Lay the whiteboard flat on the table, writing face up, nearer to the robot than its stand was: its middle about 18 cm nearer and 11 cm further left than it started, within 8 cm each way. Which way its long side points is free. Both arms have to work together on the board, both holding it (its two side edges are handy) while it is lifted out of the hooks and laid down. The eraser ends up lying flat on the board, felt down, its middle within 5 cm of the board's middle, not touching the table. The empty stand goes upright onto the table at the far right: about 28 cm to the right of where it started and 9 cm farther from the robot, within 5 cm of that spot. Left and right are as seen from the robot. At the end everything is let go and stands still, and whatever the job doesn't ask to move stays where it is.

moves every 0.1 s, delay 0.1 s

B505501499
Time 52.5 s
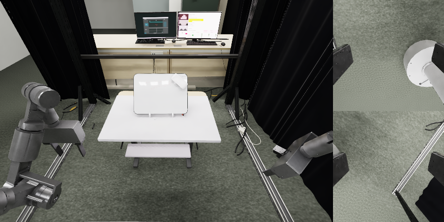C541 R611644339499595531578481560094e641632286 L398646355501600497600499497094e386624309 E500541

R499497503 L499498501 B510501499
R499497503 L499498501 B515501500
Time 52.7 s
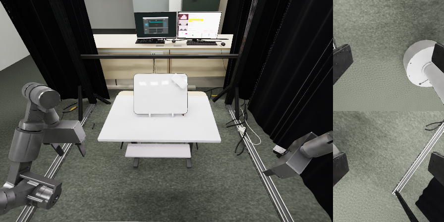C541 R611644339499595531578481560094e641632286 L398646355501600497600499497094e386624309 E500541

R499498502 B518502500
R499498502 B519502500
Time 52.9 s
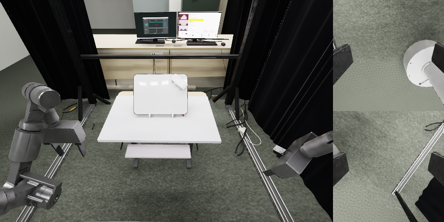C541 R611644340499595531578481560094e641632287 L398646356501600497600499497094e386624310 E500541

R499498502 B519502500
B519502500
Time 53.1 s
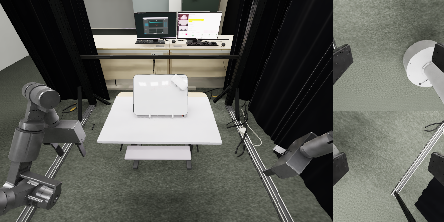C540 R604648338499595531578481560094e635636285 L392650353501600497600499497094e380628307 E500541

B518502500
B518502500
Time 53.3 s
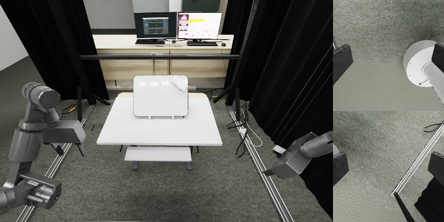C540 R608649339499595531578481560094e639637285 L396651354501600497600499497094e383629308 E500541

B518502500
B519502500
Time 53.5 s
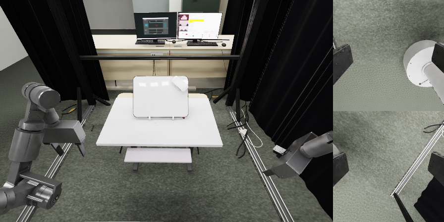C540 R606648338499595531578481560094e637637285 L394650355501600497600499497094e381628309 E500541

B519502500
B519502500
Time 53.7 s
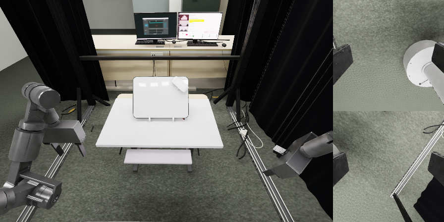C540 R609652340499595531577481560094e640640287 L397654355501600497600499498094e385632309 E500541

B519502500
B519502500
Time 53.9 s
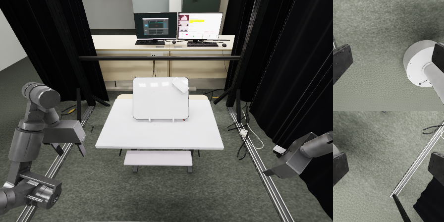C540 R605646337499595531578481560094e636634283 L393648353501600497600499497094e380626307 E500541

B519502500
B519502500
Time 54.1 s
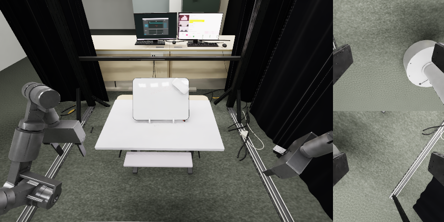C540 R609648339499595531578481560094e639637285 L397650355501600497600499497094e384628309 E500541

B519502500
B519502500
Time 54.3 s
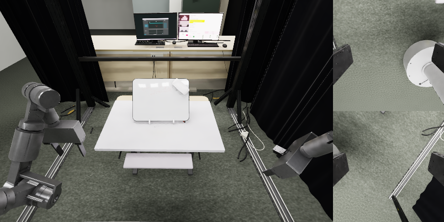C541 R609650340499595531578481560094e639638286 L396652355501600497600499497094e384630309 E500541

B519502500
B519502500
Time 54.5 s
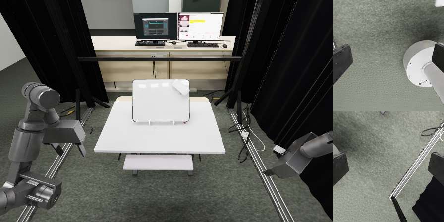C539 R611648345498595531577481561094e643637291 L399650358501600497600499498094e387628312 E500541

B518502500
B518502500
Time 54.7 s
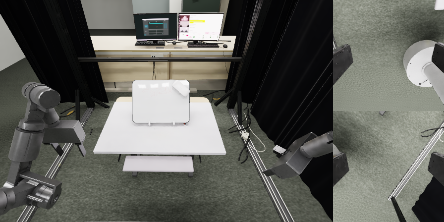C540 R608648338499595531578481560094e639637284 L395650352501600497600499498094e383628306 E500541

B518502500
B519502500
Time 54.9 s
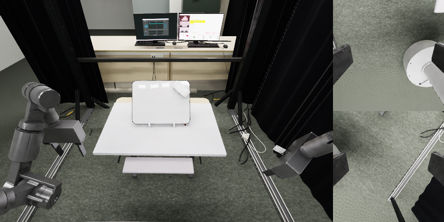C541 R605648336499595531578481560094e636636282 L393650351501600497600499497094e380628305 E500541

B519502500
B519502500
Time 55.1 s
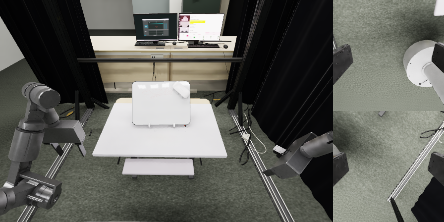C541 R607653335499595531577481561094e638642282 L395655349501600497600499498094e382633303 E500541

B519502500
B519502500
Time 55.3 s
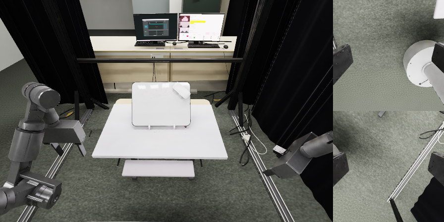C540 R608648342498595531577481561094e639636289 L396650355501600497600499498094e383628309 E500541

B519502500
B519502500
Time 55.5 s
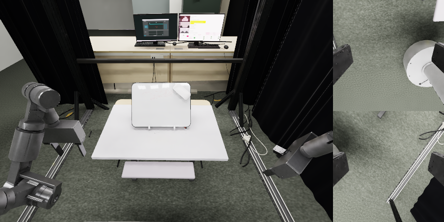C540 R606647341499595531578481560094e637635288 L394649357501600497600499497094e381627311 E500541

B519502500
B519502500
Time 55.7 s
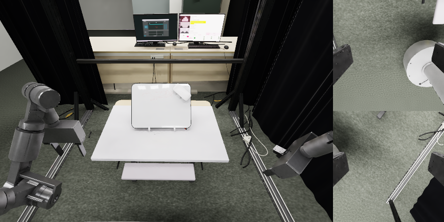C541 R609650339499595531577481560094e640639285 L397652353501600497600499498094e384630307 E500541

B519502500
B519502500
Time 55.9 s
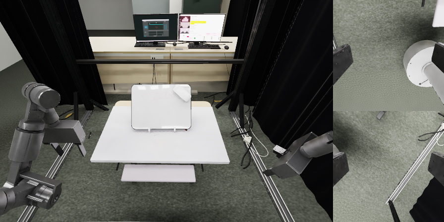C540 R607648340499595531578481560094e638636287 L395650355501600497600499498094e382628309 E500541

B519502500
B519502500
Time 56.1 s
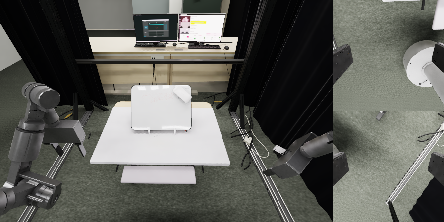C541 R611648336499595531578481560094e642636283 L399650352501600497600499497094e386628307 E500541

B518502500
B518502500
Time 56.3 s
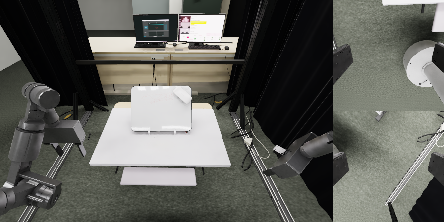C540 R609650339499595531578481559094e639638285 L397652356501600497600499496094e383630311 E500541

B518502500
B519502500
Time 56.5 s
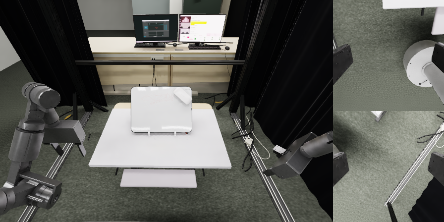C540 R608647340499595531578481560094e639636286 L396649355501600497600499498094e383627309 E500541

B519502500
B519502500
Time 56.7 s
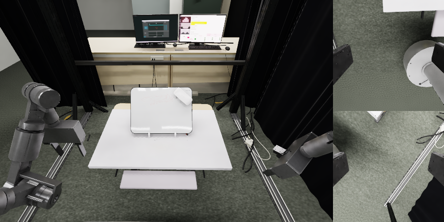C540 R609647338499595531578481560094e640635285 L397649355501600497600499497094e384627309 E500541

B519502500
B519502500
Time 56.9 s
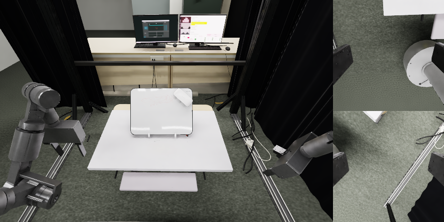C540 R609649340499595531577481561094e640638287 L396651354501600497600499498094e384629308 E500541

B519502500
B519502500
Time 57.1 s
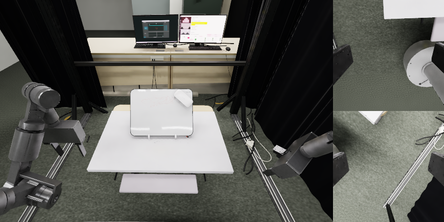C541 R608651339499595531578481560094e639639286 L396653355501600497600499497094e383631309 E500541

B519502500
B519502500
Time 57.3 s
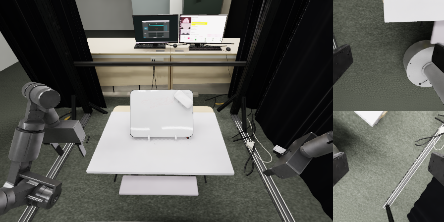C539 R608649343498595531577481561094e640637290 L396651356501600497600499499094e384629310 E500541

B519502500
B519502500
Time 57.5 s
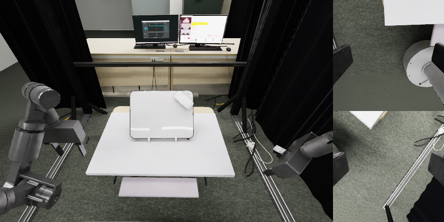C541 R605650341499595531577481561094e637638288 L393652355501600497600499498094e381630309 E500541

B518502500
B518502500
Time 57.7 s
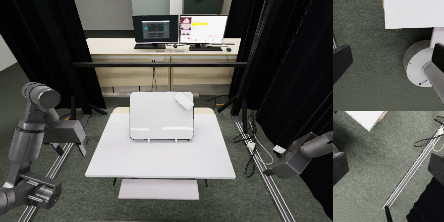C541 R607650338499595531577481560094e638638285 L395652352501600497600499498094e382630306 E500541

B518502500
B519502500
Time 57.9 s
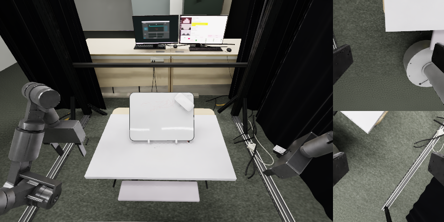C541 R604651338499595531577481560094e635639284 L391653352501600497600499498094e379630306 E500541

B519502500
B519502500
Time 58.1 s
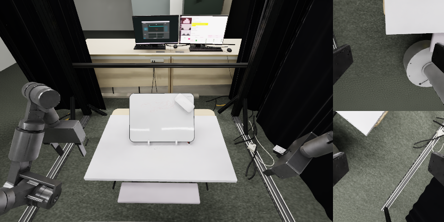C541 R606649338499595531577481560094e637637284 L394651352501600497600499498094e382629306 E500541

B519502500
B519502500
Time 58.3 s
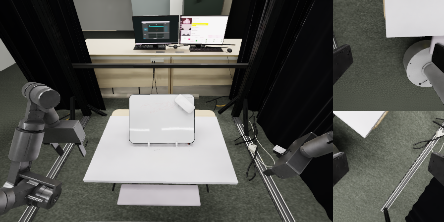C540 R606649340499595531578481560094e637637286 L393651355501600497600499497094e381629309 E500541

B519502500
B519502500
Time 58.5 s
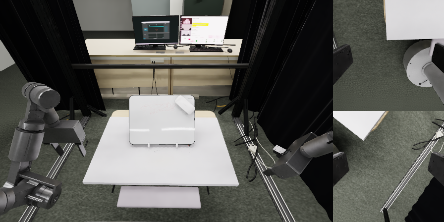C540 R606649340499595531578481560094e637637287 L393651355501600497600499497094e381629309 E500541

B519502500
B519502500
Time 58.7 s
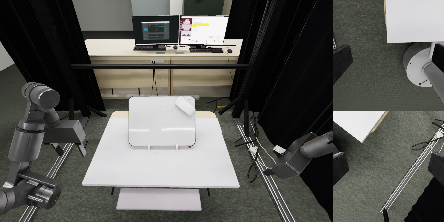C541 R608647334498595531577481561094e640635281 L396649347501600497600499498094e384627301 E500541

B519502500
B519503500
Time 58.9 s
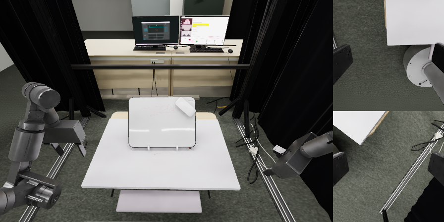C541 R608650338499595531578481560094e638638284 L396652354501600497600499497094e383630308 E500541

B518503500
B518502500
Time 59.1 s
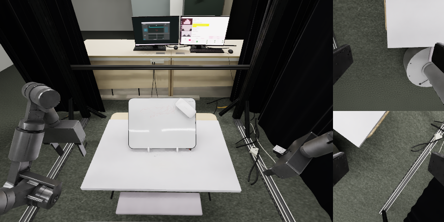C540 R609646336499595531578481560094e639634282 L396648352501600497600499497094e384626306 E500541

B518502500
B519502500
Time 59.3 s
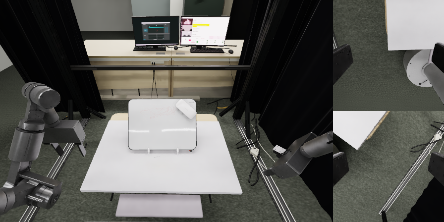C540 R608649339499595531578481560094e639637286 L396651355501600497600499497094e383629309 E500541

B519502500
B519502500
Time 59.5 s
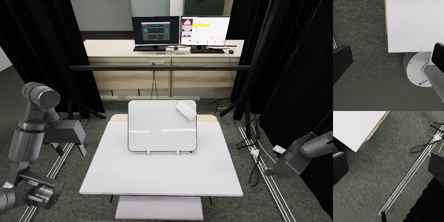C540 R607649339499595531578481560094e638637285 L395651354501600497600499497094e382629308 E500541

B519502500
B519502500
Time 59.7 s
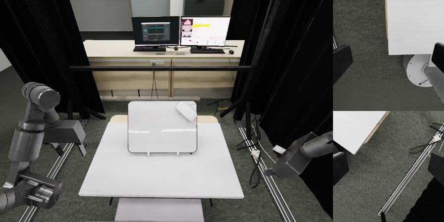C540 R608648340498595531577481561094e639636287 L395650352501600497600499499094e383628306 E500541

B519502500
B519502500
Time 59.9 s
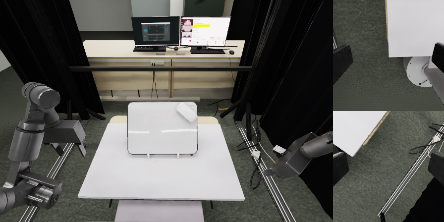C539 R607647340499595531578481560094e637635286 L395649356501600497600499497094e382627311 E500541

B519502500
B519502500
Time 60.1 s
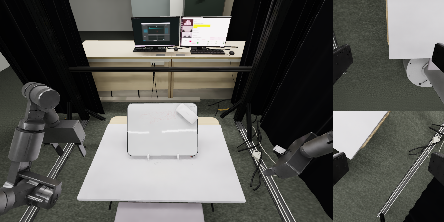C541 R608650338499595531578481560094e639638285 L396652354501600497600499497094e383630308 E500541

B519502500
B519502500
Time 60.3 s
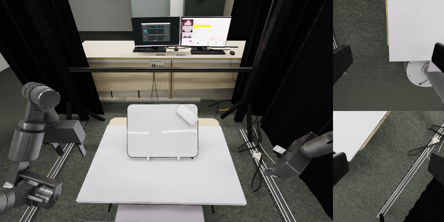C540 R608649341499595531577481561094e639637287 L396651355501600497600499498094e383629309 E500541

B519502500
B519502500
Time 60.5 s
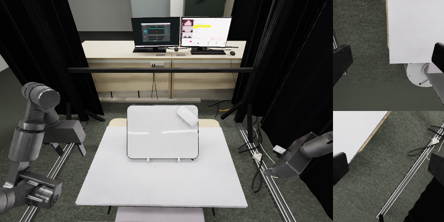C541 R609652344499595531578481560094e640640291 L397654359501600497600499497094e384632313 E500541

B519502500
B518502500
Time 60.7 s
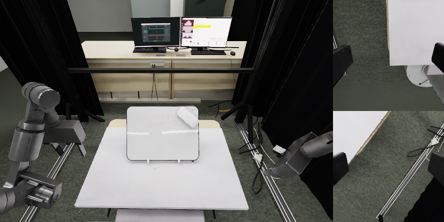C540 R610651342499595531578481560094e641639289 L398653358501600497600499497094e385631312 E500541

B518502500
B518502500
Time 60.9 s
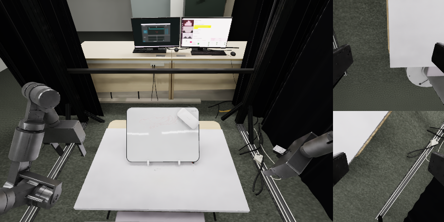C540 R608650342499595531577481560094e639638288 L396652356501600497600499498094e383630310 E500541

B519502500
B519502500
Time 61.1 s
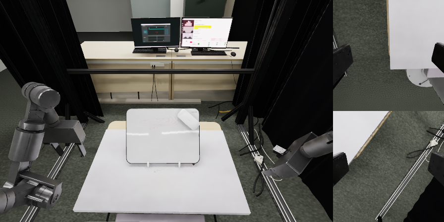C541 R611650337499595531578481559094e641638284 L399652355501600497600499496094e386630309 E500541

B519502500
B519502500
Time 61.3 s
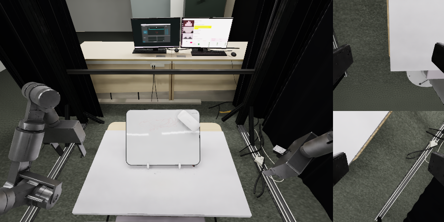C540 R611652337499595531578481560094e642640283 L399654353501600497600499497094e386632307 E500541

B519502500
B519502500
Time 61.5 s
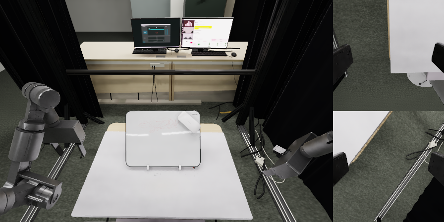C540 R608652339499595531577481560094e639641286 L396654353501600497600499498094e383632307 E500541

B519502500
B519502500
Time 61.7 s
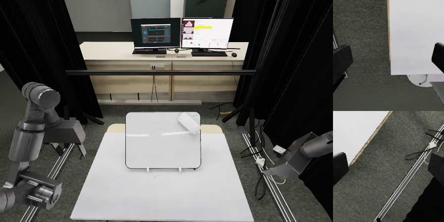C540 R607652341498595531577481561094e638640288 L395654353501600497600499498094e382632307 E500541

B514502500
B509502500
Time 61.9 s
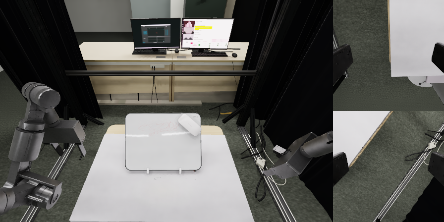C540 R607647341499595531577481560094e638635288 L395649356501600497600499498094e382627310 E500541

hold
hold
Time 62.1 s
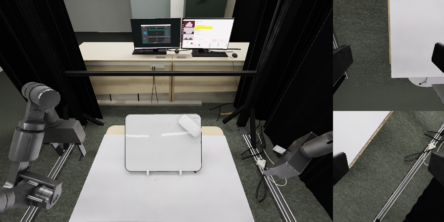C541 R606647335499595531578481560094e637636282 L394649350501600497600499497094e381627304 E500541

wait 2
R495501503500500503500 L504502502502501497500
R491503506500500506500 L508503504504502494500
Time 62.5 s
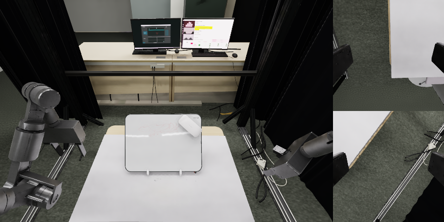C541 R606647336498595531578482560094e637636282 L394649350501600497600498497094e381627304 E500541

R480506512501500513493 L516506508509505488492
R471508518502500518493e494512484 L523509512513507483492
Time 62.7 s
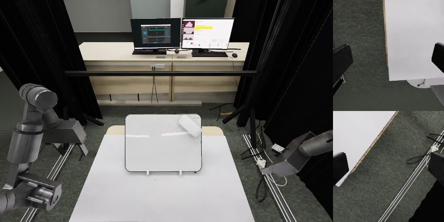C541 R602648339489594532579489560090e635637280 L398650352511599504599490493089e381630301 E500541

R467510521502499521491e491514481 L527510513515507481492e492522471
R465511522501499523493 L528510513515508480493e494524468
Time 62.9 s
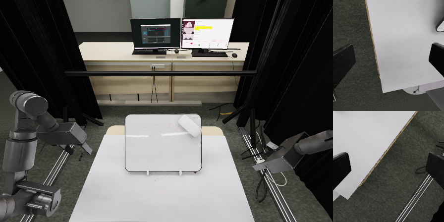C541 R596649343478591534580497560086e634640277 L402652355522597512597480487085e380634297 E500541

R464511523501500524491 L527511513515508480491
R463510522502500524492 L527511512515507480493
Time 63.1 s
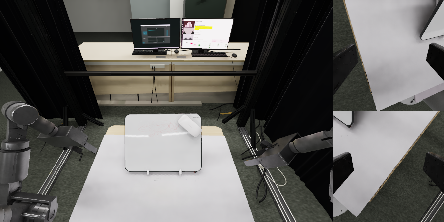C541 R586652349458584535578514561078e628644272 L410654359541588523590465476077e380640288 E500541

R464511523502500524491 L528510513515507480492
R464511522501499524493 L527510513514508480493
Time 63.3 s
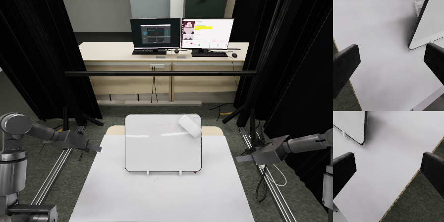C541 R580654353447577536575524561074e624647270 L414655361552580529584457468073e380644282 E500541

R463510523501500524491 L527510513515508479491
R463510523501500524492 L528509513515507479493e518513477
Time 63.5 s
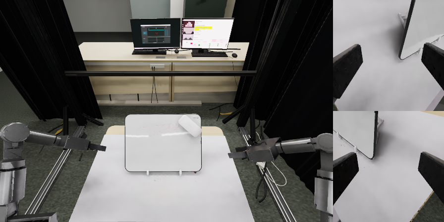C541 R570657359431562537568539562065e617650267 L422658365569564535572448454065e384648275 E500541

R466510521501500523492 L527508512514507480492e518509485
R468508519501500521494 L525508511513507481493
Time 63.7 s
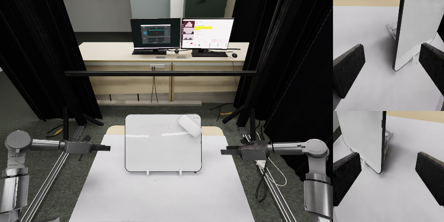C541 R563659364421549537560549563060e611651266 L428659367580548537560443444059e387650271 E500541

R478505513501500514495 L518506509509505487500
R487503508501500509500 L511503505505503492500
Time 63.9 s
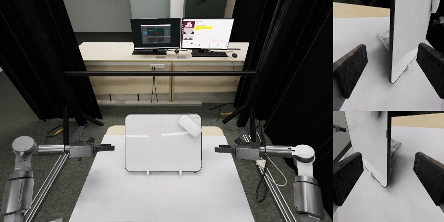C541 R558660366416540537555555563058e607652266 L431661369585539536553442439057e388651270 E500541

R494502504500500504500 L505501502503501496500
hold
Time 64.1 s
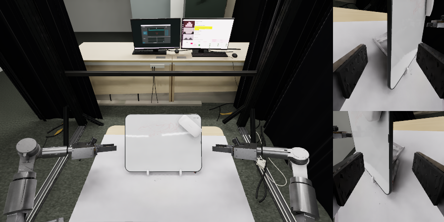C541 R556661368414535538552557564056e605652266 L433662370587533536549441436057e389651270 E500541

hold
hold
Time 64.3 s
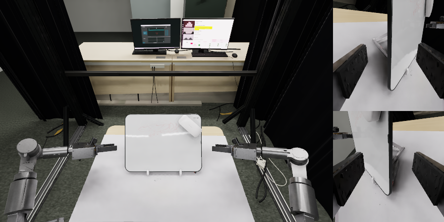C541 R556661368414535538552557564056e605652266 L433662370587533536549441436057e389650271 E500541

hold
R493501505500497503500 L502496507500503497500
R486502511501493506500 L503491515501506495500
R477503518501490509490 L514493520501508493488
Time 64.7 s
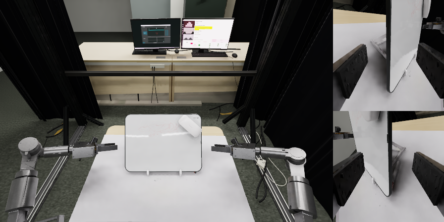C541 R554662370411532534546559566056e604650270 L434660373590529533544440433057e388648275 E500541

R471504522501488511490 L525497522501510491488
R473503517501492508487 L526502515500506494487
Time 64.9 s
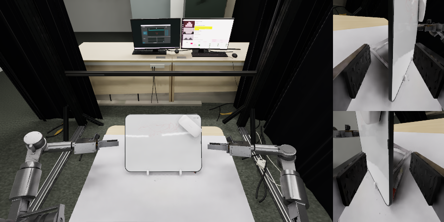C541 R549663374408526528538562569048e604647276 L437660376593524528537438431048e387646280 E500541

R476502512500497504490 L524502510500502498490
R480502507500499501490 L520503506500501500490
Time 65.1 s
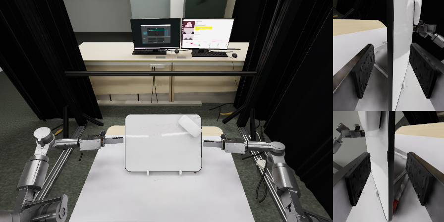C541 R542663377405520523531563571038e602644283 L444660379595521525532437429038e389643285 E500541

R484502504500499500492 L516504504500500500492
R491502502500500500467 L508502502500500500467
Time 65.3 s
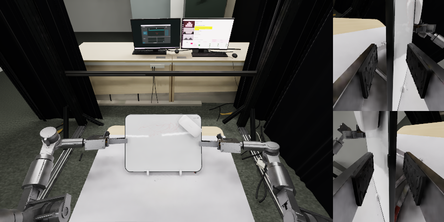C541 R539664378405520522530563571032e600643284 L448661380595521525532437429031e391642286 E500541

R497500501500500500469 L502500500500500500469
R500500500500500500488 L500500500500500500487
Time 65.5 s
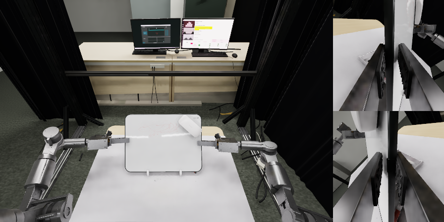C541 R538664378405520523530563572013e600643284 L449661380595521524532437429013e391642286 E500541

R500500500500500500488 L500501500500500500487
R500500500500500500488 L500500500500500500487
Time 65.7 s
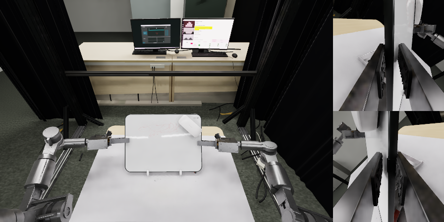C541 R538664378405520523530563572013e600643285 L449661380595521524532437429013e391642286 E500541

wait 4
R500495503 L500494504
R500489507 L500489507
R500481501 L500481501
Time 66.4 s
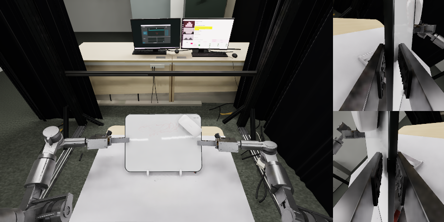C541 R538663379405520522530563571013e599643285 L449660381595521524532436430013e391642287 E500541

R501475494 L500475494
R496479481498500500490 L496478483499501500490
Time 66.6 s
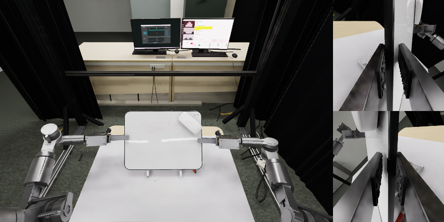C541 R538657378405521522530564571013e599643284 L449653381595521524532436430013e392642287 E500541

R491483470496501500490 L492483474496501500490
R482500462492502501490 L483498471491502501490
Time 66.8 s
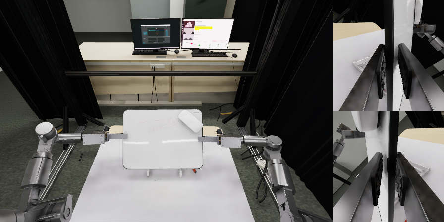C541 R536652372405521522531566569013e596646279 L447649375595521523531434432013e391644284 E500541

R474514458488503501490 L475511470488504502490
R471519457486504502490 L472514471487504502490
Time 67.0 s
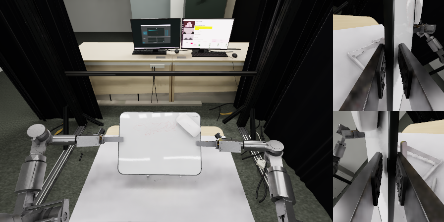C541 R533654366405522523532570564013e593649273 L443650371595524519531430436013e389644282 E500541

R470520456486504502490 L471516470487504502490
R470520455485503501490 L471517470486504501490
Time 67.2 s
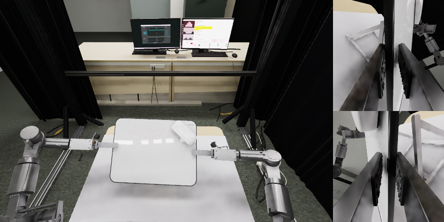C541 R524659354406524523532579552013e587653261 L436655362595528512530422445013e382645280 E500541

R470519456485503501490 L471518471486503501490
R470519456486504502490 L472518470486504502490
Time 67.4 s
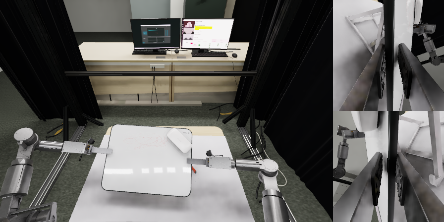C541 R520662347406525523533583545013e583655253 L431658358595529508529418451013e379644279 E500541

R469519455486504502490 L471518470486504502490
R469518455485503502490 L471519470486503501490
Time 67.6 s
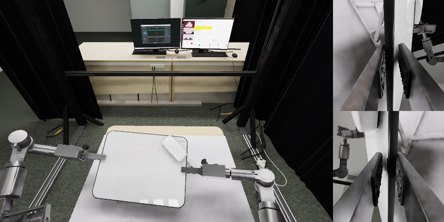C541 R513666338406526523533588535013e577655244 L425661351595531502529414459013e374644278 E500541

R470517456485503501490 L471519470486504501490
R469516456485504501490e487497453 L471519470486504502490
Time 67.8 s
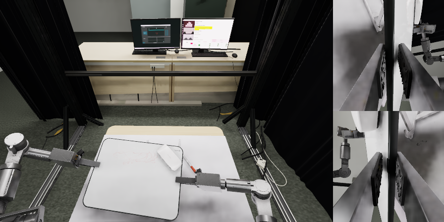C541 R505670326407528522533592521013e571655232 L417667343595531495529409471013e368643276 E500541

R469516456486504502490e491496453 L472519470486504502490
R471515457486504502490 L473519470486504501490
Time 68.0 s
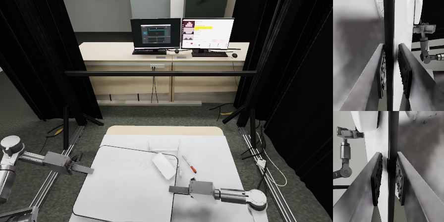C541 R500673319407529522533594513013e569654225 L412670338594532490529407477013e365642275 E500541

R471514458486503501490 L473519471486503501490
R478510469490502501490e499495472 L480513479490502501490
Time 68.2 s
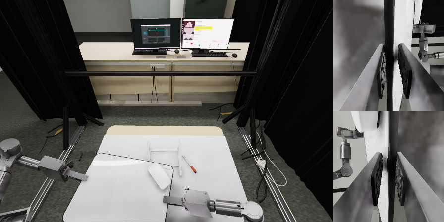C541 R493676310407531521532595502013e566652216 L406674332594531484529405487013e361641275 E500541

R486506480493502501490e510500481 L488508487494502501490
R495503491 L495504494
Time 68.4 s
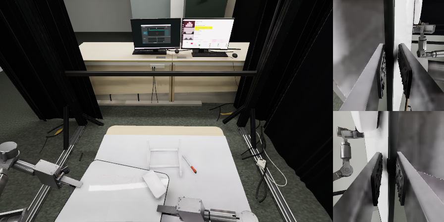C541 R488678304407532521531595494013e566651210 L402678327593531480530405494013e358640274 E500541

R499501498
hold
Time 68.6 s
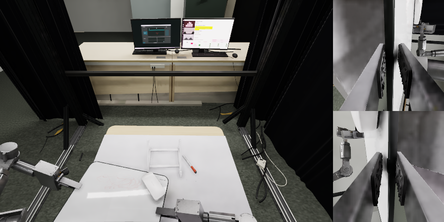C541 R488678303407532521531595493013e566651209 L402678326593531479530405494013e358639274 E500541

hold
R501507500499500494507 L499507501502500506507
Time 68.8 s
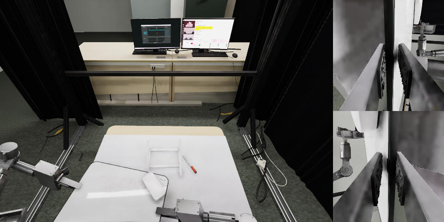C541 R488678303407532521531595493013e566651209 L402678326593531479530405494013e358639274 E500541

R501514500498500488500 L499514501503500512500
R502522500496500481507e509506510 L499523501505500519500
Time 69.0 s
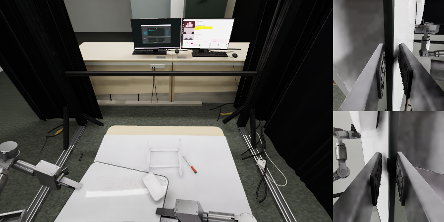C541 R488681303410538521537593491015e567651209 L402679326591537479536407493014e358640273 E500541

R503527501495500475500e509508518 L498528502506500524507
R502521501497500483500 L499522500504501516500
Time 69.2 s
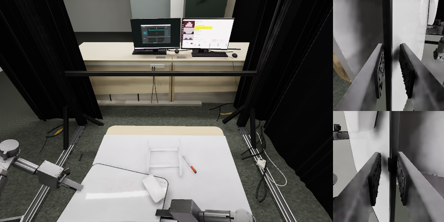C541 R489688303420557518556582486017e568653212 L401686327581556482555417488017e359643269 E500541

R500514500499500493507 L500516499501501507507
R500510500e512505505 L500512500
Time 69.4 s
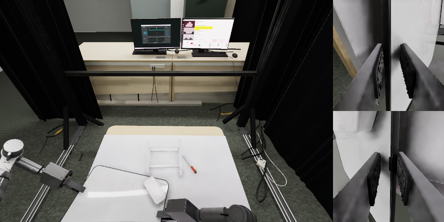C541 R490690303423562518560579486018e569653214 L401689327578560482559420487018e360643268 E500541

R500509501e517506505 L500509500
R504505500500500500514 L498504500500500500509
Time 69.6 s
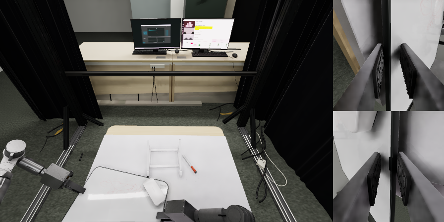C541 R489693303424562517561578486017e571654214 L401692327577562482560421487018e360644268 E500541

R506500499 L495500501
R507499498500500500494 L493499502500500500514
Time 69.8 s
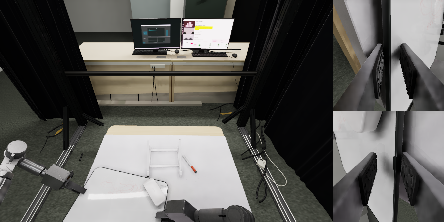C541 R489692303423562518560579486031e573655215 L400692328577562482560421486018e360643268 E500541

R507500498500499500494e514504501 L493499502
R506499499e515504503 L494499501500500500495
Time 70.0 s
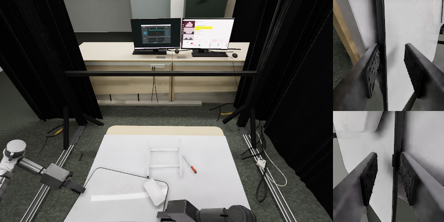C541 R491692302423562517560579485024e575655215 L399692328577561482559421486032e359643269 E500541

R507500499 L494499501500500500494
R504500499 L496500501
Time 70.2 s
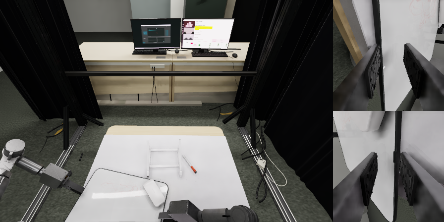C541 R492692302423562517560579485025e577656215 L398692328577561482560421486026e358642269 E500541

hold
hold
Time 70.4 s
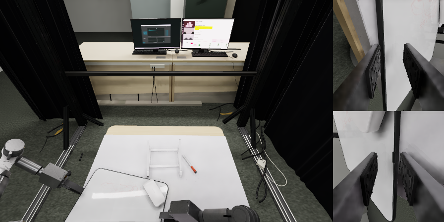C541 R493692302423562517560579486025e577656215 L397692328577561482560421486025e358642269 E500541

hold
R502493500 L499496500
R504487499 L497492500
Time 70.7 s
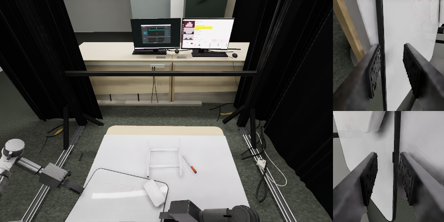C541 R493691302423562517560579486025e577656215 L397691328577561482560421486025e358642269 E500541

R509477508501500496500 L495485501
R513469517502500493500 L493479502
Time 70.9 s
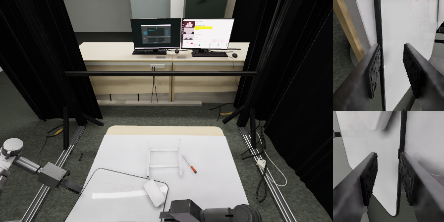C541 R494688302424563516561578486025e577656216 L396689328577561482560421486025e357641270 E500541

R513471535504499488509 L494484502
R512477549505498483509e495500576 L496490501
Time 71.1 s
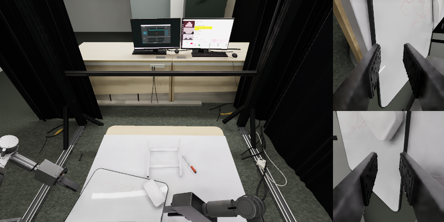C541 R499681309431570518569571487031e576657228 L394685329577561482560421486025e356640270 E500541

R512477555506498481509e495493584 L499495500
R513475558507498481507
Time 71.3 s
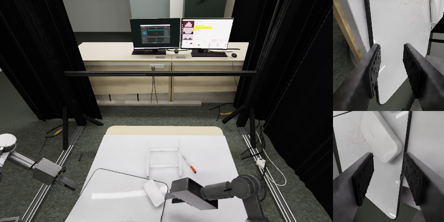C541 R501676321441578520578561491038e574655245 L394683329577561482560421486025e356640271 E500541

R513474557506498482509
R512476554505499482508
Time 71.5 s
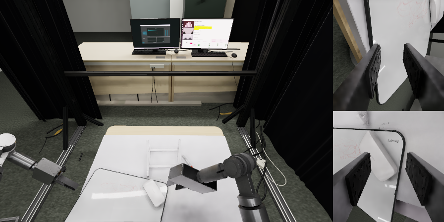C541 R504671333452585522586550494045e572651261 L394683329577561482560421486025e356640271 E500541

R512475554506499482509
R512474555506498481508e499462569
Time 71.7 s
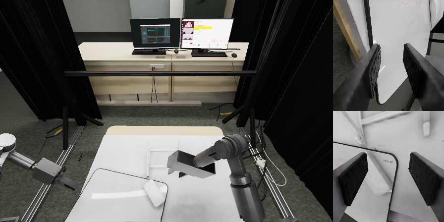C541 R507667344464590525592538496053e570644276 L394683329577561482560421486025e356640271 E500541

R513475555505498481509e500458565
R513475555506498482507
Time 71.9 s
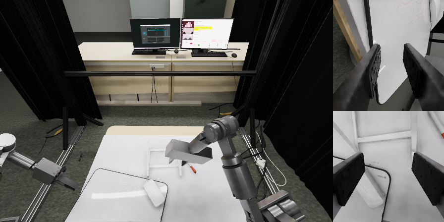C541 R510662355477593527597524499060e570636290 L394683329577561482560421486025e355640270 E500541

R511477549505499483508
R510478545504499484507
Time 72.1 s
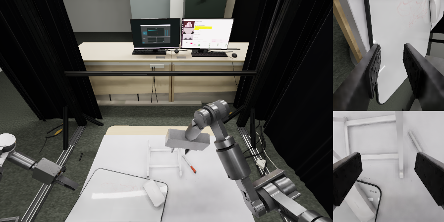C541 R513657366489595531599511500066e568627300 L394683329577561482560421486025e356640270 E500541

R507484532503499489500
R504490519503499494500
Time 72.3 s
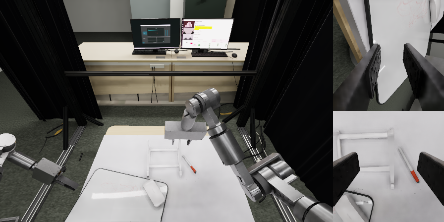C541 R515653374498594533600502501068e566620305 L394683329577561482560421486025e355640270 E500541

R502495509501499497500
R501499502
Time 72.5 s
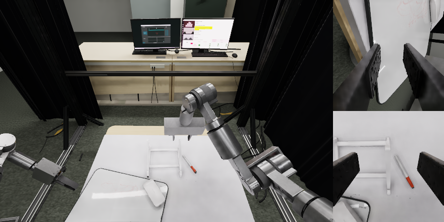C541 R515653376500594533600499502068e566618307 L394683329577561482560421486025e356640270 E500541

hold
hold
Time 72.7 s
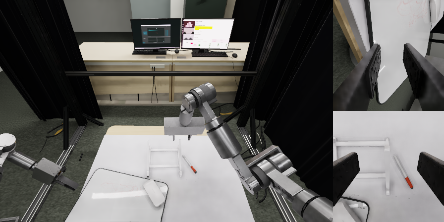C541 R515653376500594533600499502068e565618307 L394683329577561482560421486025e356640270 E500541

hold
R499506501500500500496
R498512502
R498521504500500500483
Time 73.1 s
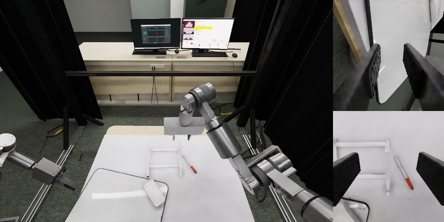C541 R515654377500594534600499502065e565619306 L394683329577561482560421486025e356640270 E500541

R498528506500501500484
R499528506500501500480
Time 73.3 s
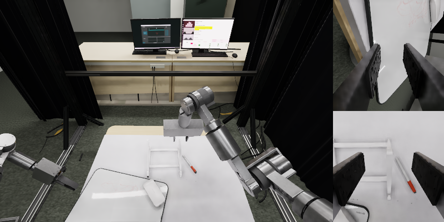C541 R514660378500594534600499502051e566620305 L394683329577561482560421486025e356640270 E500541

R499525507500500500484
R499520506500500500486
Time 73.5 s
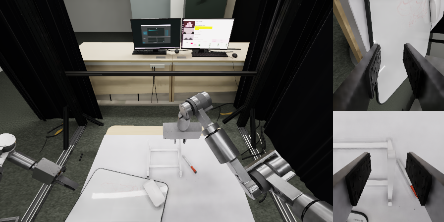C541 R514664379500594534600499502038e566621304 L394683329577561482560421486025e356640270 E500541

R500515504500500500490
R500508502500500500470
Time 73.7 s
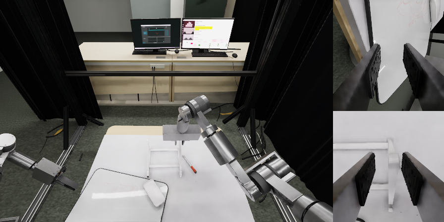C541 R514668380500594534600500502029e566622304 L394683329577561482560421486025e356640270 E500541

R500502501500500500472
R500500500500500500491
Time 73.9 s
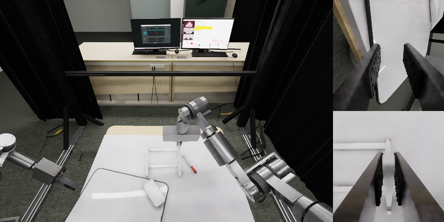C541 R514669381500594534600500502010e566622303 L394683329577561482560421486025e356640270 E500541

R500499500500500500491
R500500500500500500491
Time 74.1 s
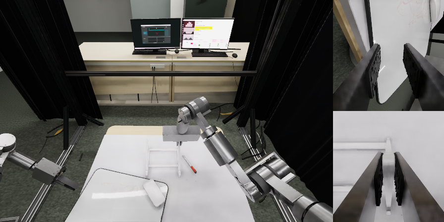C541 R514669381500594534600500502010e566622303 L394683329577561482560421486025e356640270 E500541

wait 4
R500493500
R500486500
R507476501
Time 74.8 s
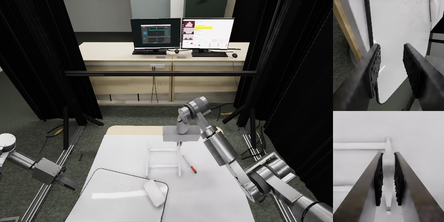C541 R514668380500594533600499502010e566621304 L394683329577561482560421486025e356640270 E500541

R513467505
R532480511
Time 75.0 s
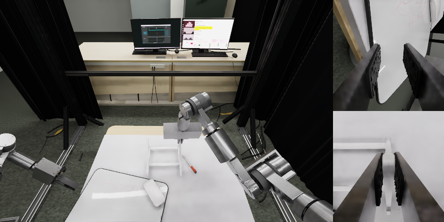C541 R516661381500594534600499502010e568620306 L394683329577561482560421486025e355640270 E500541

R550495516
R557500518500502500491
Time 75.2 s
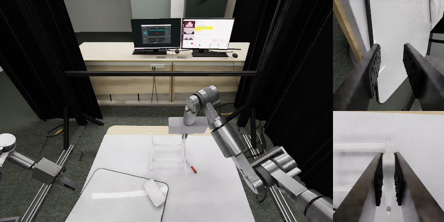C541 R527658385500594534600499502010e574620308 L394683329577561482560421486025e356640271 E500541

R558501518
R557500517
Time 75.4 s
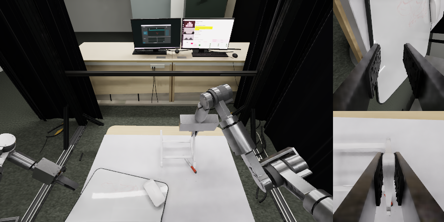C541 R536658388500594534600499501010e580620309 L394683329577561482560421486025e355640271 E500541

R558500517e529505500
R559501518500502500491e527503499
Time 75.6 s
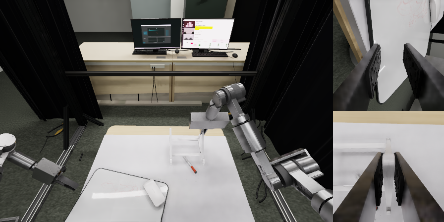C541 R548658391500594534600499501010e587621310 L394683329577561482560421486025e355640271 E500541

R558501517
R557500518
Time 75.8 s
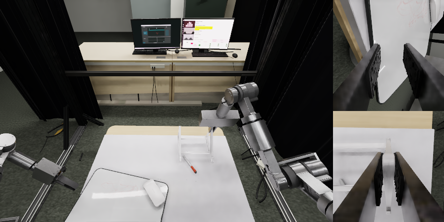C541 R560658395501594534600499500010e593622310 L394683329577561482560421486025e355640271 E500541

R557500518
R545511513
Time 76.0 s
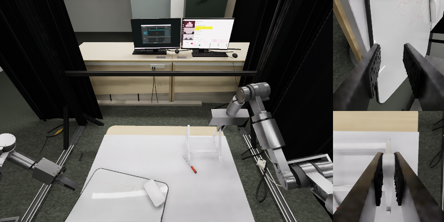C541 R575660399501594533600499500010e602621310 L394683329577561482560421486025e355640271 E500541

R532521509e510507493
R515522505e499509492
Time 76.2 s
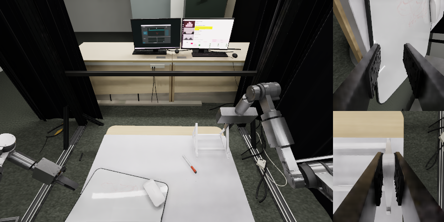C541 R583663402501594534600499500010e605622309 L394683329577561482560421486025e356640271 E500541

R503522500
R500515499
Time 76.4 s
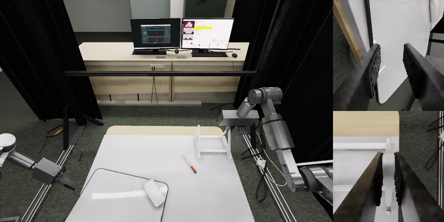C541 R585666402501594534600499499010e605623308 L394683329577561482560421486025e355640271 E500541

R500510499
R500505500
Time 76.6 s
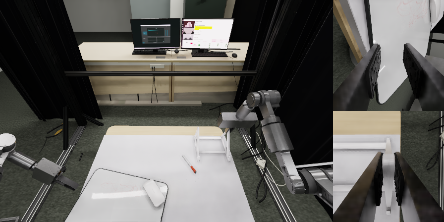C541 R584669402501594534600499499010e605625307 L394683329577561482560421486025e355640271 E500541

hold
hold
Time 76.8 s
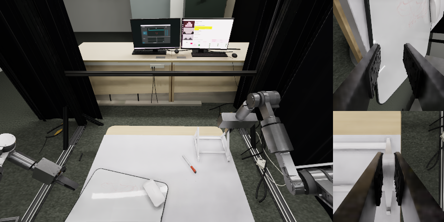C541 R584669402501594534600500499010e605625307 L394683329577561482560421486025e355640271 E500541

hold
R500500500500501500517
R500500500500501500517
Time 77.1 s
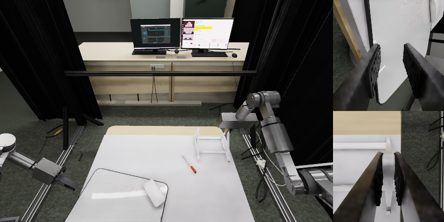C541 R584669402501594534600500499014e605625307 L394683329577561482560421486025e355640271 E500541

R500501500500500500507
hold
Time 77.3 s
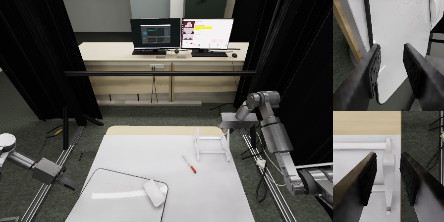C541 R584670402501594534600500499026e605625307 L394683329577561482560421486025e355640271 E500541

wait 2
R500492497500500500506
R500484494500500500506
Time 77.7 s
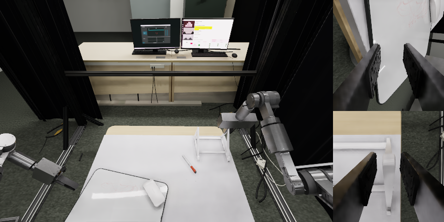C541 R584669401501594534600499499030e605625307 L394683329577561482560421486025e355640271 E500541

R497471488500500500519
R495460482500500500517
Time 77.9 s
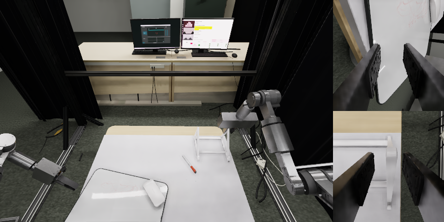C541 R583666399501594533600499499038e605625307 L394683329577561482560421486025e355640270 E500541

R479472475500497500508
R464488468500494500500
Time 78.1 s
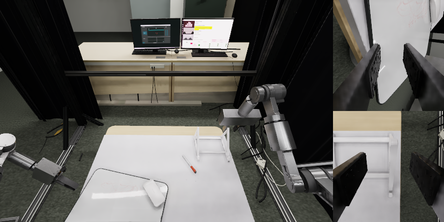C541 R581657395501594534600499500050e604624308 L394683329577561482560421486025e355640271 E500541

R454498464500493500505e474517486
R450503462500493500500e470518483
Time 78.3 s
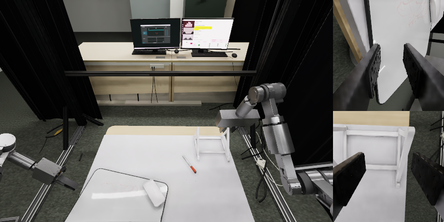C541 R571654387499594534600499505055e599627305 L394683329577561482560421486025e355640271 E500541

R448504461500492500500 L505500503
R450503461500492500500 L511501505500499501500
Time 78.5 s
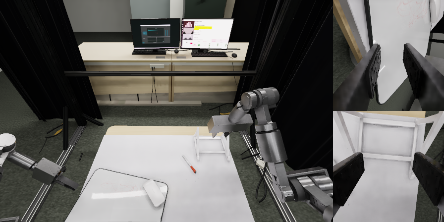C541 R562655380497594534599499510056e594630303 L394683329577561482560421486025e356640271 E500541

R449504461500492500507 L526502511501498503493
R449506461500492500507 L537502516501498503493
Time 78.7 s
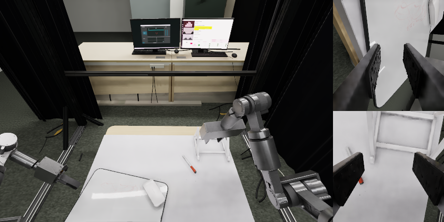C541 R548656370495594534598499518061e587633298 L399683331576563484562423487021e359642271 E500541

R450508461500492500506 L545502520501498503494
R450510462500491500500 L550502522501497504500
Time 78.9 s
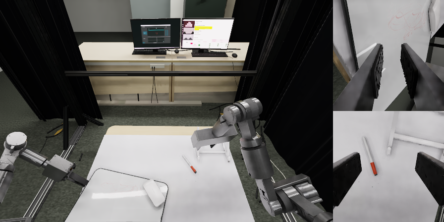C541 R537657362493594534597499524066e582636295 L409684335575565485564424488017e365643273 E500541

R449513462499490500505 L553502522501497504494
R450515462499489501500 L552502522501498504495
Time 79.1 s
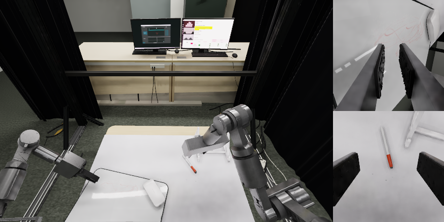C541 R529660355491594533596499529068e578637291 L417684339573567486566426489014e370645275 E500541

R451517462500489501506 L552502522501498504500
R451518462500489500505 L551502522501497505500
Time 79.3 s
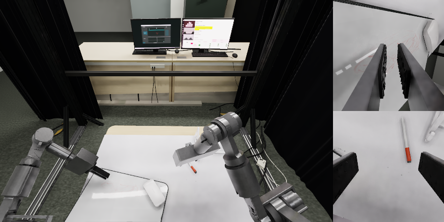C541 R519663347488594531593500536073e573639287 L428685344571569488569428490012e378645278 E500541

R451518462500489500506e485505484 L551502522501497504495
R450518462500489500500e486504487 L552502522501498504495
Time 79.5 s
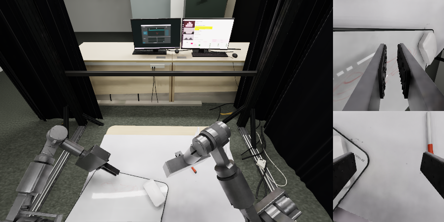C541 R505668337485594530589499546079e568641282 L442685350568572491572431491006e387645282 E500541

R454518464500490500505 L548501521501498504500
R457516466500490500500 L543501519501498503500
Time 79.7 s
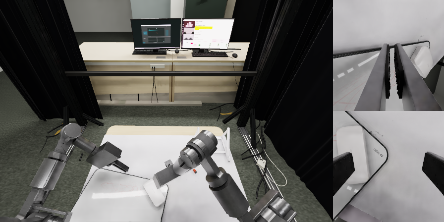C541 R498671331483594530586499551081e565642279 L450686353567574492574433492004e392644284 E500541

R469511476500493500500 L529500513501499502496
R481507485500496500500e497498503 L518499508500499502500
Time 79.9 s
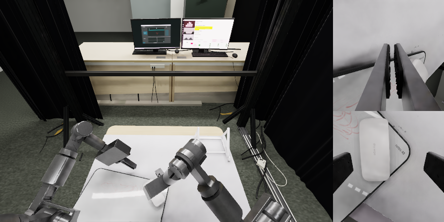C541 R489674325481594528582500557084e562643276 L459686357565576493575435492002e398643287 E500541

R491503493e502498507 L508500503
hold
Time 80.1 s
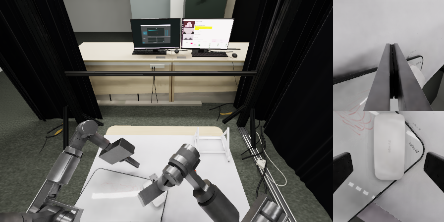C541 R485675321480594527581500559084e561642276 L462686358564576494576436493000e400642288 E500541

hold
hold
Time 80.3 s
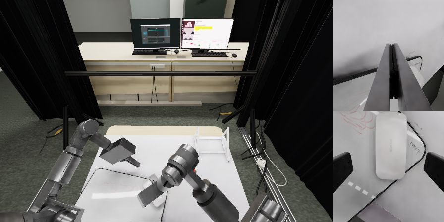C541 R485675321480594527581500559084e561642276 L462686358564577494576436493000e401642288 E500541

hold
R499507503
R498513506
R496522509
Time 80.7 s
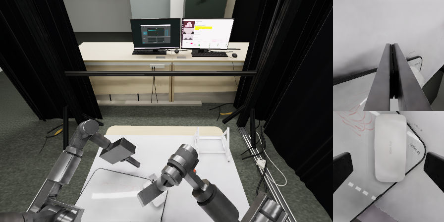C541 R485677322480594527581500559084e562642276 L462686358564577494576436493000e401642288 E500541

R494530512e509501506
R495527510500499500494e509500508
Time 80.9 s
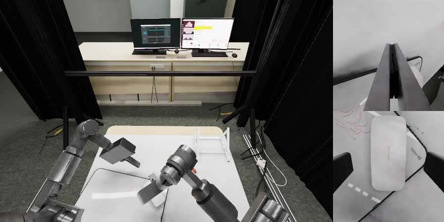C541 R483685325480594527581500559084e563643277 L462686358564577494576436493000e401642288 E500541

R497523507500499500494
R497518505500500500492
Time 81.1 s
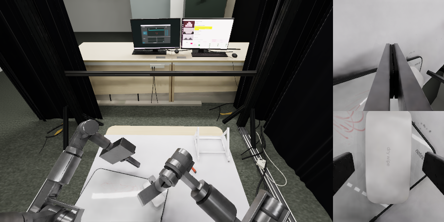C541 R482689327480594528581500559079e565643277 L462686358564577494576436493000e401642288 E500541

R497514504500500500493
R498507502500500500488
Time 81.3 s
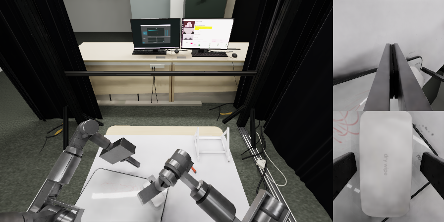C541 R482692329480594528581500559073e565643277 L462686358564577494576436493000e401642288 E500541

R500502500500500500488e502498505
R500501500500500500488e502498505
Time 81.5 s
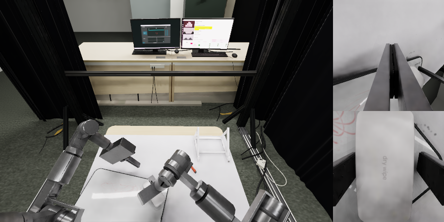C541 R482693328480594527581500559065e565643277 L462686358564577494576436493000e401642288 E500541

R500500500500500499488
R500499500500500500488
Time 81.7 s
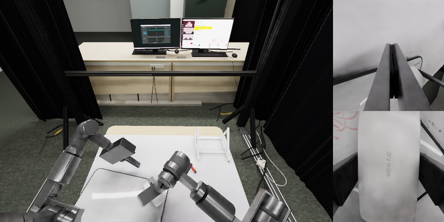C541 R482693328480594527580499560058e566643278 L462686358564577494576436493000e401642288 E500541

R500500500500500500494
R500501500500500500494
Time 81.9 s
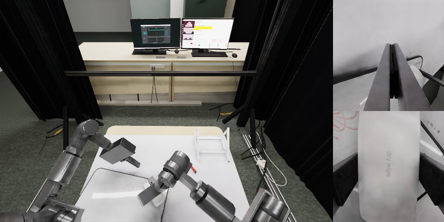C541 R482693328480594527580499560057e566643278 L462686358564577494576436493000e401642288 E500541

R500500500500500500494
R500500500500500500504
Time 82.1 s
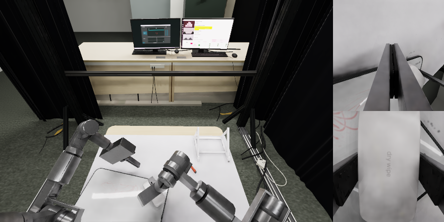C541 R482693328480594527580499560057e566643278 L462686358564577494576436493000e401642288 E500541

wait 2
R506500505 L500502500
R512500511 L501505500
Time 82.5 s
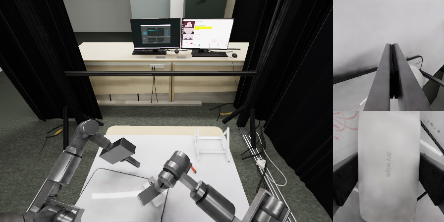C541 R482693328480594527580500560057e566643278 L462686358564576494576436493000e401642288 E500541

R518500517 L501506500
R521500521 L500506500
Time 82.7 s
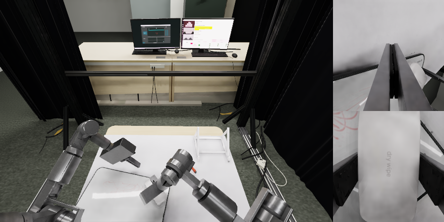C541 R486693331480594527580500560057e569643280 L462687358564576494576436494000e401642288 E500541

R523500522e520496516 L500506500
R523500521e521496516 L500506499e492501499
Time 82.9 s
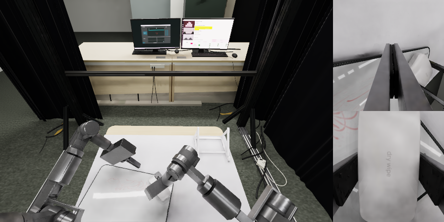C541 R491694336480594527580500560057e573643283 L462688358564576494576436494000e400643288 E500541

R523500522 L500506499e491501499
R522500521 L500507499
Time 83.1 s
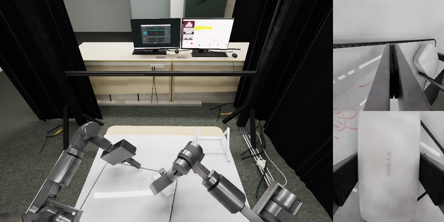C541 R496693340480594527580500560057e577642285 L462690358564577494576436493000e399643288 E500541

R519500518 L500506500
R515500515 L500506500
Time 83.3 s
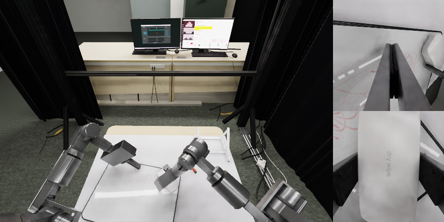C541 R500694344480594527580500560057e580642287 L462691358564577494576436494000e398643288 E500541

R508500508 L500506500
R502500502 L500506500
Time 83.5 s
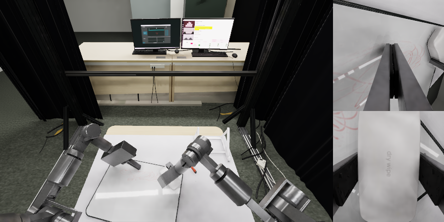C541 R502694346480594527580500560057e582642288 L462692358564577494576436494000e398643288 E500541

L499506500
L499506500
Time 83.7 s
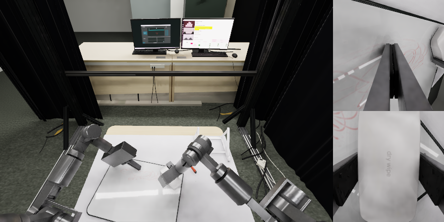C541 R502694346480594527580500560057e582642288 L462693358564577494576436494000e398643287 E500541

L500503500
hold
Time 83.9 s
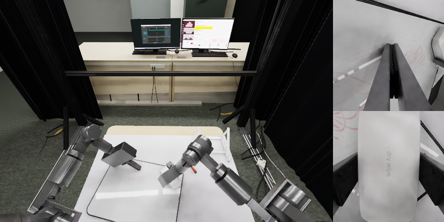C541 R502694346480594527580500560057e582642288 L462693358564576494576435493000e398643287 E500541

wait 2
R500497500
R500495500
R500494500
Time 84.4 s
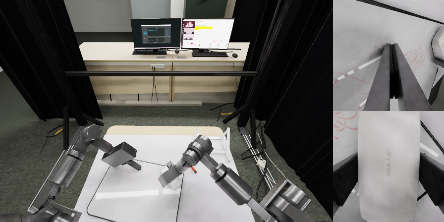C541 R502693346481594527580499560057e582641288 L463693359565576494576435493000e398643287 E500541

R500493500
R500488500
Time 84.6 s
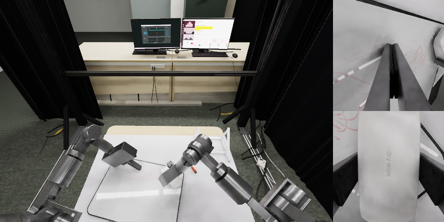C541 R502691347480594528580499560057e582641289 L463693359565576494576435493000e398643287 E500541

R499484500
R488487496
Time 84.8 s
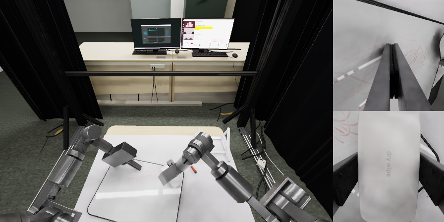C541 R503688347481594528580499560057e581640290 L463693359565576494576435493000e398643287 E500541

R477493491500499500500
R462497486500498500500
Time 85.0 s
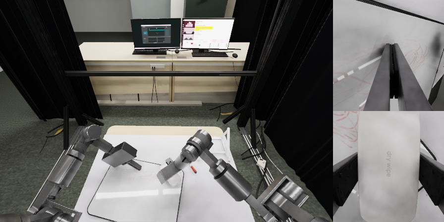C541 R499686346480594527580500559057e579639290 L463693359565576494576435493000e398643287 E500541

R450500482500497500500
R445502479500497500500
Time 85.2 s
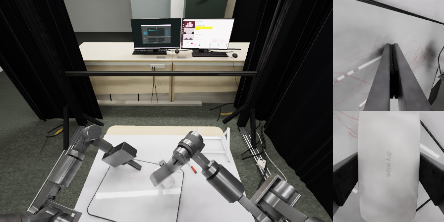C541 R488686342480594526579500561057e570637289 L463693359565576494576435493000e398643287 E500541

R445502479500498500500
R450504481500497500500e465485498
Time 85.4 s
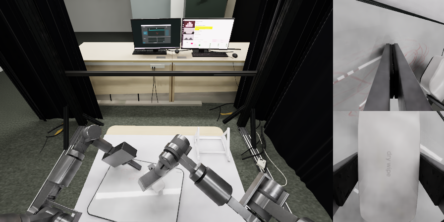C541 R476687337479594526578500562057e561635288 L463693359565576494576435493000e398643287 E500541

R456507484e470485498
R476511492
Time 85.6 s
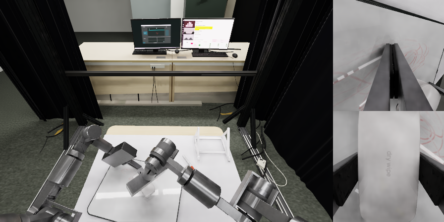C541 R466689334479594526577500563057e555632287 L463693359565576494576435493000e398643287 E500541

R494514497
R500513499
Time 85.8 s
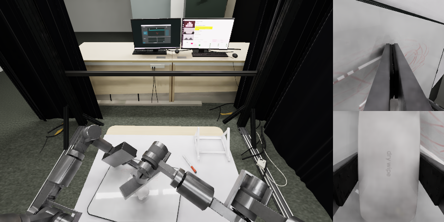C541 R464691334478594526577500564057e552631286 L463693359565576494576435493000e398643287 E500541

R501509500
R501504500
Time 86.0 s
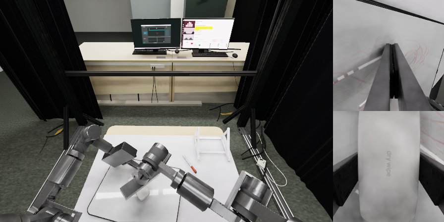C541 R464693334478594526577500564057e553632286 L463693359565576494576435493000e398643287 E500541

hold
hold
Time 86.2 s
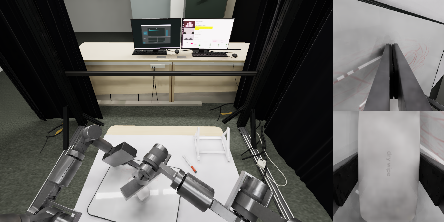C541 R464693334479594526577500564057e553632286 L463693359565576494576435493000e398643287 E500541

hold
R500501500500500500517 L498497500
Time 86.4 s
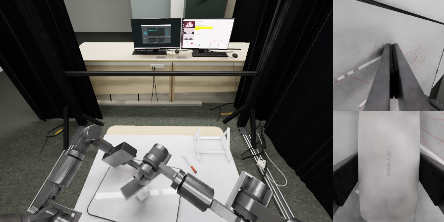C541 R464693334479594526577500564057e553632286 L463693359565576494576435493000e398643287 E500541

R500501500500500500517 L497494500
R501493498500500500506 L494486500
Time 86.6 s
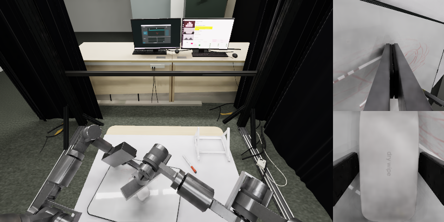C541 R464693334478594526577500564074e553632286 L462693358564576494576436493000e398643287 E500541

R503487496 L491478500
R512474494 L481475500
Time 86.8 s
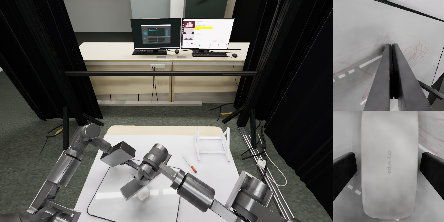C541 R464691333479594526577499564074e553632286 L460690358564577493577436493000e397643288 E500541

R520464493 L472474500
R533464497e526500517 L469475501
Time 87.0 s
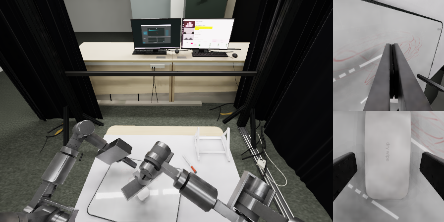C541 R467685331479594526577499564074e556633287 L456685358564577493576436493000e395642289 E500541

R545466500e534501520 L468475501
R544469502 L472479500
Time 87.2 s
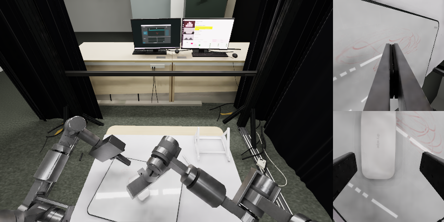C541 R478676330479594526577499564074e563633291 L447678358564577493576436493000e390641290 E500541

R542472502 L477484500
R529481502 L485489501
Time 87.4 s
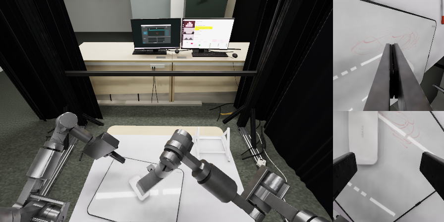C541 R487669330479594526577500564074e568633294 L442675358564577493576436493000e386640291 E500541

R517489502 L492493500
R508495500 L496497500
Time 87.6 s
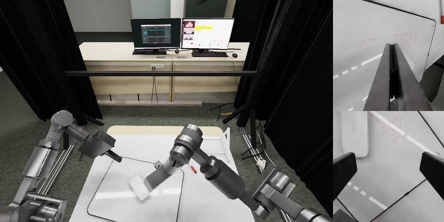C541 R490667331479594526577500564074e571633295 L440673358564577493577436493000e385639291 E500541

hold
hold
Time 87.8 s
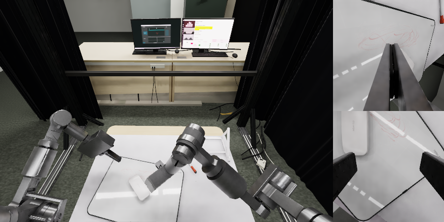C541 R491666330479594526577500564074e571633296 L440673358564577494576436493000e385639291 E500541

hold
hold
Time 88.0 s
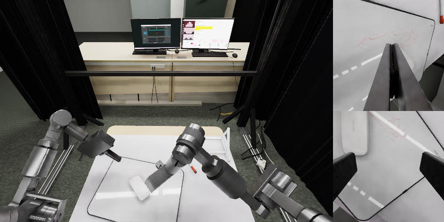C541 R491666330479594526577500564074e571633296 L440673358564577494576436493000e385639291 E500541

hold
hold
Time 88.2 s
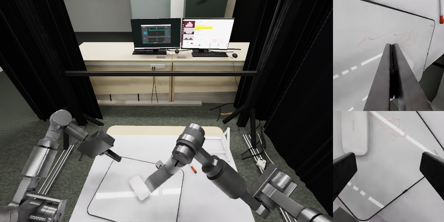C541 R491666330479594526577500564074e571633296 L440673358564577494576436493000e385639291 E500541

hold
hold
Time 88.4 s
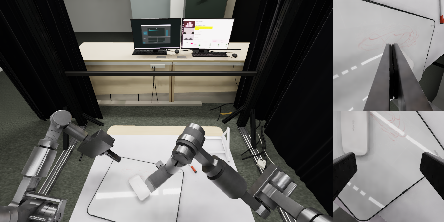C541 R491666330479594526577500564074e571633296 L440673358564577494576436493000e385639291 E500541

hold
hold
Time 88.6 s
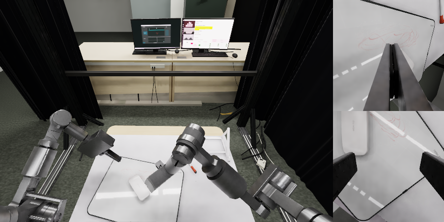C541 R491666330479594526577500564074e571633296 L440673358564577494576436493000e385639291 E500541

hold
hold
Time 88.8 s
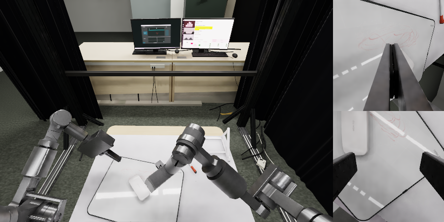C541 R491666330479594526577500564074e571633296 L440673358564577494576436493000e385639291 E500541

hold
hold
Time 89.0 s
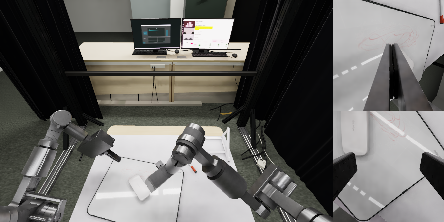C541 R491666330479594526577500564074e571633296 L440673358564577494576436493000e385639291 E500541

done
